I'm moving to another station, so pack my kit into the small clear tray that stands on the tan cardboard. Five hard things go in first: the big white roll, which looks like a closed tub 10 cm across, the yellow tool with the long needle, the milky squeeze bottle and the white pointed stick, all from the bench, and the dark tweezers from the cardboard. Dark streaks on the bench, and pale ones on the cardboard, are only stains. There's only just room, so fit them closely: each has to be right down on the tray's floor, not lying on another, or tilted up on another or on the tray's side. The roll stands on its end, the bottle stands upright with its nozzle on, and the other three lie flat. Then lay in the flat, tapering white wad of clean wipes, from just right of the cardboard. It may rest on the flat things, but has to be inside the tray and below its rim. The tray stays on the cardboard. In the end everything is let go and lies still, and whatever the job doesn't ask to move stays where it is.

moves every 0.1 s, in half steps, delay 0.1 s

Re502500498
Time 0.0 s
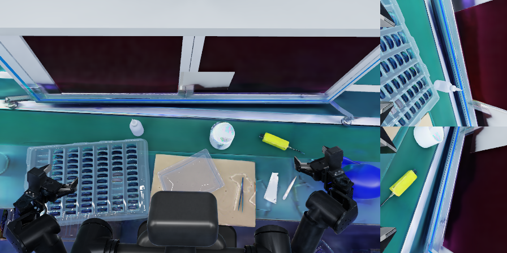C571 R605788324473557577594500533107e575781219 L389789307535559573590501457107e416774200

R502500500e504498496
R504502500e510494492
R508504498500500498500e515492485
R512506495e519488479
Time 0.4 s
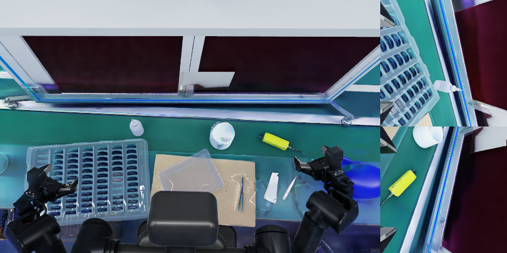C571 R605788324473557578594500534107e576781218 L389789307535559573590501457107e416774200

R512508495500500496500e523484477
R512508497e529480473
R512508495e533476470
R514506495500500496500e535472470
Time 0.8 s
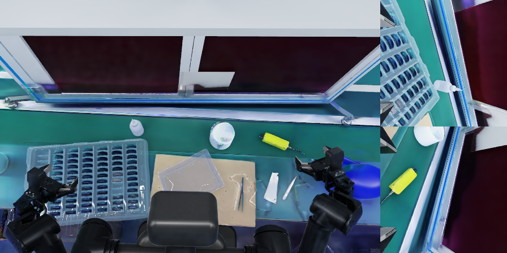C571 R607789324473556578594498534107e581777213 L389789307535559573590501457107e416774200

R514508495e536468468
R512510493e540464468
R512508493498502500500e542460468
R510508494498504500500e545456470
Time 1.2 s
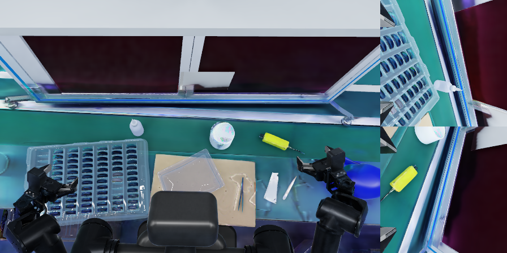C571 R608789324474556579594498533107e589771207 L389789307535559573590501457107e416774200

R510508494496506502500e545452472
R508510494494506504500e547448476
R508510496494506504500e547444480
R506510494492508504500e545442484
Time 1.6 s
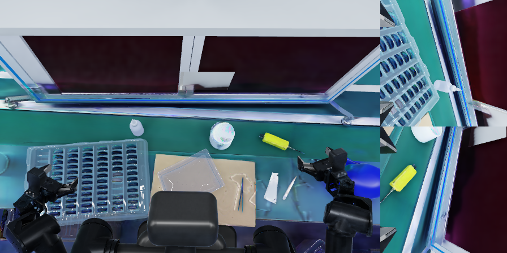C571 R609790324475555580596502529107e597761202 L389789307535559573590501457107e416774200

R506512494490510504500e545440488
R504514494490512506500e544438494
R504520494486514509500e544436498
R501524490484516509500e542436506
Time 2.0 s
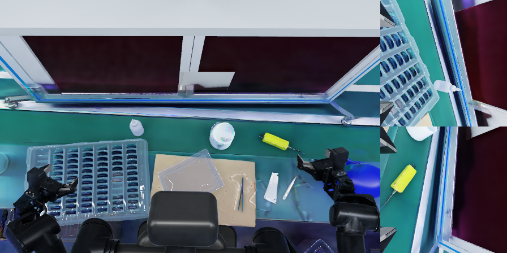C571 R609791324479558579598509520107e606750200 L389789307535559573590501457107e416774200

R501524490482516509500e539438510
R501530486478518509500e537440516
R501532486478520507500e535442522
R499536482476518507500e531446526
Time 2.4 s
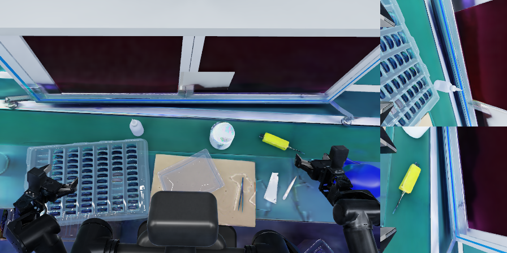C571 R609796323485566574598519504107e614738203 L389789307535559573590501457107e416774200

R497542478472520507500e530450533
R497544476470520506500e528452537
R494546470468518506500e524456539
R494546466468520504500e520462539
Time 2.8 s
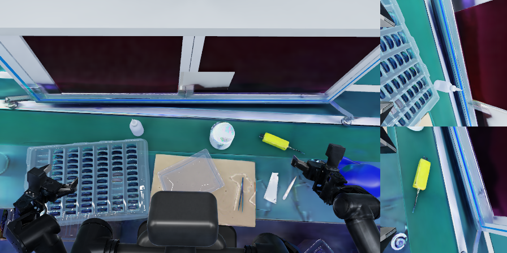C571 R608803318491578561596524484107e620728209 L389789307535559573590501457107e416774200

R492546462468520502500e518468541
R488546457466518502500e514472541
R488544455466516502500e512476543
R486540455466514502500e510480542
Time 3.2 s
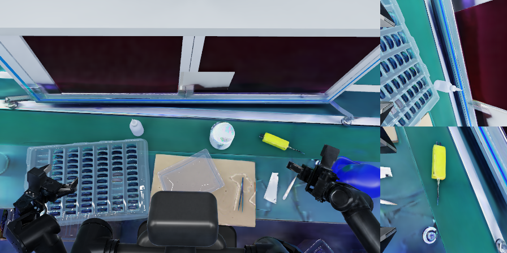C571 R606812310496591542591520464107e623721217 L389789307535559573590501457107e416774200

R486536453466512500500e508486540
R486532455470512500500e506488538
R486528457472510499500e506490534
R488524457472508499500e504494532
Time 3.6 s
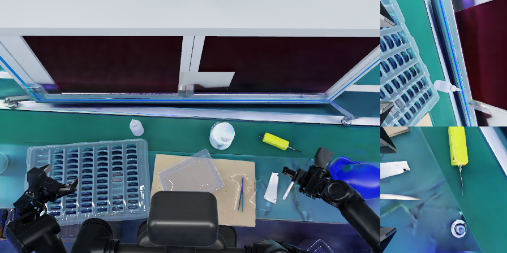C571 R602819301499598520587511451107e625719225 L389789307535559573590501457107e416774200

R488520463476508499500e503496528
R490516468480506499500e501498522
R491512474484504499500e501498518
R495508482490502499500e501498512
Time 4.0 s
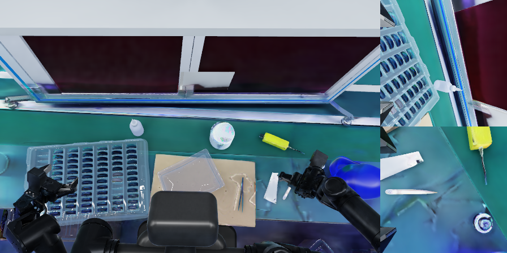C571 R600822294500600504584503446107e625718230 L389789307535559573590501457107e416774200

R497506488494502500500e500498508
R498504494e500500504
hold
hold
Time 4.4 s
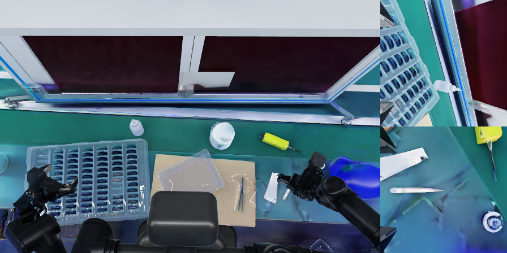C571 R599823291499600500583501445107e625717231 L389789307535559573590501457107e416774200

hold
hold
hold
R502504502500500500460
R502506504500500500460
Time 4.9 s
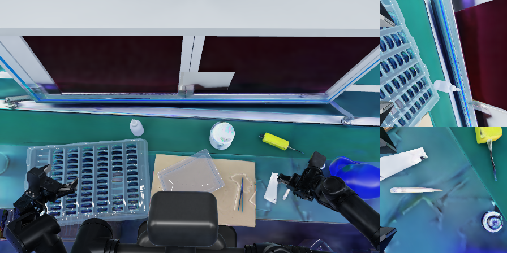C571 R599823292500600500583500444103e625717231 L389789307535559573590501457107e416774200

R502508504500500500460
R500506502500500500460
R502508500500498500469
R502510502500498500481
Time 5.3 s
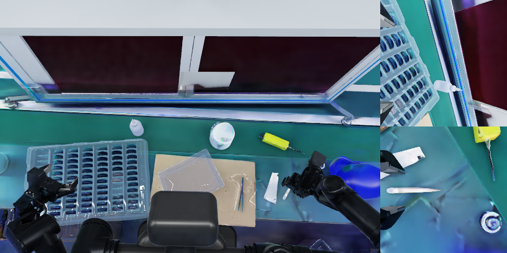C571 R600824293500600500583500444048e625718233 L389789307535559573590501457107e416774200

R502510500498500500494
R500510500
R500510500
R500510500
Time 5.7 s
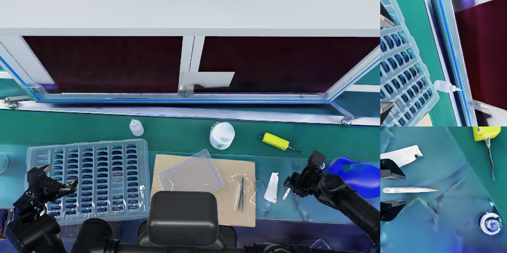C571 R600826293500600500583500445036e625718235 L389789307535559573590501457107e416774200

R500510500
R500512500
R500512498
R500510498
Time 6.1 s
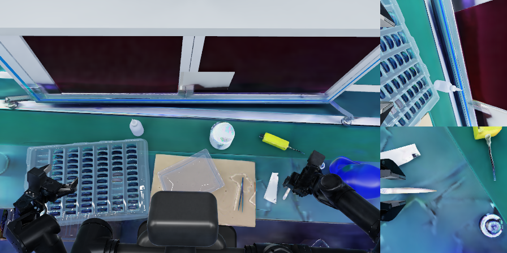C571 R600828294500600500583500444036e625718236 L389789307535559573590501457107e416774200

R500510498
R500510498
R500510496
R500512498
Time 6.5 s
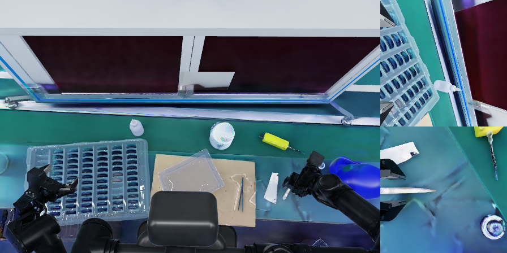C571 R600830294500600500583500444036e625718238 L389789307535559573590501457107e416774200

R500510498
R500510498
R500510498
R500510496
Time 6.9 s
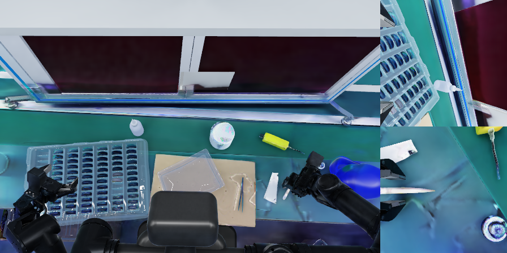C571 R600831294500600500583500444036e625718239 L389789307535559573590501457107e416774200

R500508496
R500506498
R500506498
R500506498
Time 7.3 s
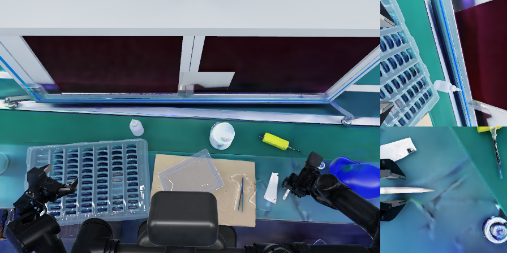C571 R600833294500600500583500445036e625718240 L389789307535559573590501457107e416774200

R500508498
R500506498
R500500500
hold
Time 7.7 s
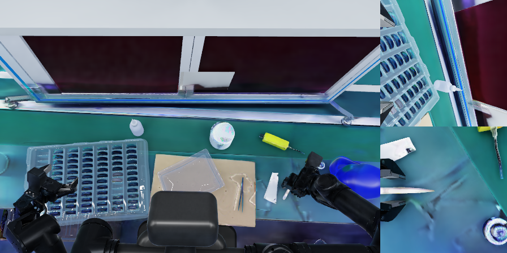C571 R600833294500600500583500445036e625718241 L389789307535559573590501457107e416774200

R500498500
hold
R500496500500500500464
R500494500500500500464
R500496498500500500477
R498498498500500500490
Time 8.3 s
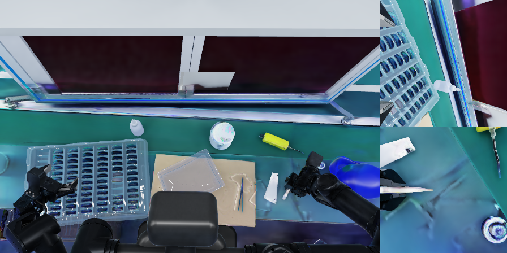C571 R601833294500600500583500444010e625718240 L389789307535559573590501457107e416774200

R498488498500500502490
R498478500500500502490
R484450503
R470426506502498500490
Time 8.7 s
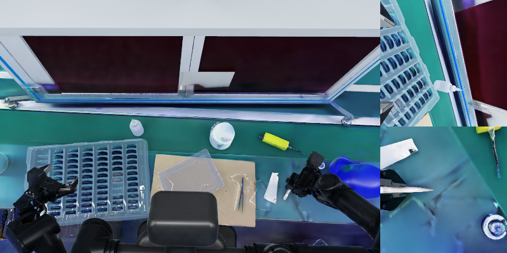C571 R600829293500600498583499444010e625718238 L389789307535559573590501457107e416774200

R448408511
R434402511504496502490
R428400512504494502490
R430400512504494502490
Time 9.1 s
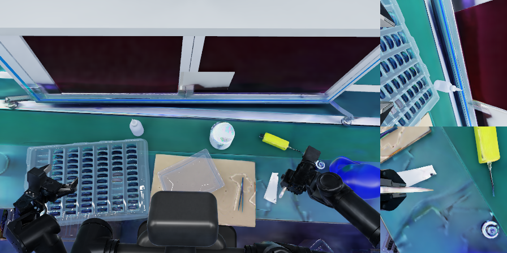C571 R590812293501600498584498446010e625717231 L389789307535559573590501457107e416774200

R440416511504496502490
R452430510
R474462507
R490486504
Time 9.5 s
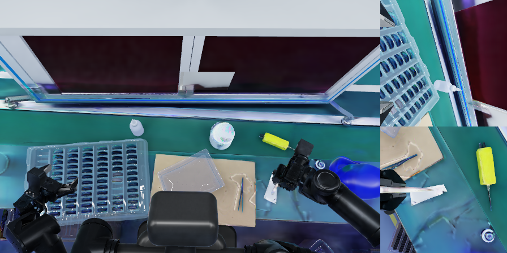C571 R579796295500600499585499448010e625716230 L389789307535559573590501457107e416774200

R500498500
hold
R498500504e500500504
R493500512500498498490e501496520
R483504525500496496490e500492544
R472508535500496494490e497490564
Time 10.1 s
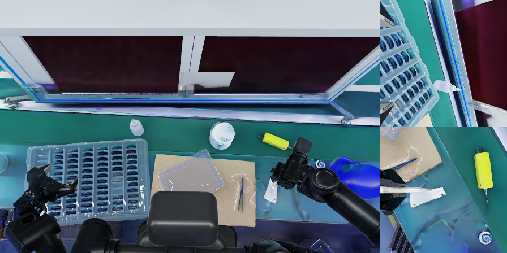C571 R578795297501600500585499448010e625716234 L389789307535559573590501457107e416774200

R458512542500496494490e492492582
R444516547498494494490e485494601
R429518552500494492490e474496613
R411522553502494492490e462502622
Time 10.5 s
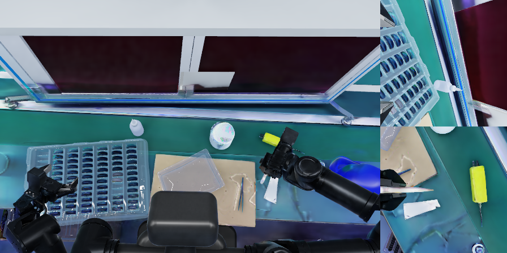C571 R569798307506600500586495449011e623714251 L389789307535559573590501457107e416774200

R392526541500492496490e448510627
R378528534500490498490e434518625
R363530523500490500490e418526622
R350530508500492502490e406532613
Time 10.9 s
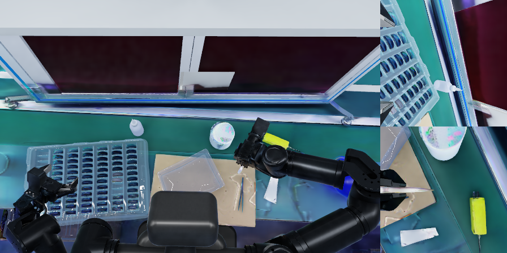C571 R547802316509600502587493452011e612716275 L389789307535559573590501457107e416774200

R343528494500492504490e395538601
R341526478498492506490e390542588
R346522466498492506490e387542572
R356516455498494506490e391542556
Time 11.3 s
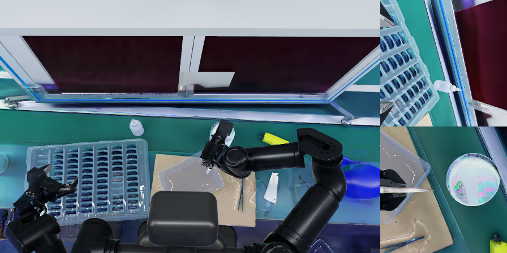C571 R517807315507600502589495455011e592723294 L389789307535559573590501457107e416774200

R369510449496494508490e398538541
R387506446496494508490e411532528
R408502453496496506490e425526518
R432500461496498506490e442520511
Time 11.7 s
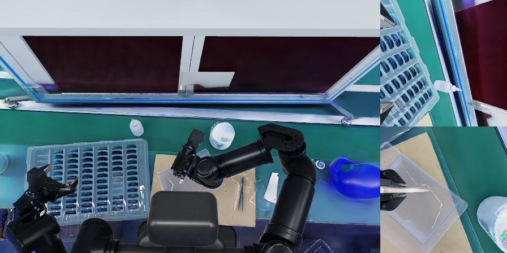C571 R493809306502600501590499457011e573730303 L389789307535559573590501457107e416774200

R459500478e466512506
R484500491e486506501
R496500496
hold
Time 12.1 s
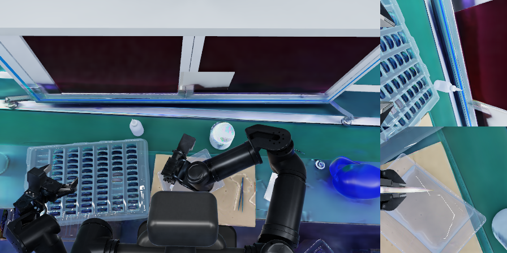C571 R486809302500600500591500458011e566732304 L389789307535559573590501457107e416774200

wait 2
R500508500
R502516502
R506526504
R508532504
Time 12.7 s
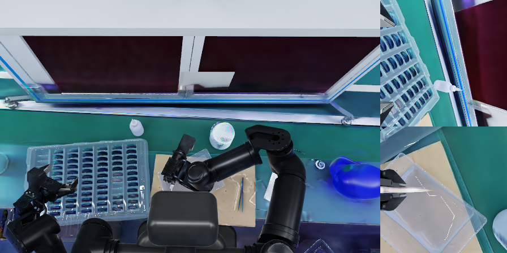C571 R486810302499600500591501458011e566733304 L389789307535559573590501457107e416774200

R508534504e507528490
R508534502e507530488
R506534498
R504530500
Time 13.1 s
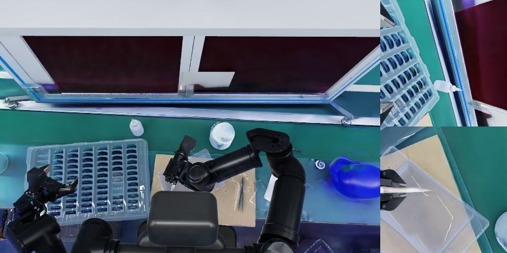C571 R487817303500600500591501458011e567737302 L389789307535559573590501457107e416774200

R504530500
R502528498
R500528498
R498528498
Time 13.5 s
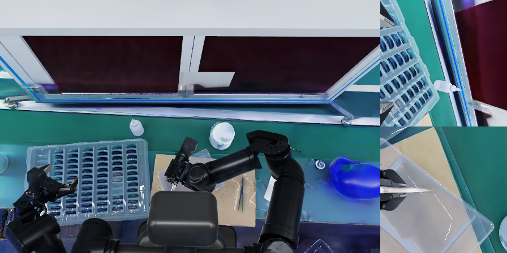C571 R487822303500600500590500457011e567740301 L389789307535559573590501457107e416774200

R500528498
R500528496
R500526498e499522490
R500524498e499522490
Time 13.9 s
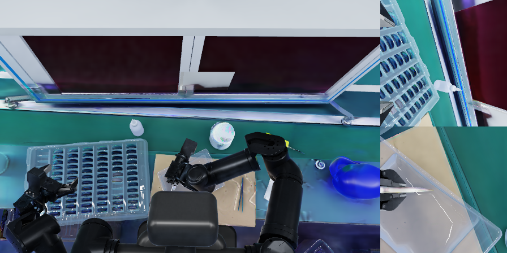C571 R487827304500600500591500458011e566742300 L389789307535559573590501457107e416774200

R500516496
R500510498
R500506500500500500514
R500504500500500500512
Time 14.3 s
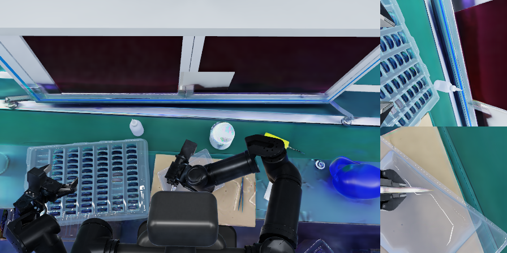C571 R487830303500600500590500457011e566745299 L389789307535559573590501457107e416774200

R500502500500498500509
hold
hold
hold
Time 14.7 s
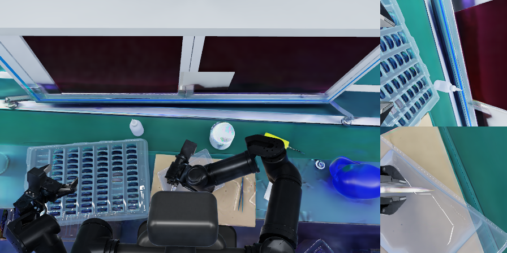C571 R487830303500600500591500458021e566744299 L389789307535559573590501457107e416774200

hold
R498492500
R498484500
R500454498
R502430500
R518412501500498502514
R534404498500496502514
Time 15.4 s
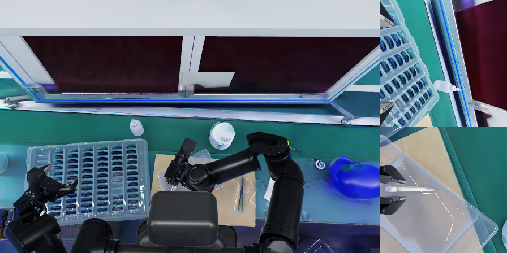C571 R488820302500600499591499459023e568740300 L389789307535559573590501457107e416774200

R552404499502496500509
R558406497502494500500
R562408495502494502500e572428488
R562408497502494502500e571426480
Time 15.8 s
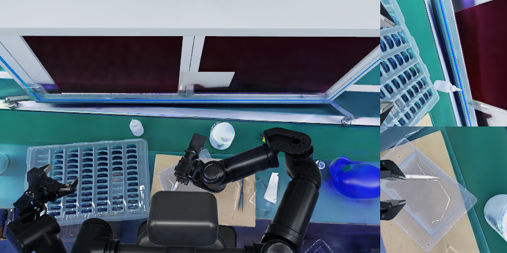C571 R498802300500600498593499462034e580730300 L389789307535559573590501457107e416774200

R552420501504494500500
R542436502
R522466499
R508488502
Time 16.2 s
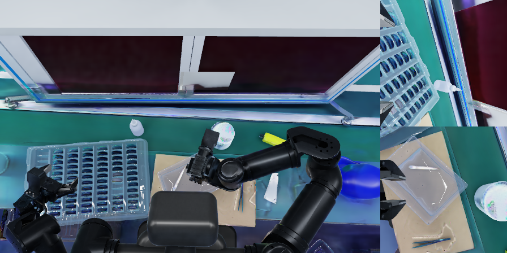C571 R507788300500600499594500465034e590720296 L389789307535559573590501457107e416774200

hold
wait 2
R510506505502498500500e510498494
R531528518506494500500e527494483
R564558531510492498500e548490466
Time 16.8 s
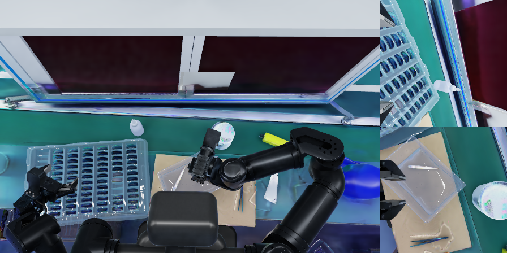C571 R509789300499600501595501467034e593719294 L389789307535559573590501457107e416774200

R602582533510492496500e565488447
R627596516506488496500e577488430
R644602489500488494500e576490420
R642598459492488494500e568492416
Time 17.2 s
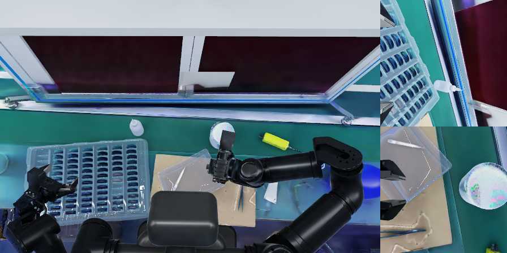C571 R528805305499600508598502478034e605717284 L389789307535559573590501457107e416774200

R627584438488488497500e556494421
R599564435488492499500e543496434
R562538453490498501500e526498457
R527516481e511498481
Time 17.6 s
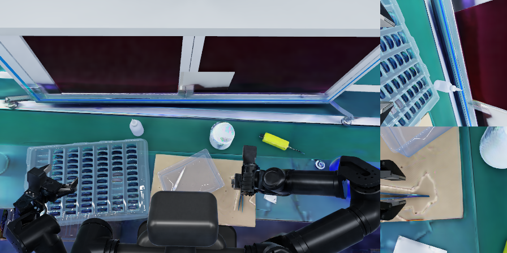C571 R550821293500600501599500487034e615716270 L389789307535559573590501457107e416774200

R508504500
hold
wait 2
R500510502
R500520504
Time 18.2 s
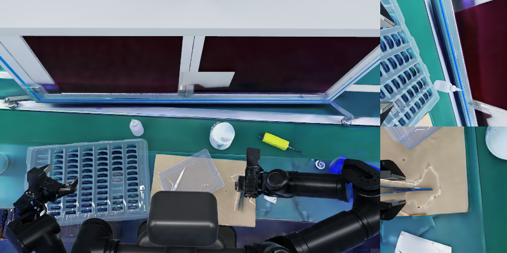C571 R552822292500600500599500486034e616716269 L389789307535559573590501457107e416774200

R500526502
R500524500
R498522498
R498518498
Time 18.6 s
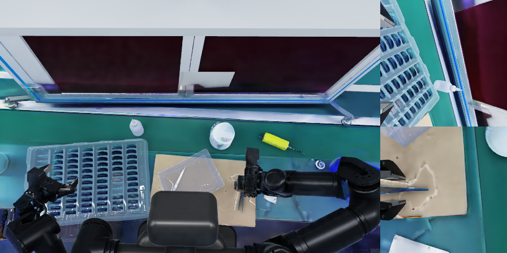C571 R552826293500600500599500486034e615717271 L389789307535559573590501457107e416774200

R500510496
R500508496
R500510498
R500512498
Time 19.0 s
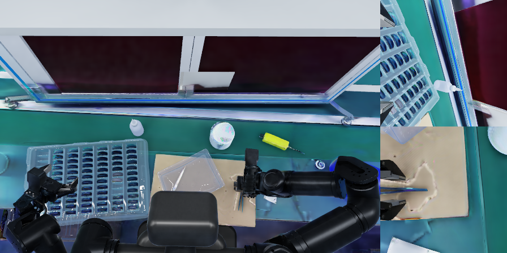C571 R552828293500600500599500486034e614718272 L389789307535559573590501457107e416774200

R500512498
R500512498
R500508498
R500504498
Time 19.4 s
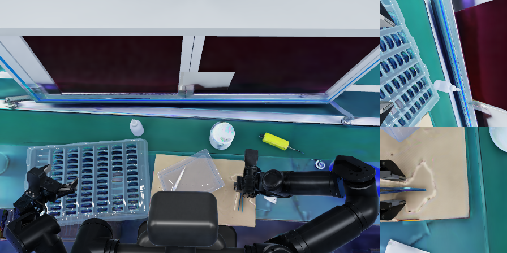C571 R552830293500600500599500486034e614719273 L389789307535559573590501457107e416774200

hold
hold
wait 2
R500500500500500500466
R500500500500500500466
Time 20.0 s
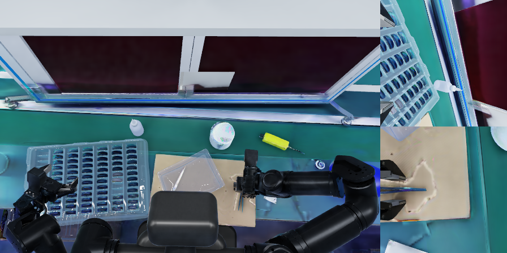C571 R552830293500600500599500486028e614719273 L389789307535559573590501457107e416774200

R500500500500500500478
R500500500500500500495
R500500500500500500495
R500500500500500500495
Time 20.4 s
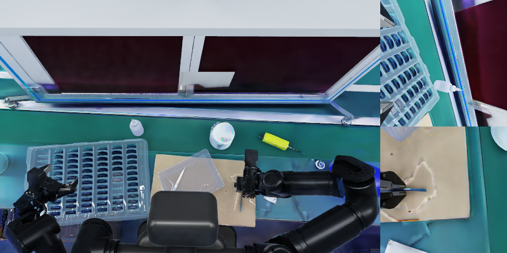C571 R552830293500600500599500486006e614719273 L389789307535559573590501457107e416774200

R500492500
R500484500
R500454500
R498430500
R496404506
R498392508
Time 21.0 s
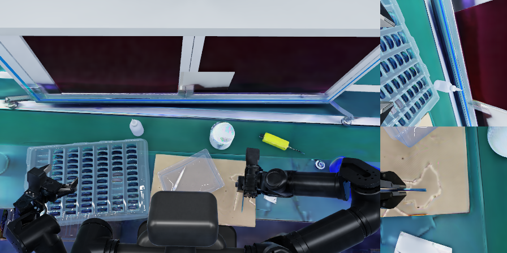C571 R552821292501600498599499486006e616716269 L389789307535559573590501457107e416774200

R497404512
R497422512
R498456508
R498484508
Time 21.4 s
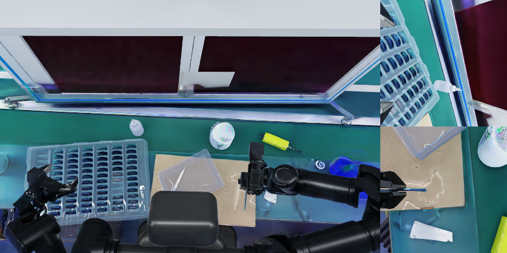C571 R552804292500600499599500486006e620711261 L389789307535559573590501457107e416774200

R500496500
hold
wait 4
R494498504502494500495e498498506
R481500513506484502495e491494520
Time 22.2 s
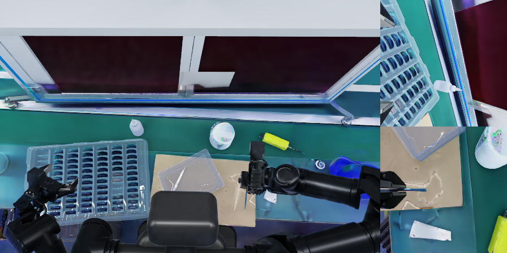C571 R552803293500600500599500487006e620710261 L389789307535559573590501457107e416774200

R463502522512468505495e484490539
R445502527516452509495e475486555
R429502526518440509495e461484570
R417504518518428509495e450482583
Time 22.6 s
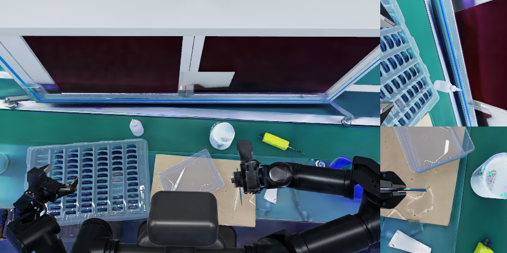C571 R543803297493599510599505515006e616708269 L389789307535559573590501457107e416774200

R406508503514416509495e436482589
R407512487512408505495e425484592
R413518472508404502495e412486591
R424522462504404498495e402490585
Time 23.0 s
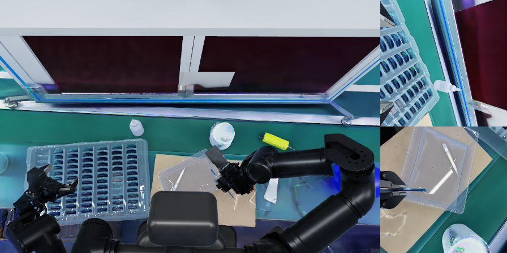C571 R524804297480597512571506571006e603705286 L389789307535559573590501457107e416774200

R438524461502404492495e396492577
R452524462501408488495e391494568
R460524470503416484495e391498556
R469522478503426482495e392502545
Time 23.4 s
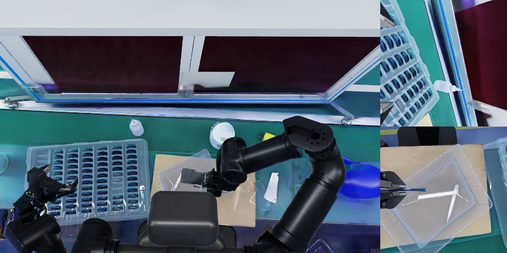C571 R513809290482598500510502599006e583703300 L389789307535559573590501457107e416774200

R471516487503434482495e400502535
R476512495505446482495e411504524
R476508499507458486495e425504516
R480506499505470490495e444504511
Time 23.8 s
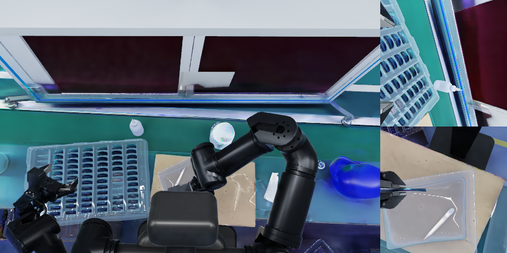C571 R508812289496600498466500594006e565703307 L389789307535559573590501457107e416774200

R488504499502482494495e466504506
R494502498500492498495e486502503
hold
hold
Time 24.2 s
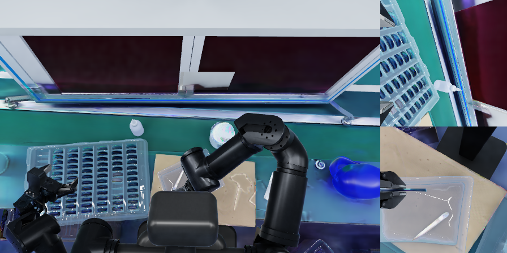C571 R507812289500600500456500590006e558703308 L389789307535559573590501457107e416774200

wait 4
R498508500494500496495
R498516500488500493495
R498524502484502493495
R498528500484502493495e500540502
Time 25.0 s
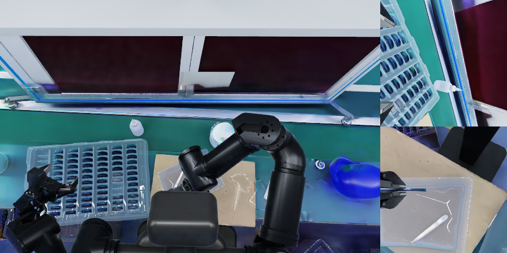C571 R506814288503600493455507589006e557705308 L389789307535559573590501457107e416774200

R500528502490502495495e508550502
R498528494494502498495
R500526496
R502526498
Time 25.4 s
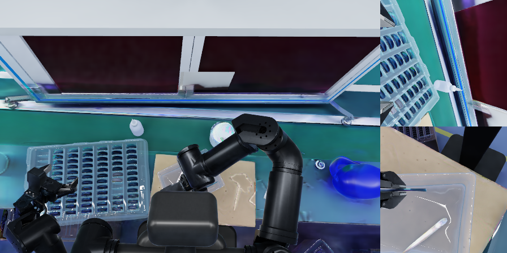C571 R506820289506599488456514589006e557711308 L389789307535559573590501457107e416774200

R500526498e512542497
R500528498e516548495
R499528490
R502526494
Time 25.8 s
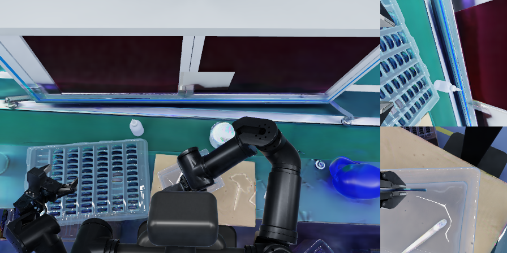C571 R506825289507599488456514589006e558718308 L389789307535559573590501457107e416774200

R502522498
R500520498e510530496
R500516498e514532493
R502510494
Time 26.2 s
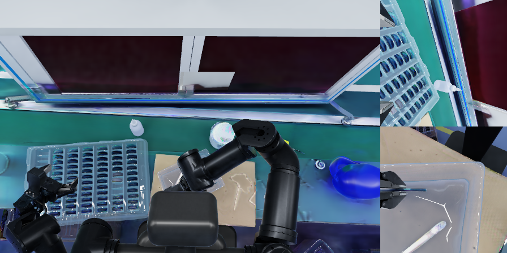C571 R506829289507599488456514589006e558722307 L389789307535559573590501457107e416774200

R502504498500502502516
R500502502500502500516
R500500500500500500513
hold
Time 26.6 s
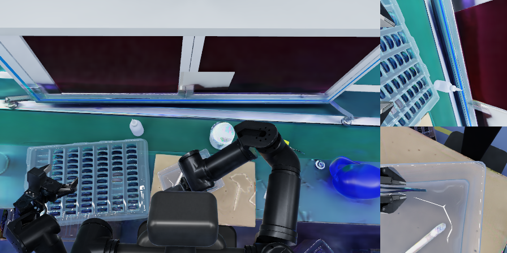C571 R506830289506599487456514589018e559725307 L389789307535559573590501457107e416774200

hold
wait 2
R500492500
R500484500
R502456502
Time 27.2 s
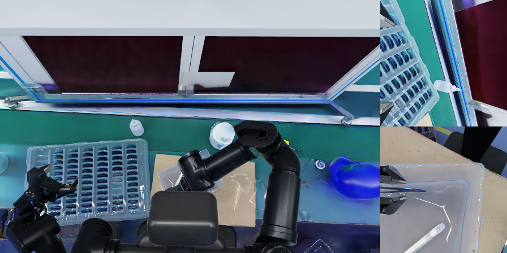C571 R506829288506599487456514589020e560724307 L389789307535559573590501457107e416774200

R504434504e522472501
R515416517502508502540e540458498
R527408525502514502540
R542406538506520500532
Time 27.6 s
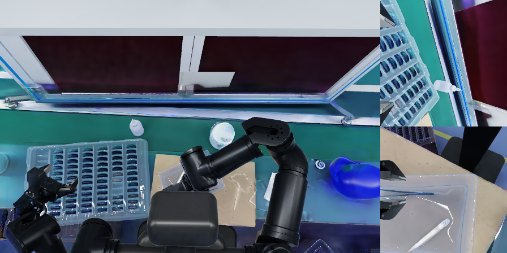C571 R509815289506599486459515590042e565717307 L389789307535559573590501457107e416774200

R548408542506522502514
R548410542506522502505e565412473
R552408541508522500500e558404467
R544422544510518499500
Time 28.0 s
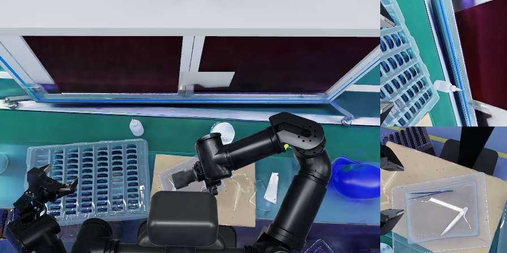C571 R518797294504599487473514595064e578704303 L389789307535559573590501457107e416774200

R536438532506516502500
R519468517502508500500
R506488508e502476492
Re496482498
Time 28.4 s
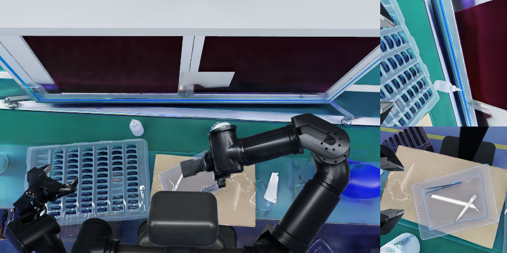C571 R524787299503599490481511598064e585695298 L389789307535559573590501457107e416774200

R502498506
hold
hold
hold
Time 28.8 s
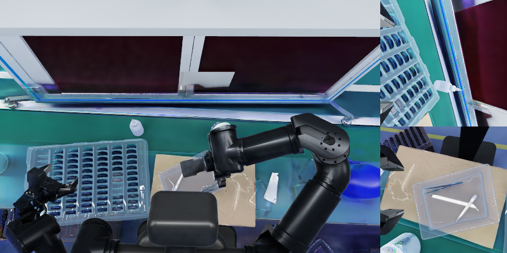C571 R524787300503599490481510598064e584693298 L389789307535559573590501457107e416774200

hold
R500506508500504502500e504502498
R504518536498516506500e514510495
R516536573499530510500e527520489
R543556606501542512500e539528484
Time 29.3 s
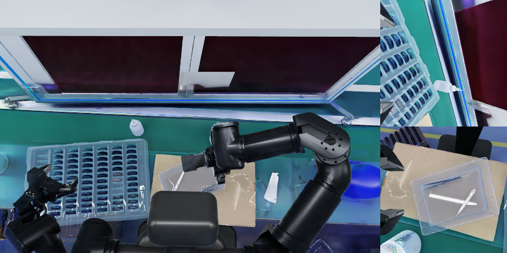C571 R524790305499599490488510599064e586694297 L389789307535559573590501457107e416774200

R584574624502548510500e549534478
R633586631502550506500e553538471
R678592619504548500500e552538467
R713592593506544492500e550538465
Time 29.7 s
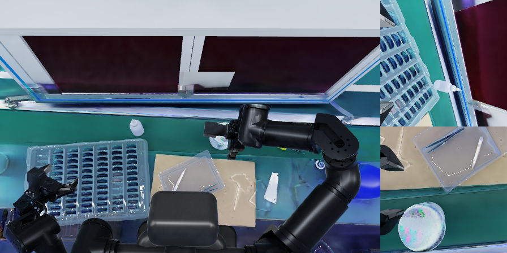C571 R542804331490599495518507598064e595700293 L389789307535559573590501457107e416774200

R725582559503536488500e546534464
R712568527501526486500e540530466
R674550503501518486500e531522472
R608530493499512490500e519512481
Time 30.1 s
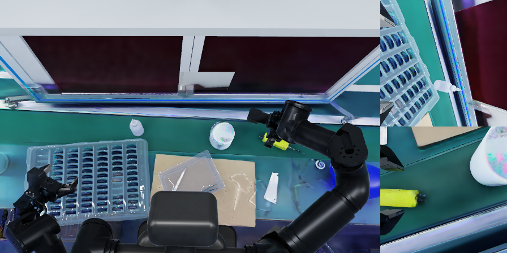C571 R584818344497600500539501592064e603706286 L389789307535559573590501457107e416774200

R546512492498506496500e508506492
R508504498
hold
hold
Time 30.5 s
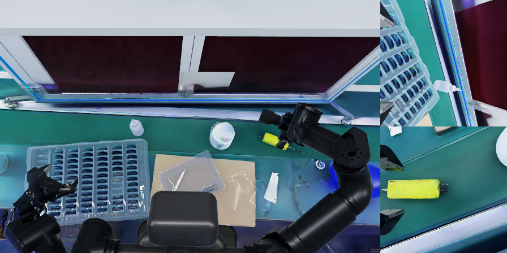C571 R594821343500600500542500591064e605708285 L389789307535559573590501457107e416774200

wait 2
R498510500
R494520500500498500500
R492526500
R494526500
R496522500
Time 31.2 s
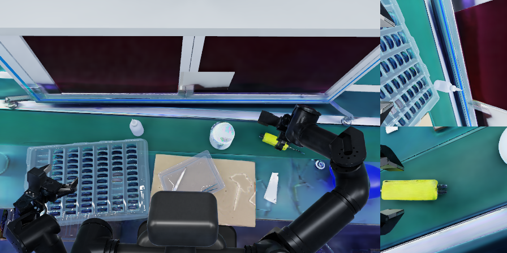C571 R593825343500600500542500591064e604710286 L389789307535559573590501457107e416774200

R496516500
R496512502
R498512502
R498512502
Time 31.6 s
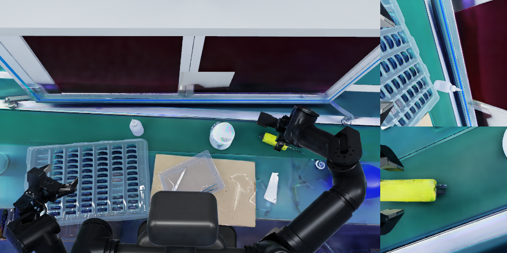C571 R593828343500600499542501591064e603712287 L389789307535559573590501457107e416774200

R498510502
R496510502
R496508502
R498504502
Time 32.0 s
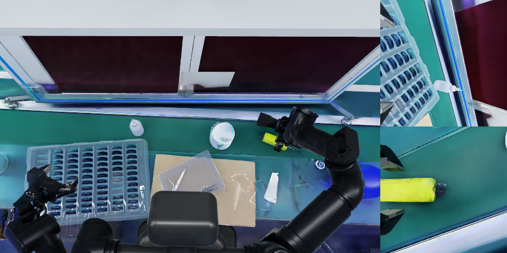C571 R593830343500600499542501591064e603713287 L389789307535559573590501457107e416774200

hold
hold
R496498502
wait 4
R500500500500500500462
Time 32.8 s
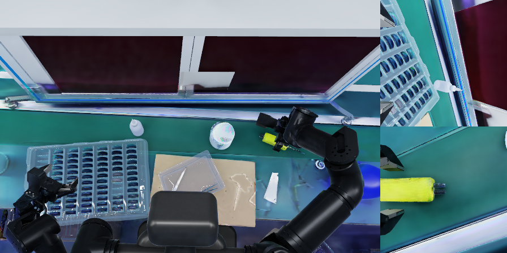C571 R593830343500600500542500591064e602714287 L389789307535559573590501457107e416774200

R500500500500500500461
R500500500500500500473
R500500500500500500488
R500500500500500500488
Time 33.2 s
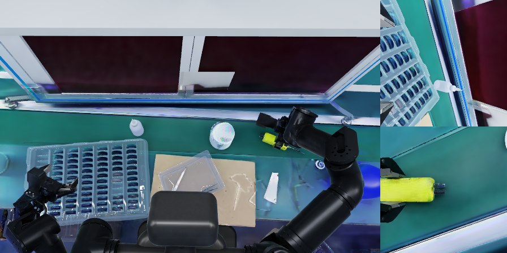C571 R593830343500600500542500591039e602713287 L389789307535559573590501457107e416774200

R500500500500500500488
R500490500
R500480500
R490450495500494500490
R481424487500490500490
R459404482502484502490
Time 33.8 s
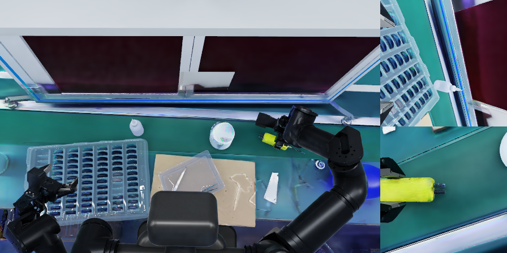C571 R591824341500600499539501592039e604709286 L389789307535559573590501457107e416774200

R449398479504480502490
R443396475502478502490
R443396475502478500490
R451412480504480500490
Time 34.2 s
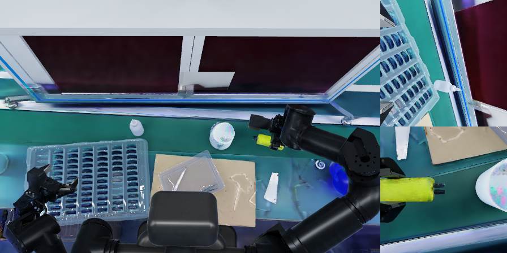C571 R580805335500600498525502597039e607697280 L389789307535559573590501457107e416774200

R461426484504484500490
R484460491502492500490
R496486500
hold
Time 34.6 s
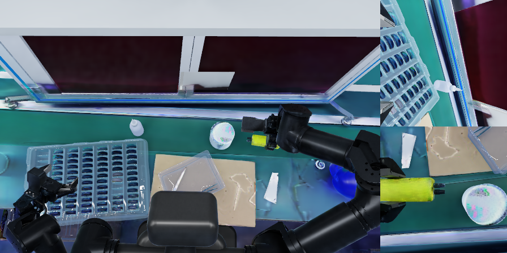C571 R573793333500600500516500599039e608690277 L389789307535559573590501457107e416774200

hold
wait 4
R490502502e494498508
R464506504502494498490e477496527
R426514506504484494490e453494552
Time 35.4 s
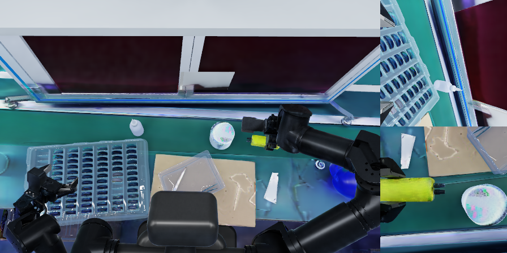C571 R572794333500600500516500599039e606690278 L389789307535559573590501457107e416774200

R386526496504476492490e428498574
R353538477502470494490e406508587
R329548451500464494490e388520590
R316554419498460496490e372534587
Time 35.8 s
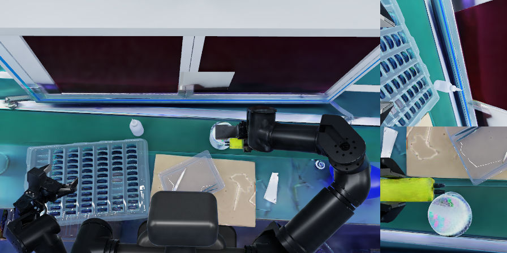C571 R548799331504600505500495600039e592690291 L389789307535559573590501457107e416774200

R312554389494456500490e366546575
R325548369492456502490e365554559
R345538360492458504490e372556542
R371524364492464504490e389552528
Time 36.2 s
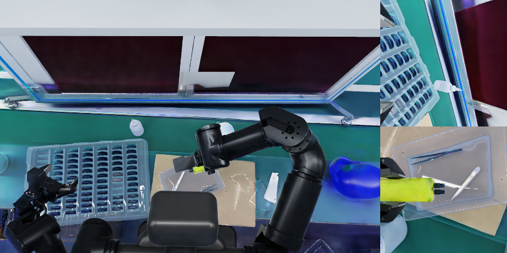C571 R513808310503600504473497596039e567697305 L389789307535559573590501457107e416774200

R406514387492472504490e415544514
R442506427494482504490e448528507
R478504467498492502490e478512501
R494502492
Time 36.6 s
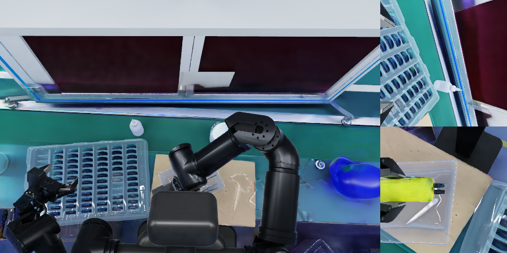C571 R497810292500600500457500590039e552705308 L389789307535559573590501457107e416774200

hold
hold
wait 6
R500506498
R502514498
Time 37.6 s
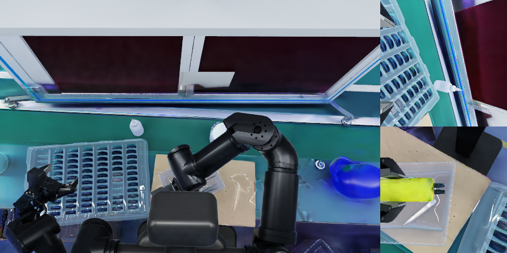C571 R496811291500600500456500590039e551705308 L389789307535559573590501457107e416774200

R502524500
R500528500e512552501
R500528498e514558501
R498528490
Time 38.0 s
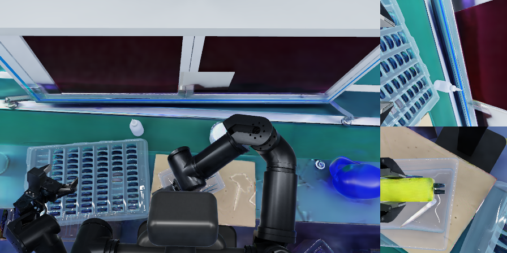C571 R497815291500600501456499590039e551710309 L389789307535559573590501457107e416774200

R500526496
R502524500
R500524500e506536498
R498526500e508540496
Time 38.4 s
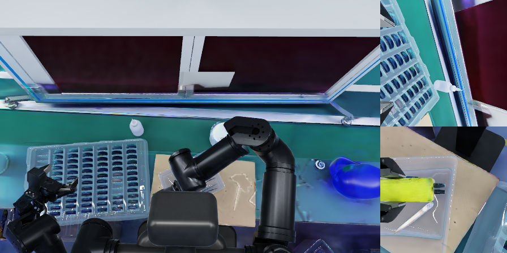C571 R497820291500600501456499590039e552717308 L389789307535559573590501457107e416774200

R500526496
R502524498
R502522500
R500520500
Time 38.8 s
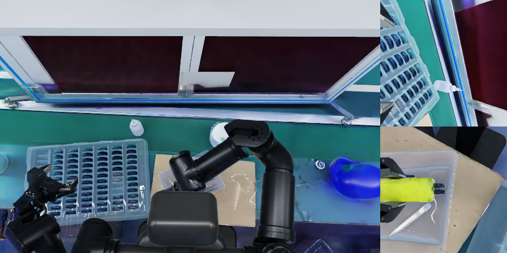C571 R497825290500600500456500590039e553722308 L389789307535559573590501457107e416774200

R500514498e508528496
R502510496e510528496
R502506492
R502502492
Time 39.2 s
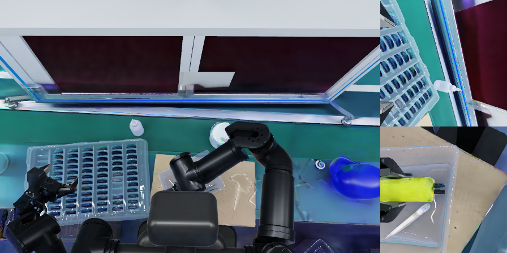C571 R497828291500600501456499590039e553726307 L389789307535559573590501457107e416774200

R502502492498500500514
R502502492498500500512
R502500494498500500509
hold
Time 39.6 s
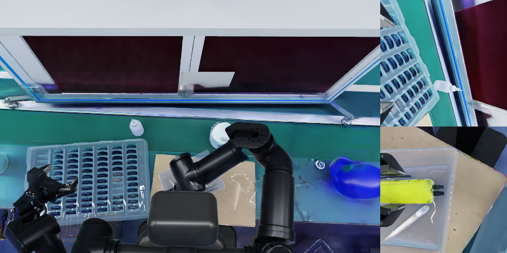C571 R497828290500600500456500590049e554727307 L389789307535559573590501457107e416774200

hold
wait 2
R502494500
R500488502
R500466504
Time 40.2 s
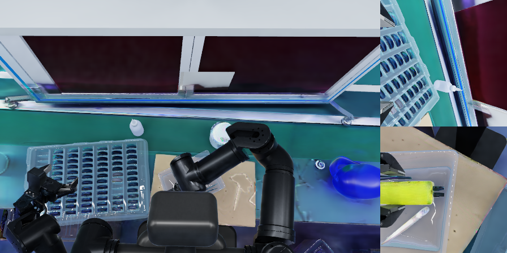C571 R497827289500600500456500590049e554726307 L389789307535559573590501457107e416774200

R500446504
R507428520502508504540
R512418533502516510540
R516432539502518510540
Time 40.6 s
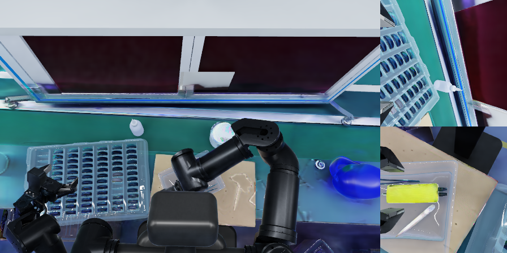C571 R498816290498600498460501592070e558721308 L389789307535559573590501457107e416774200

R516448537502516508526
R509472522500508504515e524466497
R502488510500502502506e506476500
R504498504
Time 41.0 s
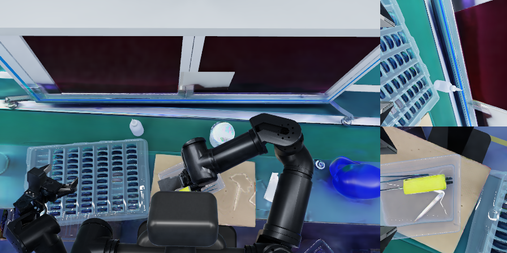C571 R501807295493600499468499595106e567714307 L389789307535559573590501457107e416774200

hold
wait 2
R499502514500506502500e510502498
R503508552497522510500e536502490
R513514605493540518500e571504478
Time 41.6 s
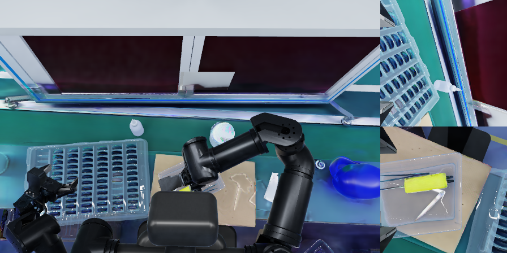C571 R500807297491600498471499596106e569713306 L389789307535559573590501457107e416774200

R548514654493552522500e594504465
R585512678495556526500e606504453
R627508676499552524500e607504443
R654506652503542516500e593504441
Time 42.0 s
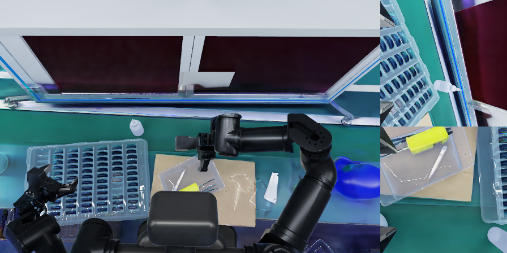C571 R510809327473596500503501600106e586714299 L389789307535559573590501457107e416774200

R646504611504532510500e571504448
R601502561502520506500e546504464
R547502522500508502500e519502483
R512504505
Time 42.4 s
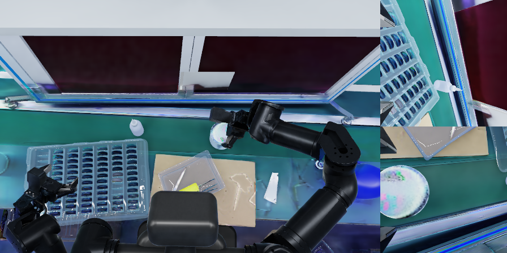C571 R534809347466594507521500598106e599715291 L389789307535559573590501457107e416774200

R502502500
hold
hold
R496512502
R490520502
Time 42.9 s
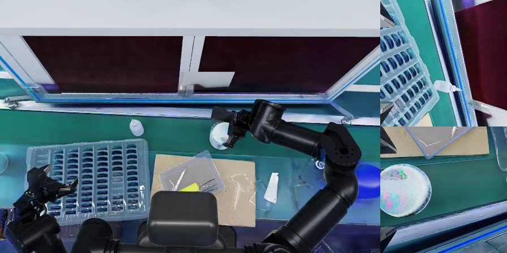C571 R534810347466594507522500598106e599715290 L389789307535559573590501457107e416774200

R486530503
R484534503
R490524501
R492522498
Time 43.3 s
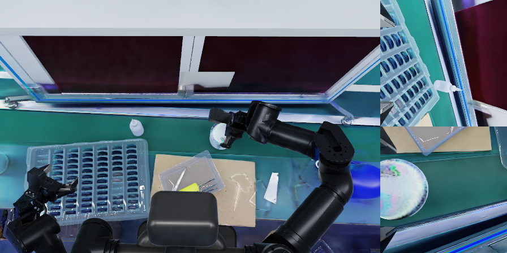C571 R532815348466594507522500598106e597718292 L389789307535559573590501457107e416774200

R492520502
R492522500
R494518500
R496510500
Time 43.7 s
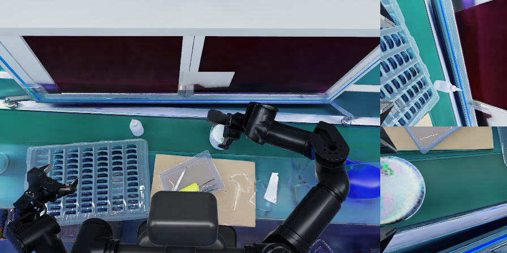C571 R531818348466594507522500598106e595720293 L389789307535559573590501457107e416774200

R496508502
R496510502
R494512500
R494512500
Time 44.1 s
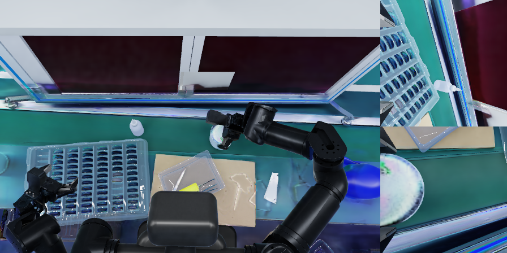C571 R530820348466594507522500598106e594721293 L389789307535559573590501457107e416774200

R496510502
R498508502
R498504500
hold
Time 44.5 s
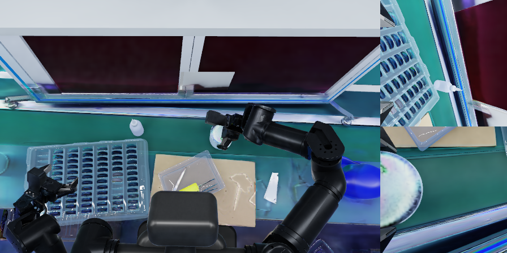C571 R530822348466594507522500598106e594722294 L389789307535559573590501457107e416774200

hold
hold
R498502500500500500476
R498502500500500500477
R500500500500500500482
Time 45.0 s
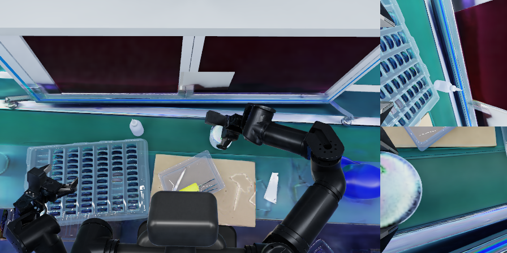C571 R530822348466594507522500598098e593722294 L389789307535559573590501457107e416774200

R500502500500500500488
R500502500500500500488
R500502500500500500488
R500496500
R500490500
R498470498500498500490
R498450496
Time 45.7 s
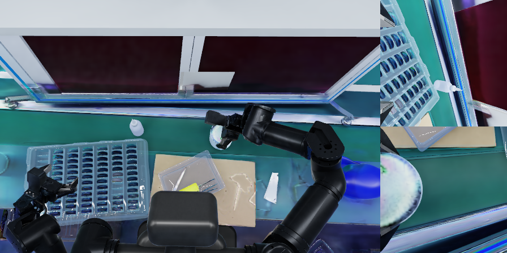C571 R529821348467594507521501598095e594721294 L389789307535559573590501457107e416774200

R492426492502492500490
R487412487502486500490
R488422491504488502490
R492438494504492502490
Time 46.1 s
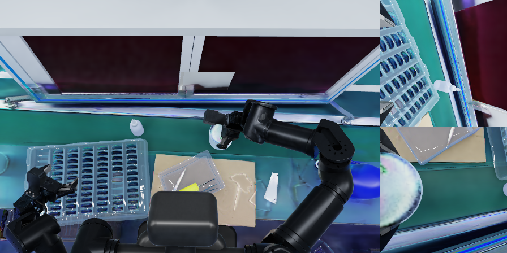C571 R528808344466594504515501599095e596714293 L389789307535559573590501457107e416774200

R496466496
R498484502
R500494502
R500496502
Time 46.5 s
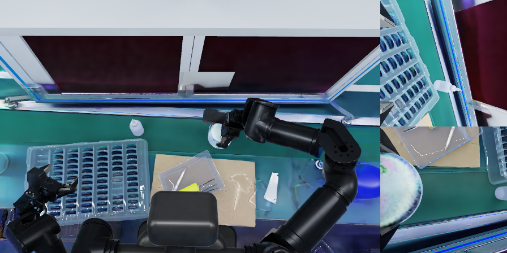C571 R527802344466594504512500599095e597711292 L389789307535559573590501457107e416774200

R500496502
R500496500
R500496502
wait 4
R479498485502488500490e492490506
R429494445504462502490e473468519
R388494389504432502490e448442533
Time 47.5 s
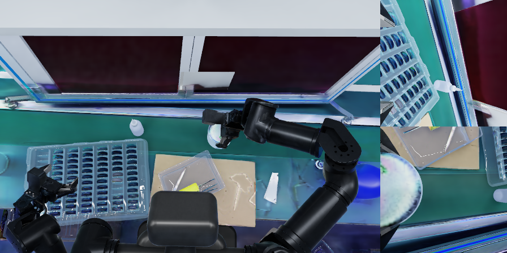C571 R523802341465594503506499600095e596708293 L389789307535559573590501457107e416774200

R398498349502420498490e436424533
R442504345498428494490e439424525
R482504391498454494490e457446512
R502502456500482496490e480474503
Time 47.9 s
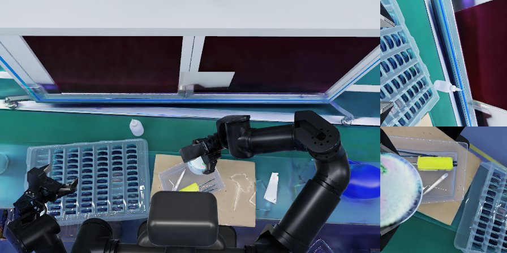C571 R506801314468593486458499591095e586697298 L389789307535559573590501457107e416774200

R504502492
hold
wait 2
R500510498
R500516498
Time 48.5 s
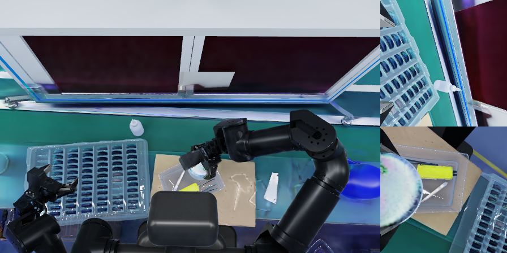C571 R507802311469594485454500589095e584694298 L389789307535559573590501457107e416774200

R502524500
R502530500
R502532500
R500530498
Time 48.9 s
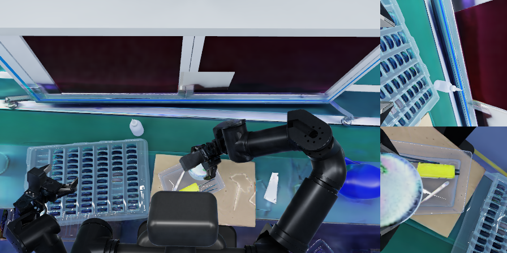C571 R507806311469594485454499589095e583697299 L389789307535559573590501457107e416774200

R500528498
R500528498
R500528498
R500528498
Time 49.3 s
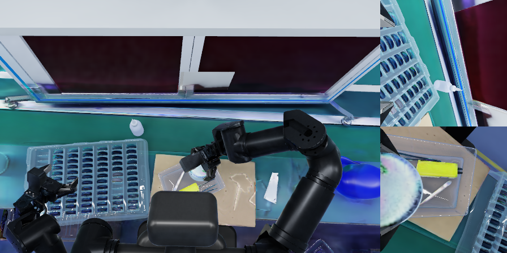C571 R507811311469594485454499589095e582700301 L389789307535559573590501457107e416774200

R502528498
R502528498
R500526498
R500522498
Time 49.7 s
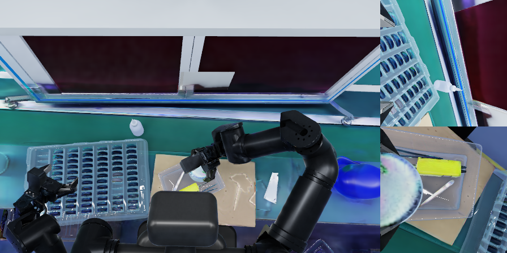C571 R507816311469594485454499589095e581704302 L389789307535559573590501457107e416774200

R500516498
R500512498
R500506498500500500514
R500504500500500500513
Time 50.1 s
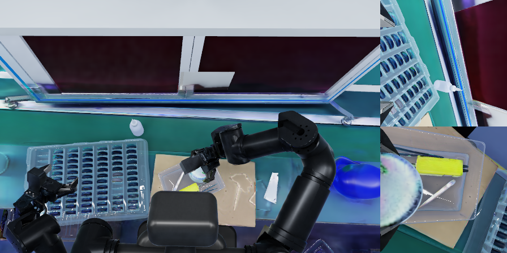C571 R507819311469594484454500589095e580706302 L389789307535559573590501457107e416774200

R500502500500500500510
hold
hold
hold
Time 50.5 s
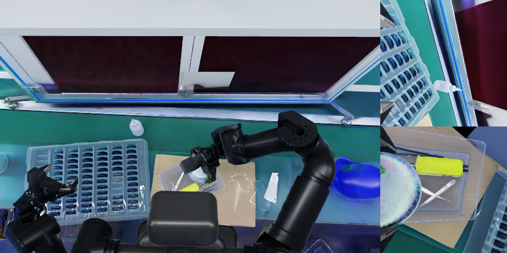C571 R507819311469594485454500589106e580705302 L389789307535559573590501457107e416774200

hold
R502494502
R504488502
R512466505
R518446507
R529424511502496498500
R538412508504492498500
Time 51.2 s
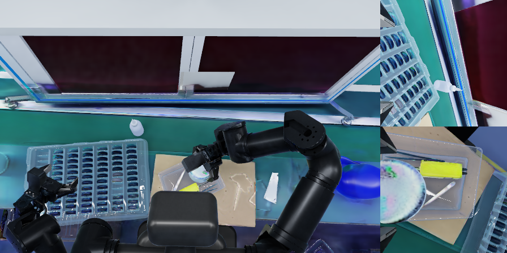C571 R509812311470594484453501588106e584700299 L389789307535559573590501457107e416774200

R548408504508484496460
R554410495512476493460
R544426494510478496460
R536442496508484496478
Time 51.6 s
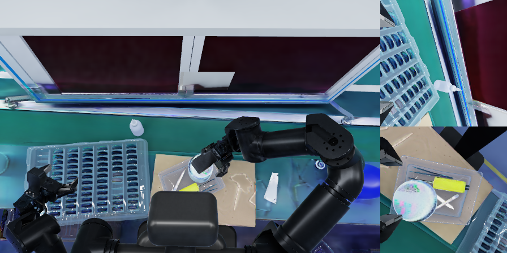C571 R519795310476596484441499581072e591688292 L389789307535559573590501457107e416774200

R520468499504492498491
R506486500
hold
hold
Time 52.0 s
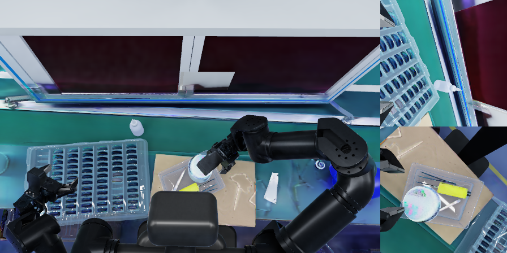C571 R522789310478596486437497578058e594683287 L389789307535559573590501457107e416774200

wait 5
R504508500502500498500e498500502
R520530503506498496500e492500506
R540558506512494491500e485502513
R564580503513488485500e479504519
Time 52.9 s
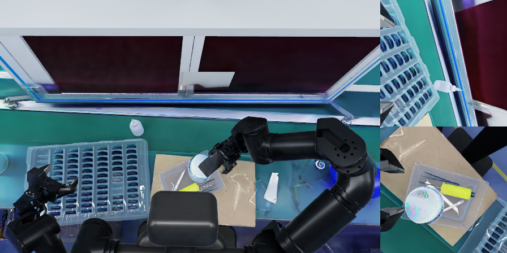C571 R525793311480597489436495577058e593683288 L389789307535559573590501457107e416774200

R584594496513484483500e475506521
R601600487515480483500e471508523
R615598478513474481500e467508526
R622586466509468484500e465508526
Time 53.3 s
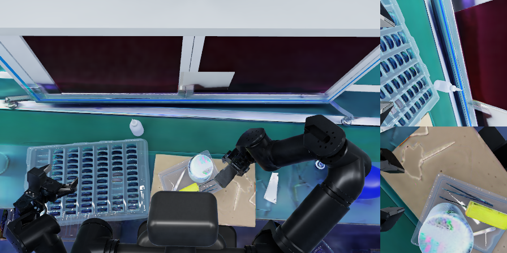C571 R542811311490600500425493566058e589684292 L389789307535559573590501457107e416774200

R628572458507466486500e467506522
R630554449503466486500e469506520
R619536444498468490500e469504518
R607520443494472492500e471502515
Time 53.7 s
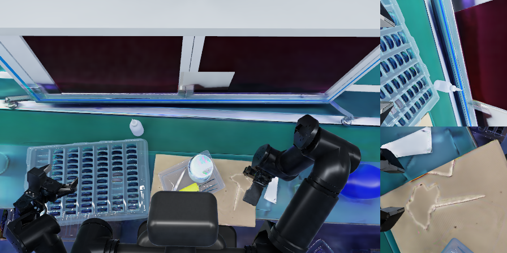C571 R566824303497600504410495544058e583685296 L389789307535559573590501457107e416774200

R594508451494476492500e475502513
R570502462494482494500e480502509
R543500478496488496500e488502507
R518500493e494502504
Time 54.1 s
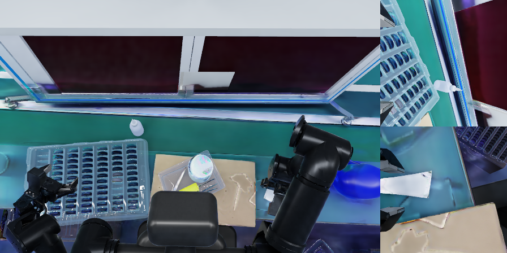C571 R582826294500600500404500529058e578685298 L389789307535559573590501457107e416774200

R504500500
hold
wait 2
L504502506e498502504
L519504523500506496500e493508518
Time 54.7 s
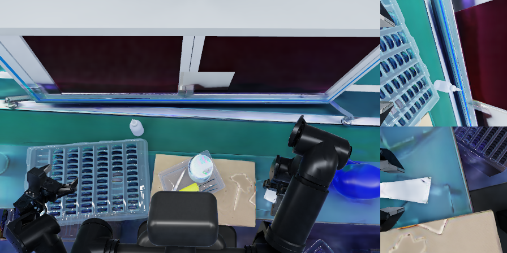C571 R583826293500600500404500528058e578685298 L389789307535559573590501457107e415775201

L542508546500516494500e484518541
L561510567500522492500e477524561
L580508582499528490500e472524578
L595504591498532494500e467522592
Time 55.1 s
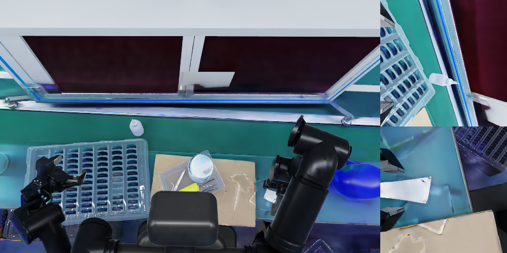C571 R583826293500600500404500528058e578685298 L398792317545558568585496447107e412778210

L603502593496536498500e465518604
L607498591494538502500e464510612
L600498583492538508500e462500616
L592496573491536514500e464488616
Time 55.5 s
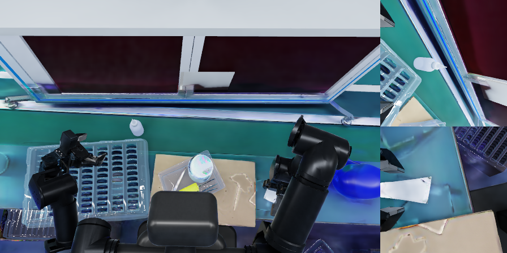C571 R583826293500600500404500528058e578685298 L418793334560561552569493428107e405780230

L575498562489532521500e463480610
L559498553489528525500e465472604
L538500544489524527500e469466592
L520500535489518529500e472462580
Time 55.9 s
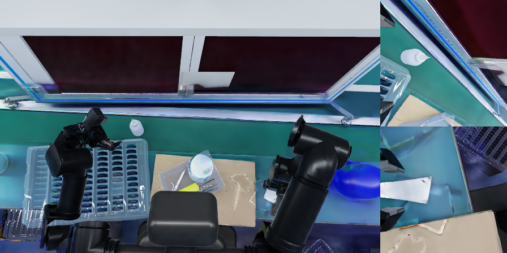C571 R583826293500600500404500528058e578685298 L431794346559574533553495415107e398776250

L506502530491512526500e475464565
L497500522493510522500e480468549
L491500516495506518500e484474535
L493500510499502512500e491484520
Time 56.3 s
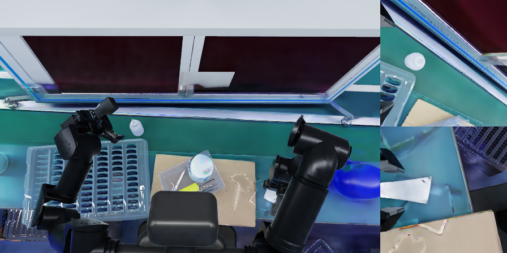C571 R583826293500600500404500528058e578685298 L432794351547585524546499411107e394770262

L498500504e496494508
hold
hold
hold
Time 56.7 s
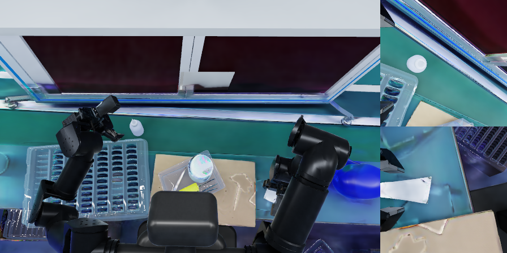C571 R583826293500600500404500528058e578685298 L432794352544587523546500411107e393768264

hold
L504510504500500500466
L510520505500500500466
L510516503500500500474
L512516503500502500493e492492504
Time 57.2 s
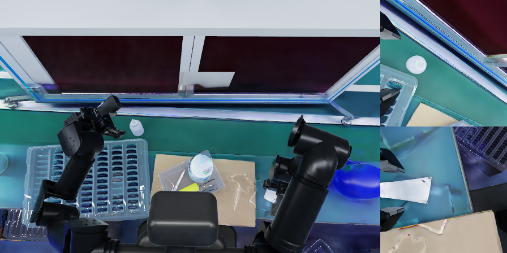C571 R583826293500600500404500528058e578685298 L432796352544587523546500411077e393769264

L514522505e494492504
L508524506
L512524505
L516526507
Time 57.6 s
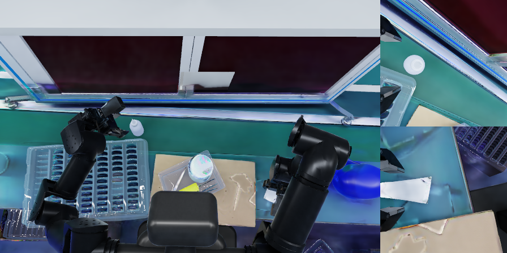C571 R583826293500600500404500528058e578685298 L434801353544587523546501411073e393768265

L516524507
L516524505
L516524507
L516526505
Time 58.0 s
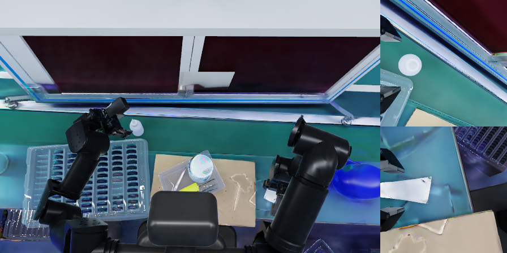C571 R583826293500600500404500528058e578685298 L437805355544587523546501411073e396770265

L510514503
L510512503
L510516505
L512518503
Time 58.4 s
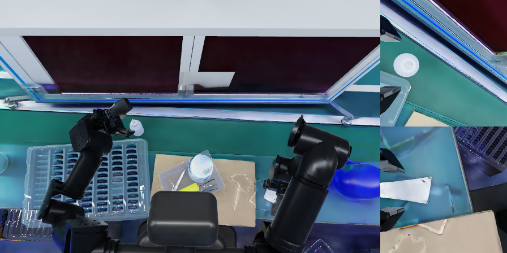C571 R583826293500600500404500528058e578685298 L439809356544587523546500411073e398771266

L512516503
L510512501
L508512502
L508512504
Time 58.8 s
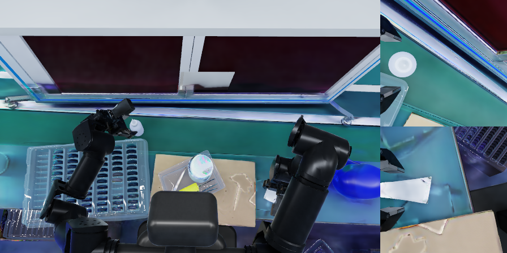C571 R583826293500600500404500528058e578685298 L440812356544587523546500411073e399772266

L510512503
L508510504
L508508504
L508508502
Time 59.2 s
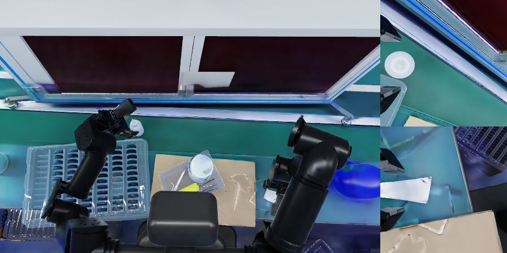C571 R583826293500600500404500528058e578685298 L441814357544587523546500411073e401773266

L508508502
L506508502
L506506502
L506506502
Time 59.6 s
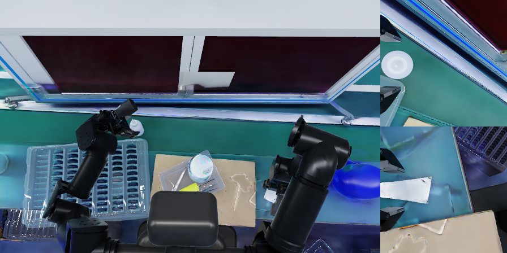C571 R583826293500600500404500528058e578685298 L442815357544587523546500411073e401773266

L506506502
L506506502
L506506502
L506506502
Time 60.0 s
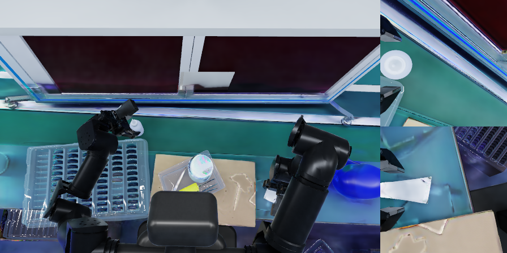C571 R583826293500600500404500528058e578685298 L442816358544587523546500411073e402773266

L506506504
L508506504
L508506502
L506504502
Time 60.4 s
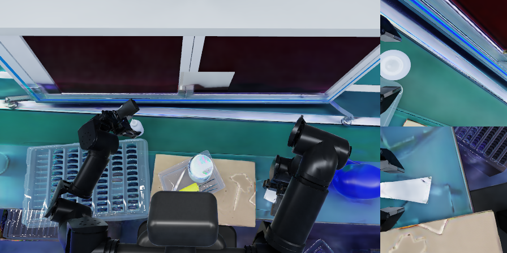C571 R583826293500600500404500528058e578685298 L443818358544587523546500411073e403774266

L504502502
hold
hold
hold
hold
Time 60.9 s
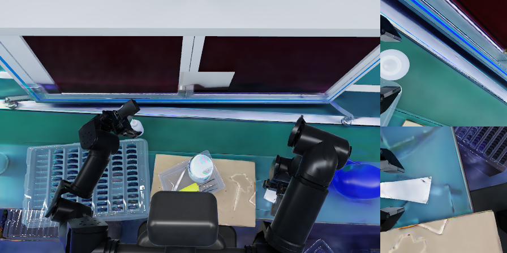C571 R583826293500600500404500528058e578685298 L444818358544587523545500411073e403774266

hold
hold
L500500500500500500467
L500500500500500500467
L500500500500500500478
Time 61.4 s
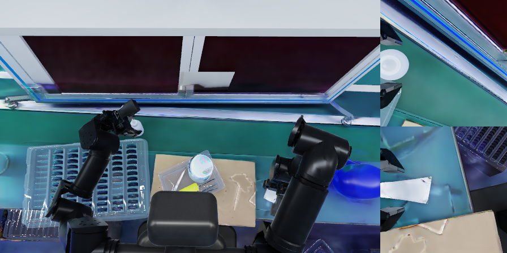C571 R583826293500600500404500528058e578685298 L444818358544587523545500411056e403774266

L500500500500500500491
L500500500500500500491
L500500498500500500491
L500494498
L500486500
L498460500
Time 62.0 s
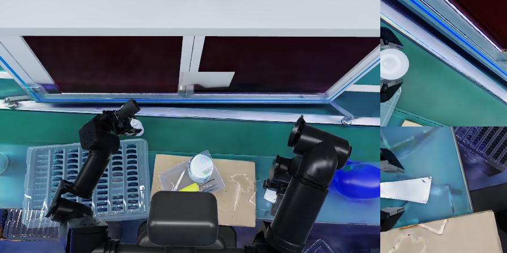C571 R583826293500600500404500528058e578685298 L444817358544587523545500411050e403774267

L496438502
L498412504
L498400502
L498410506
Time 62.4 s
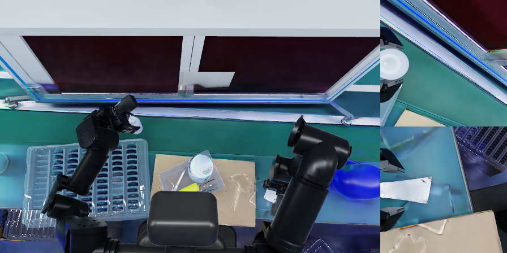C571 R583826293500600500404500528058e578685298 L444805357545587522546499411050e400771270

L498430506
L498462502
L498486504
hold
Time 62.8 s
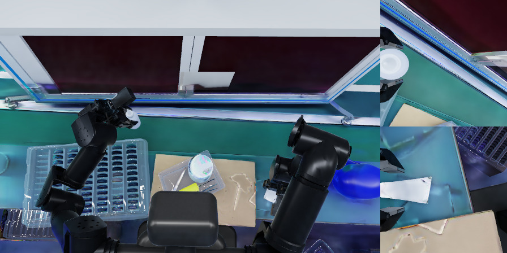C571 R583826293500600500404500528058e578685298 L444793358544587523545500411050e398766274

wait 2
L512498491500508500490e496496500
L548496468504530504490e488490501
L591498431508558510490e476484499
L618508386507580512490e468476498
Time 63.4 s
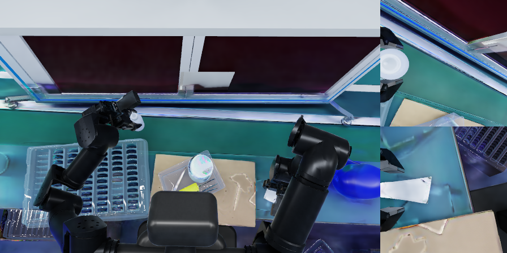C571 R583826293500600500404500528058e578685298 L451793353546587517531503405050e396765274

L620518344502592508490e464472494
L605524313496592502490e461472490
L576524306492582498490e465474490
L547516329490566497490e472478491
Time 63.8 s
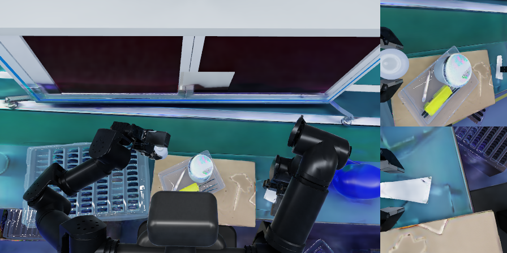C571 R583826293500600500404500528058e578685298 L474796320546588488468503405050e389760273

L522508389492540498490e484486495
L506502456496514500490e494494498
L501500490
hold
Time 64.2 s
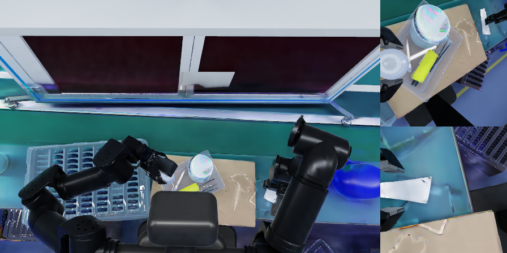C571 R583826293500600500404500528058e578685298 L479798302542587473446500416050e386757272

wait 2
L500508502
L502514504
L502524504
L504528502
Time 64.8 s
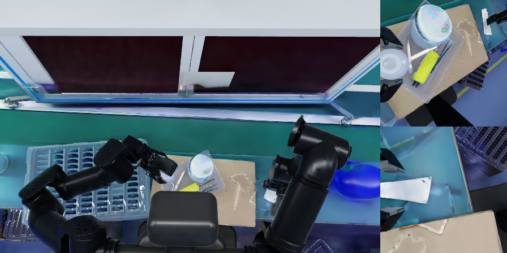C571 R583826293500600500404500528058e578685298 L479800302542587473446500416050e386758272

L502520500
L502518498
L502520498
L502516496
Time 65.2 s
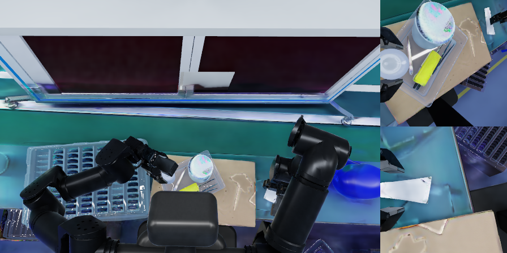C571 R583826293500600500404500528058e578685298 L479804303542587473446500416050e386759271

L502516498
L502518500
L500518498
L502516498
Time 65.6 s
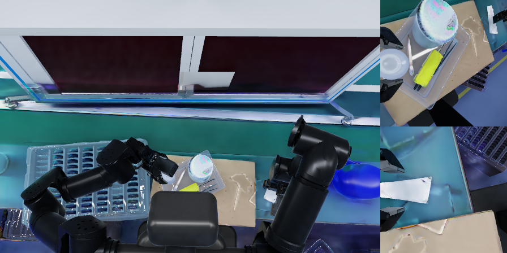C571 R583826293500600500404500528058e578685298 L479807303542587473446500416050e387759270

L502516498
L502516496
L502514496
L502512498
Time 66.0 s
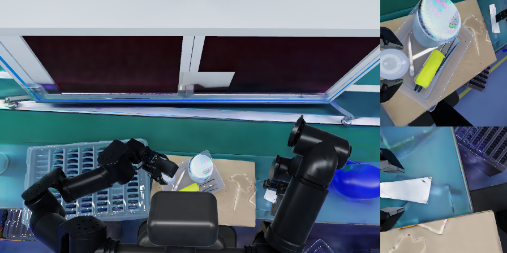C571 R583826293500600500404500528058e578685298 L479810303542587473446500416050e387760270

L502510498
L502510498
L502510498
L502510498
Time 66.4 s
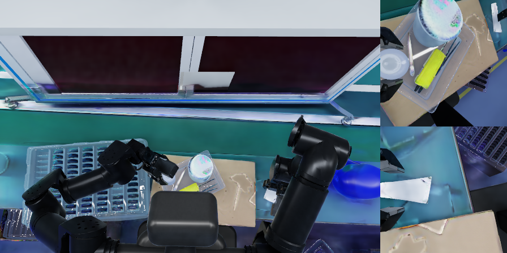C571 R583826293500600500404500528058e578685298 L479811303542587473446500416050e387760269

L502508498
L502506498
L502506498
L502508498
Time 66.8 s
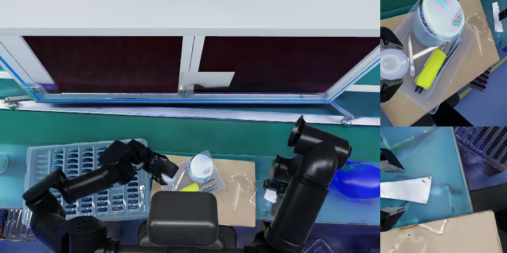C571 R583826293500600500404500528058e578685298 L479813303542587473446500416050e387760269

L502510498
L502510498
L502508498
L502506498
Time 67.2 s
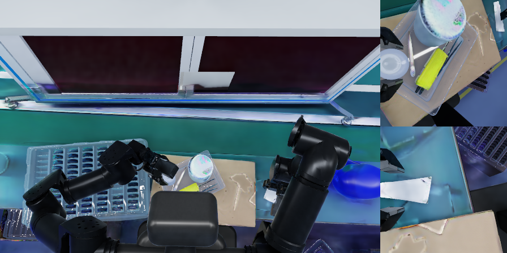C571 R583826293500600500404500528058e578685298 L479814303542587473446500416050e387761269

L502506498
L502506498
L502504498
L502502498
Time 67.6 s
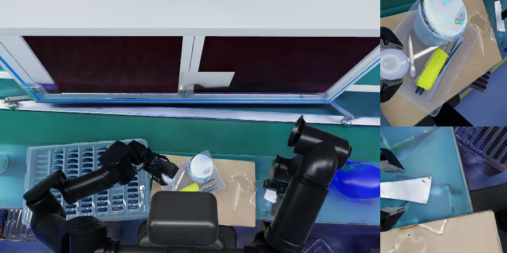C571 R583826293500600500404500528058e578685298 L479815303542587473446500416050e387761269

L502502498
L502502498
L502502498500500500520
L500502498500500500520
L500500498500500500515
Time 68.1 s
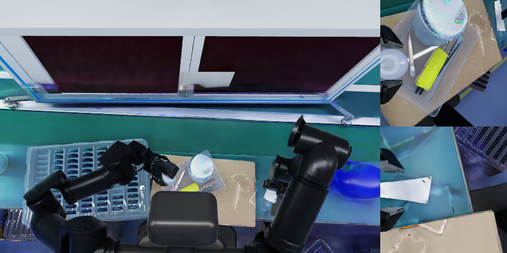C571 R583826293500600500404500528058e578685298 L479815303542587473446500416059e387761269

hold
hold
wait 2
L496494502
L494488504
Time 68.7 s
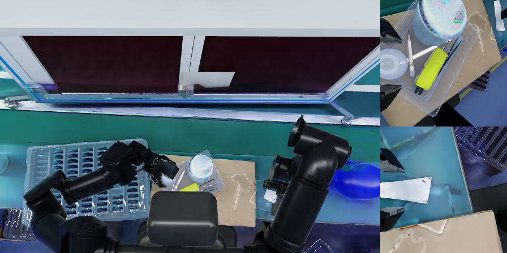C571 R583826293500600500404500528058e578685298 L479815302542587473446500416068e387761269

L483468513
L475450519
L463428530
L455414530
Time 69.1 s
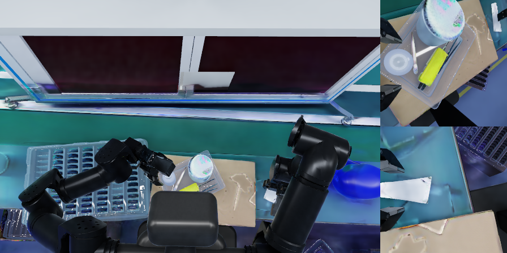C571 R583826293500600500404500528058e578685298 L476808304542586472446498416068e384758269

L443412529
L437416521
L433418515
L431418514
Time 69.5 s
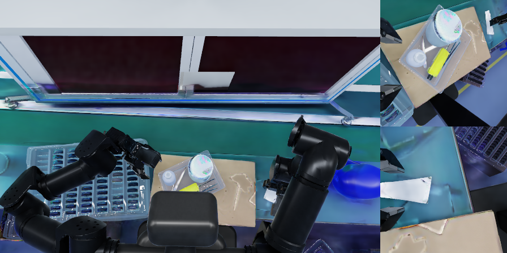C571 R583826293500600500404500528058e578685298 L464791307542586471446498416068e377748268

L428420512
L426422510e454416468
L438436509e465424472
L449448513
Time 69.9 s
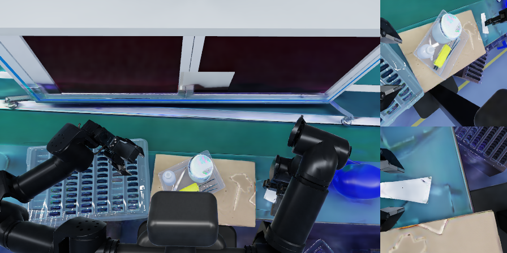C571 R583826293500600500404500528058e578685298 L451776308542586471446499416068e368734263

L474472507
L490490506
hold
hold
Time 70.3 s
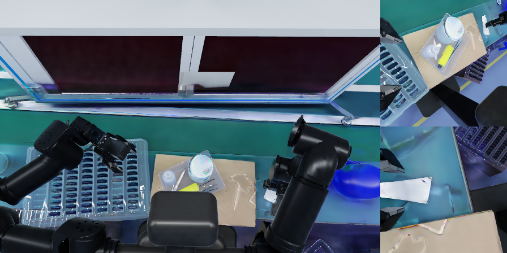C571 R583826293500600500404500528058e578685298 L446771309542587473446499416068e366728260

hold
R500504498
R500508498
R498510496e524510493
R498508498e530508491
R498508498
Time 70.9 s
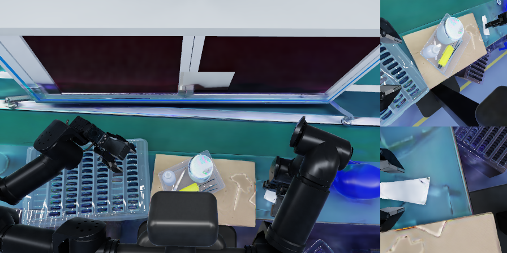C571 R583827292501600499404501527058e579686298 L446771309542587473446499416068e366728260

R498510500
R498512500
R498510500
R500510498e516510495
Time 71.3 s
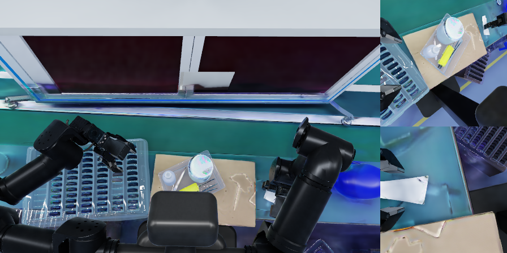C571 R583829292500600500404500528058e582688298 L446771309542587473446499416068e366728260

R500510498e518510495
R500510500
R500510502
R500512500
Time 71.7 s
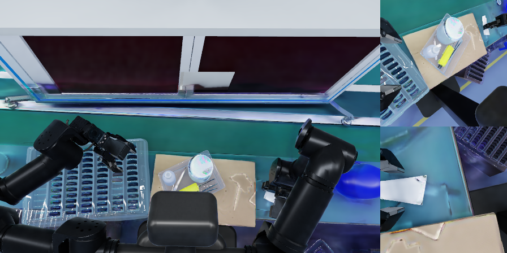C571 R583831292500600500404500528058e583690297 L446771309542587473446499416068e366728260

R500512500
R500510500
R500510500
R500508500
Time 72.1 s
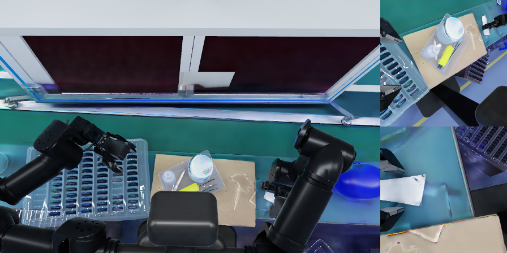C571 R583833292500600500404500528058e584692298 L446771309542587473446499416068e366728260

R500506500
R500506502
R500506500
R500506500
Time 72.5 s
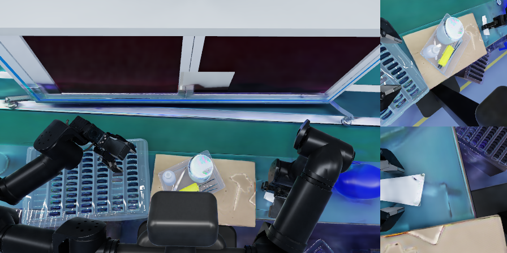C571 R583834292500600500404500527058e584693298 L446771309542587473446499416068e366728260

R500500500
hold
R500498500
R500496500
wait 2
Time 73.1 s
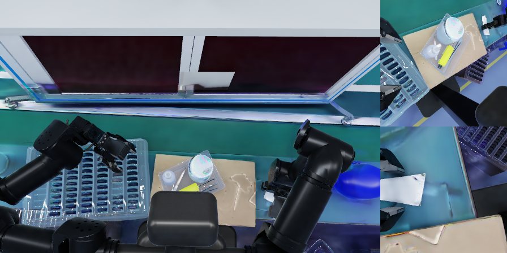C571 R583834293500600500404500528058e584693298 L446771309542587473446499416068e366728260

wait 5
R500496498
R500492498
R500494500500500500460
R500498502500498500460
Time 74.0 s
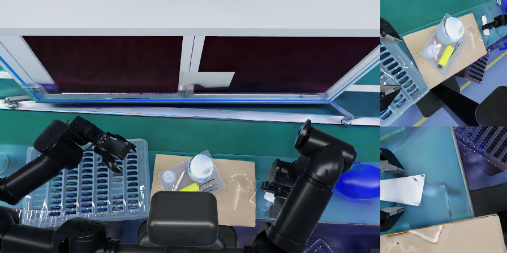C571 R583833292500600500404500528052e584692298 L446771309542587473446499416068e366728260

R500500502500498500460
R502502500500500500462
R502502500500500500462
R502502500500500500462
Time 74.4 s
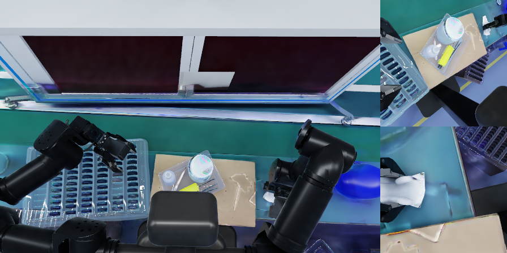C571 R582833292500600500404500528039e584691297 L446771309542587473446499416068e366728260

R502492500
R502482500
R486450501500504500490
R470424504500508500490
R450406509502514500490
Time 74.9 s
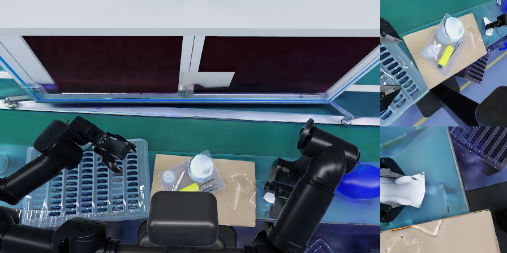C571 R581826291500600498405501530039e583685295 L446771309542587473446499416068e366728260

R438400509504518500490
R426398510504518502490e497406438
R426398510504518502490e500412430
R434414511506516502490
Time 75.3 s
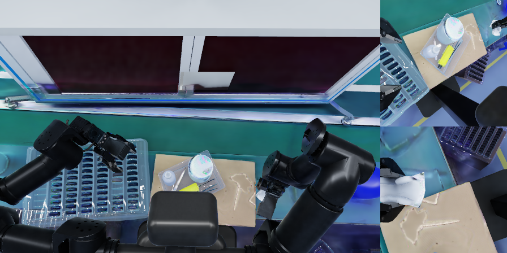C571 R570807290501600497410502544034e581668286 L446771309542587473446499416068e366728260

R446428511506512502471
R470460509504506502491
R488484509
R498498502
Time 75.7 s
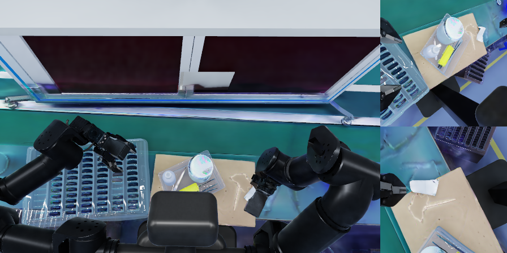C571 R561796291501600500414501550000e580658277 L446771309542587473446499416068e366728260

hold
hold
hold
hold
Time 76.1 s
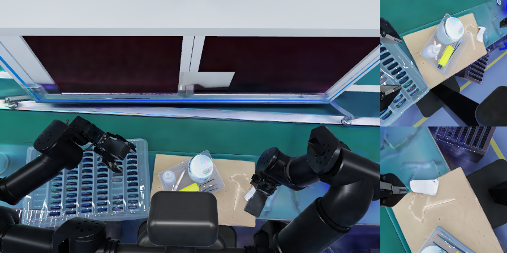C571 R561796291500600500414501550000e580658277 L446771309542587473446499416068e366728260

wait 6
R500504500500500500540
R500506500502500500540
R500510498502500498540
R500510496500500498533
R502512496500500500521
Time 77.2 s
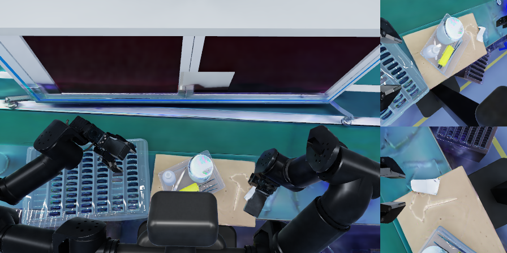C571 R561797292501600501414500551046e581659278 L446771309542587473446499416068e366728260

R502508498502500500511
R502508496
R502510496500500498500
R502512496
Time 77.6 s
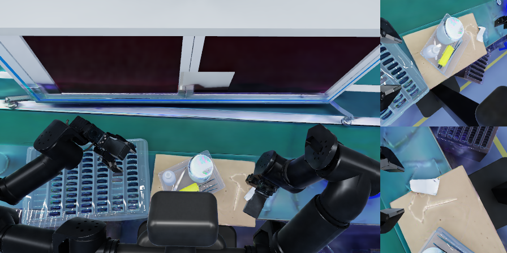C571 R562799291502600503414500551061e581661280 L446771309542587473446499416068e366728260

R500512496502502498500e508514508
R500510496e508514508
R500510494
R502512498
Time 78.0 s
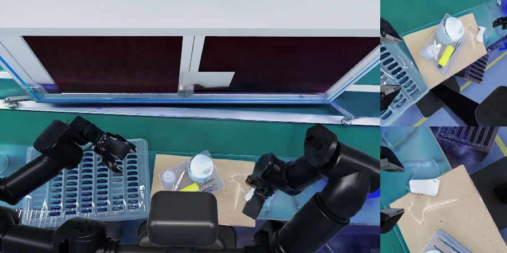C571 R562801291503600504414501551061e582663282 L446771309542587473446499416068e366728260

R502510498502500498500
R502510500
R498510496
R500512498502500500500
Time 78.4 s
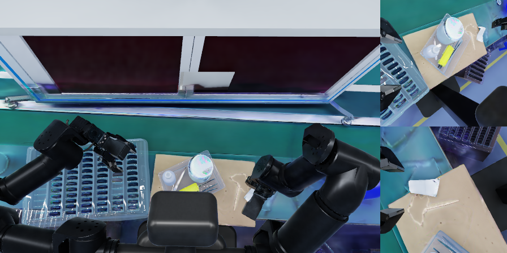C571 R562803291504600505414501552061e582665283 L446771309542587473446499416068e366728260

R502512500
R502510494502500498500
R502510496
R498512494
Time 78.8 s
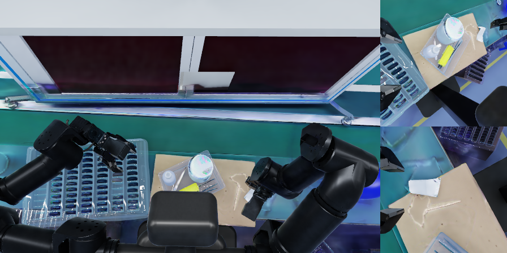C571 R562805291505600507414500552061e582667285 L446771309542587473446499416068e366728260

R500510496500500500500
R502510498502502498500
R502510498
R498512494
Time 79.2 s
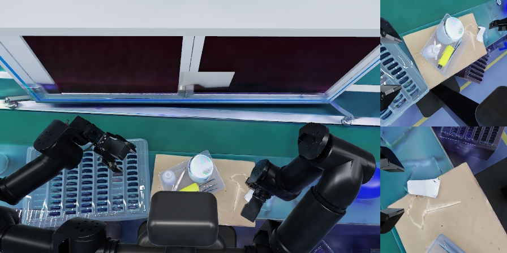C571 R563806291506600508415501552061e582669287 L446771309542587473446499416068e366728260

R500512496502500500500
R500510498
R500510494
R500512498502500498500
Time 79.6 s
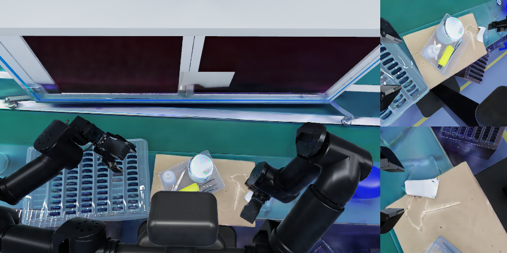C571 R563808290506599509415500553061e582672289 L446771309542587473446499416068e366728260

R502510500
R498510494
R500510496502500500500
R502512498
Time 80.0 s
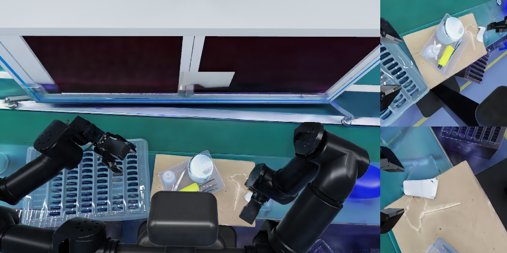C571 R563810290507599511415500553061e582675291 L446771309542587473446499416068e366728260

R500512494500502498500
R500512498
R500512496502500500500
R502512496
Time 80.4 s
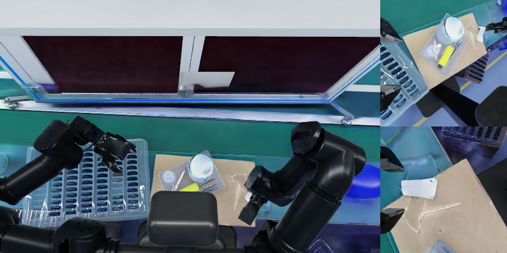C571 R563812290508599512415500553061e582678293 L446771309542587473446499416068e366728260

R502510494
R500510496500500498500
R502510500
R500512496502500498500
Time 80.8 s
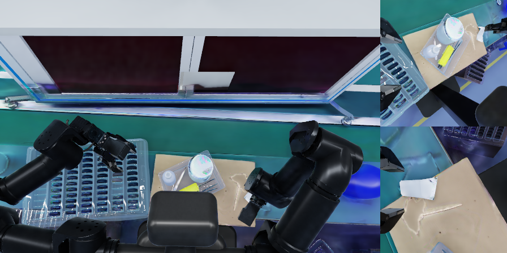C571 R563814290509599513416500553061e582681294 L446771309542587473446499416068e366728260

R502512500
R500512494
R502510496502502498500
R502510500
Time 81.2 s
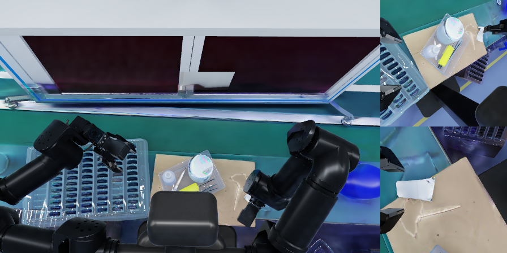C571 R563816290510598515416501554061e582684296 L446771309542587473446499416068e366728260

R498512494
R500510498
R502510502502500500500
R502512502
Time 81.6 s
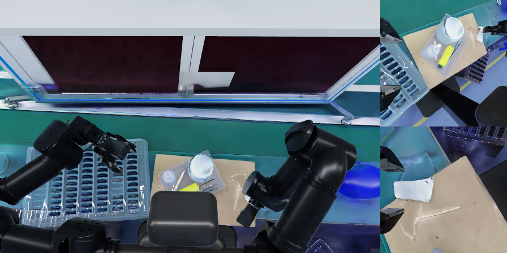C571 R563818289511598515416501554061e582687297 L446771309542587473446499416068e366728260

R500512498502500498500
R500512500
R500512496
R502510500
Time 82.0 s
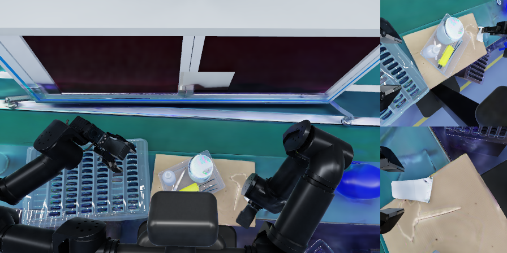C571 R563820289511598516416501554061e582690298 L446771309542587473446499416068e366728260

R500510502
R500510504
R500512502
R500512502
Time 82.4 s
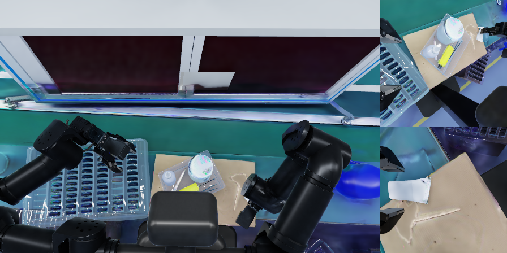C571 R564822289511598516416501555061e582692299 L446771309542587473446500416068e366728260

R500510502
R500510502
R500512502
R500512502
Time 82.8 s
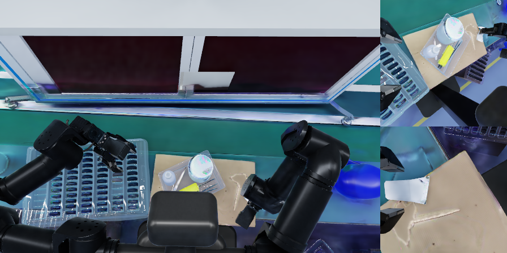C571 R564824289511598516416501555061e582695299 L446771309542587473446500416068e366728260

R500512502
R500510502
R500510502
R500510504
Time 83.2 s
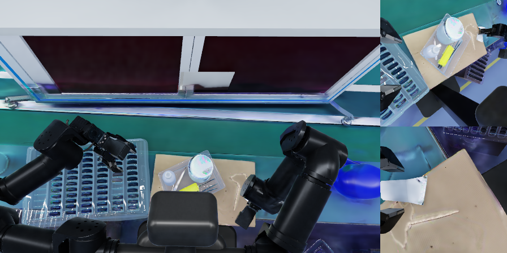C571 R564826289511598516416501555061e582697300 L446771309542587473446500416068e366728260

R500512504
R500512502
R500510502
R500510502
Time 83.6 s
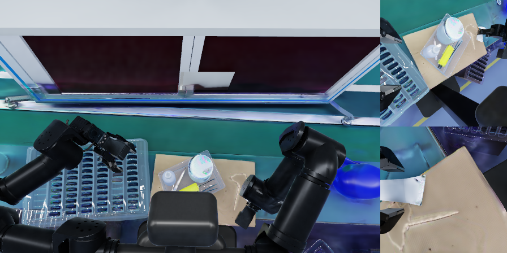C571 R564827289511598516416501555061e582699300 L446771309542587473446500416068e366728260

R500512502
R500512502
R500512502
R500508502
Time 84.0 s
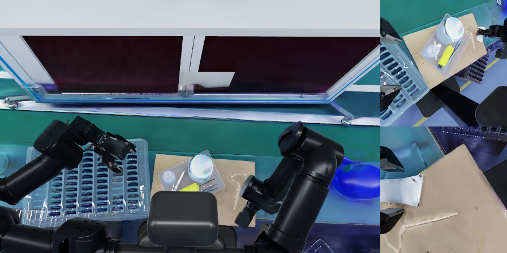C571 R564829289511598516416501555061e582701301 L446771309542587473446500416068e366728260

R500506502
R498508504
R498508504
R500506502
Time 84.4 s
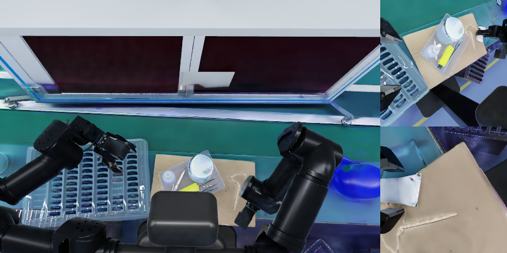C571 R564831289511598516416501555061e581702301 L446771309542587473446500416068e366728260

R500506502
R500508502
R500506502
R500500500
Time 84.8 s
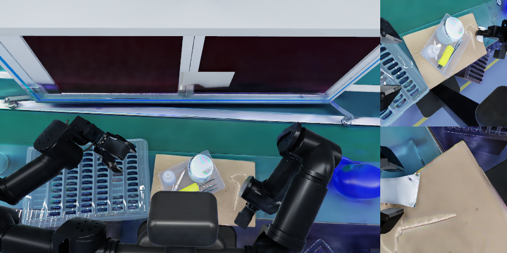C571 R564832289512598516416501555062e581703301 L446771309542587473446500416068e366728260

hold
R500498500
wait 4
R500496504
R500490506502500500500
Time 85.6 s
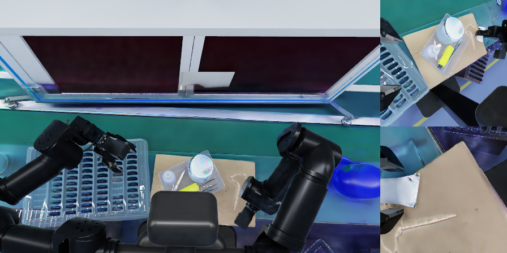C571 R564831289511598516416501554062e581703301 L446771309542587473446500416068e366728260

R500492504502500500464
R500498500500500500464
R502500500500500500476
R502500500500500500488
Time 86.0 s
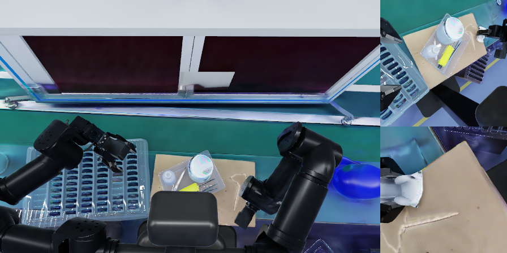C571 R564830289511598517416500554039e581702301 L446771309542587473446500416068e366728260

R500500500500502500488
R500500498500502500488
R500494500
R500490498
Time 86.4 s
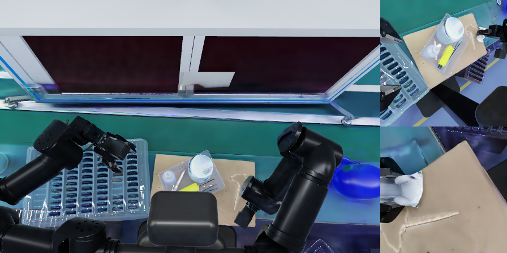C571 R564830289511598518416500555039e582701301 L446771309542587473446500416068e366728260

R502474500
R502462500
R492446504498502502490
R486438505496506504490
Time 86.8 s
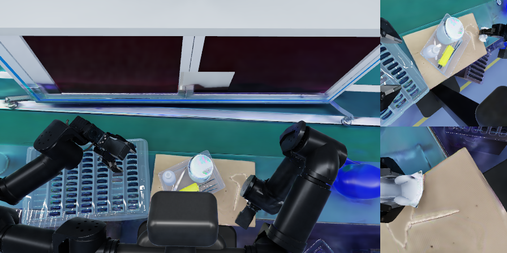C571 R563824289511598516416500555039e582695299 L446771309542587473446500416068e366728260

R473430513492510506490
R461426516489514511490
R453424526491516512490
R455426526491516512490
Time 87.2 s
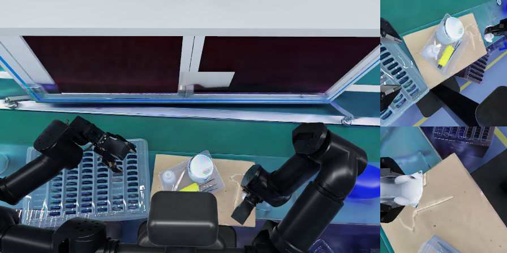C571 R557811288507600505421502561039e585680292 L446771309542587473446500416068e366728260

R461442526495512512490
R473456525498510508490
R487478513500506504490
R495492510
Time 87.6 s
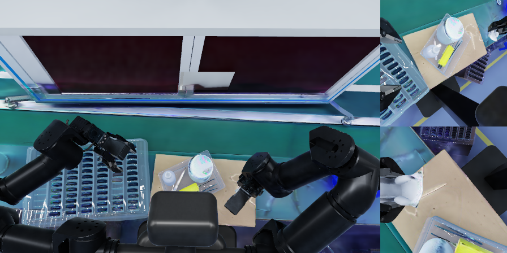C571 R551801290501600499426501567039e590671283 L446771309542587473446500416068e366728260

R498498504e492494500
Re492494502
hold
hold
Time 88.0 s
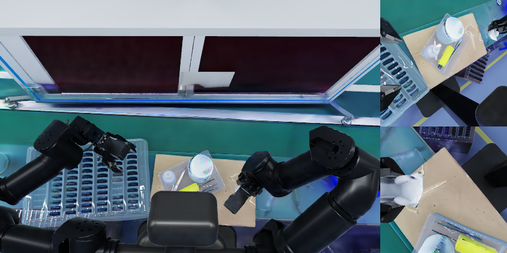C571 R550801291500600500426500568039e589670283 L446771309542587473446500416068e366728260

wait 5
R498500502e496498502
R488498509500502500490e486498509
R475496517500504500490e473496515
R459494524502506500490e459494524
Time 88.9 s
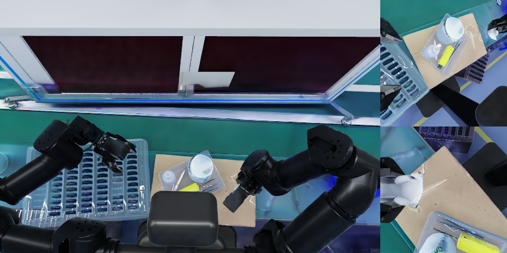C571 R549800292501600500428500569039e587670284 L446771309542587473446500416068e366728260

R445494527502508502490e449496529
R429492526502508504490e441496531
R417492520500510504490e433498531
R406492509500510504490e427502532
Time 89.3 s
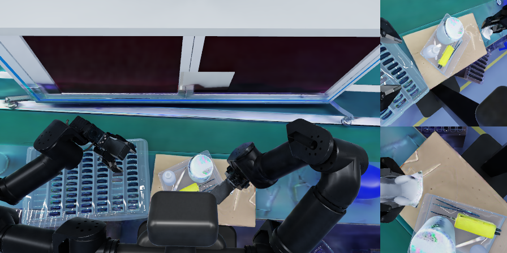C571 R538799297499600500434499575039e577669289 L446771309542587473446500416068e366728260

R398492497498508506490e427504530
R395492483494506506490e429506526
R399494475494508506490e433508521
R406494467494506506490e441510517
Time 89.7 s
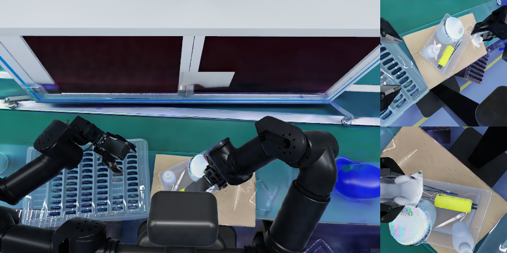C571 R518797296495600498441499581039e563669294 L446771309542587473446500416068e366728260

R422494464494504506490e451508512
R440494469494502504490e462506508
R465496480e478504505
R484500491e492504502
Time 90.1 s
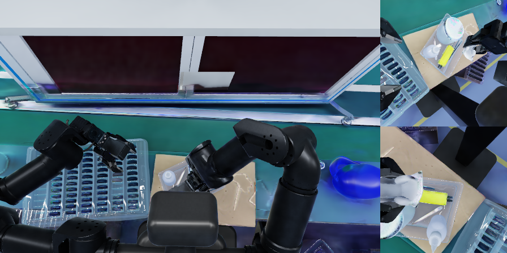C571 R504795290492600495444500583039e554670296 L446771309542587473446500416068e366728260

R496502496
hold
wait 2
R498510500
R498520500
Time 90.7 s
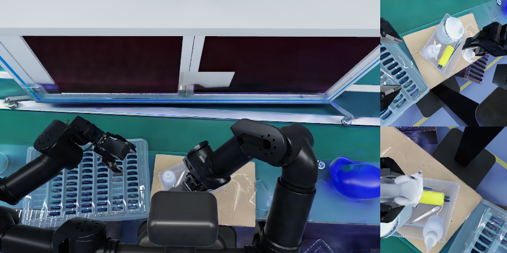C571 R503796289492600494444500583039e553672297 L446771309542587473446500416068e366728260

R502532498e515552527
R502538496e524564533
R494538490
R496538492
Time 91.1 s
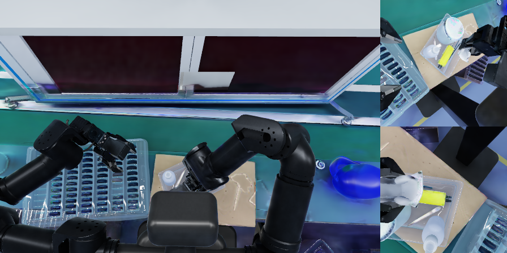C571 R503802290492600495444500583039e555680301 L446771309542587473446500416068e366728260

R500538496e511560521
R502540496e517568523
R496540490
R498538492
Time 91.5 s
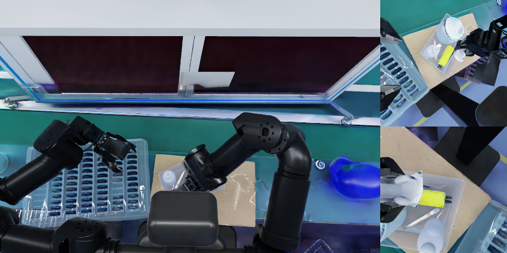C571 R503809290492600495444500583039e556690305 L446771309542587473446500416068e366728260

R500538496500500498490e509560514
R500538496e515568511
R495538488
R496534490
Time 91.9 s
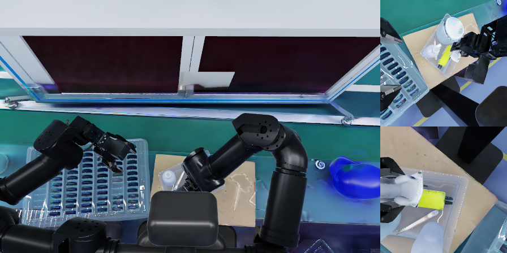C571 R502817290493600496444499583039e557701307 L446771309542587473446500416068e366728260

R490522493496504504490
R480510493494506508490e530546500
R476502495493508510490e538548498
R473500489491510510490
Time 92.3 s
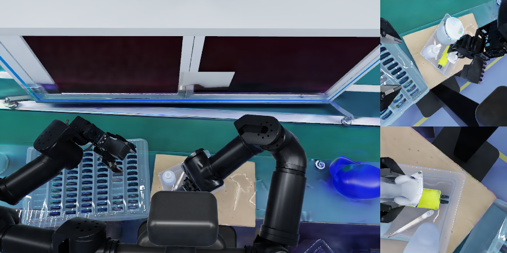C571 R500820289489599494446499584039e559707308 L446771309542587473446500416068e366728260

R474502493493508512490
R474502495493508512490
R486502499494506508490e526528495
R488504499494504508490e530530493
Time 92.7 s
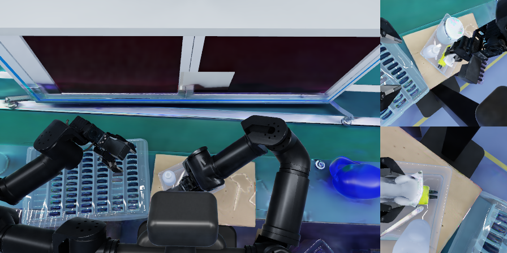C571 R495820288481598490450500587039e564712307 L446771309542587473446500416068e366728260

R488506495493504510490
R488506495492504508490
R494506498496504506490
R496508500496504504490
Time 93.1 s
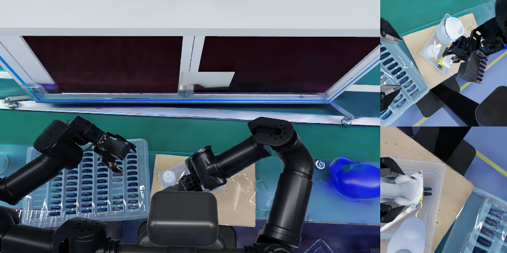C571 R492821288475596486452500588039e568717306 L446771309542587473446500416068e366728260

R496508498496504504490
R494508498e514522493
R496508498498502504490e514522493
R498504496
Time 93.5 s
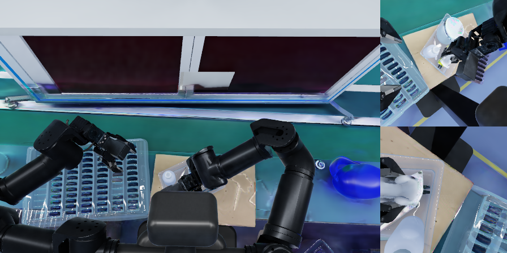C571 R491823288472595486453500589039e569719306 L446771309542587473446500416068e366728260

hold
hold
hold
hold
R500500500500500500519
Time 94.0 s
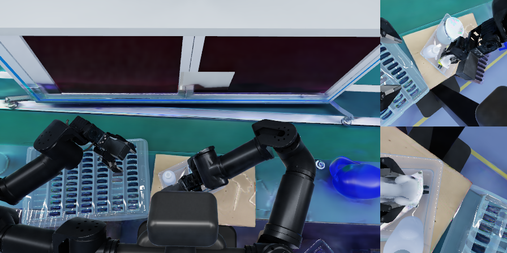C571 R491823287471595485454500589039e571720305 L446771309542587473446500416068e366728260

R500500500500500500519
R500500500500500500514
hold
hold
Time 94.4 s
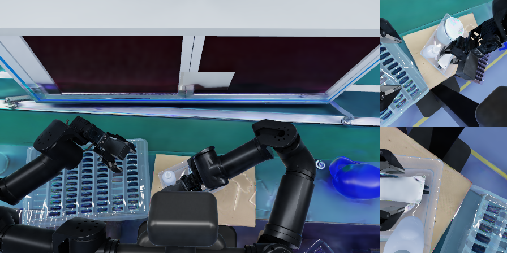C571 R491823287471595485454500589056e571720305 L446771309542587473446500416068e366728260

hold
hold
R500492500
R500486500
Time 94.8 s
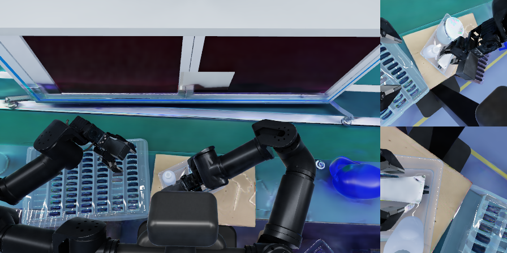C571 R491823287471595485454500589057e571720305 L446771309542587473446500416068e366728260

R500462502
R502440504
R512418509
R525408511
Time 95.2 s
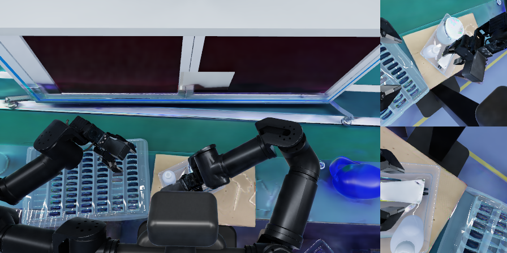C571 R492814287471594484454501589057e573715305 L446771309542587473446500416068e366728260

R533404516
R537404518
R533420518
R525436515
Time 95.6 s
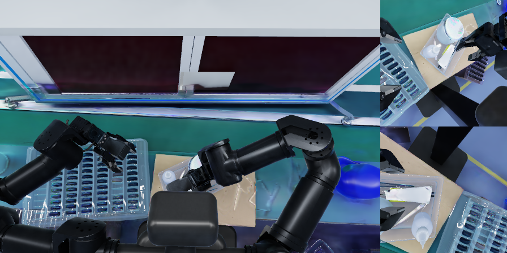C571 R498797288471594484454501589057e582702301 L446771309542587473446500416068e366728260

R512466509
R504488506
hold
hold
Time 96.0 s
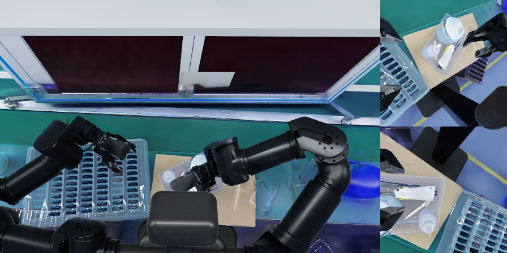C571 R501791289471594485454500589057e587697298 L446771309542587473446500416068e366728260

hold
hold
hold
hold
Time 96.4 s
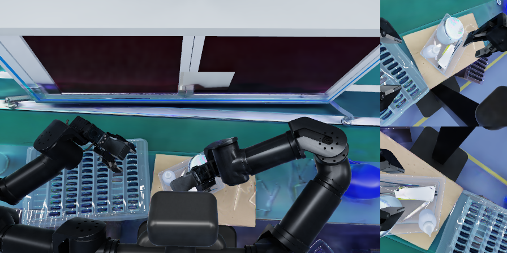C571 R501791289471594485454500589057e587697298 L446771309542587473446500416068e366728260

hold
hold
hold
hold
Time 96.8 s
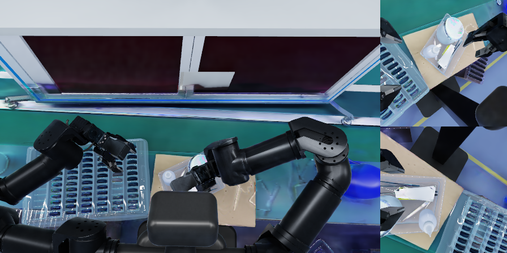C571 R501791289471595485454500589057e587697298 L446771309542587473446500416068e366728260

hold
hold
hold
hold
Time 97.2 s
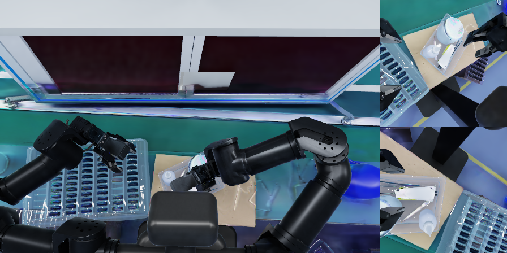C571 R501791289471595485454500589057e587697298 L446771309542587473446500416068e366728260

done
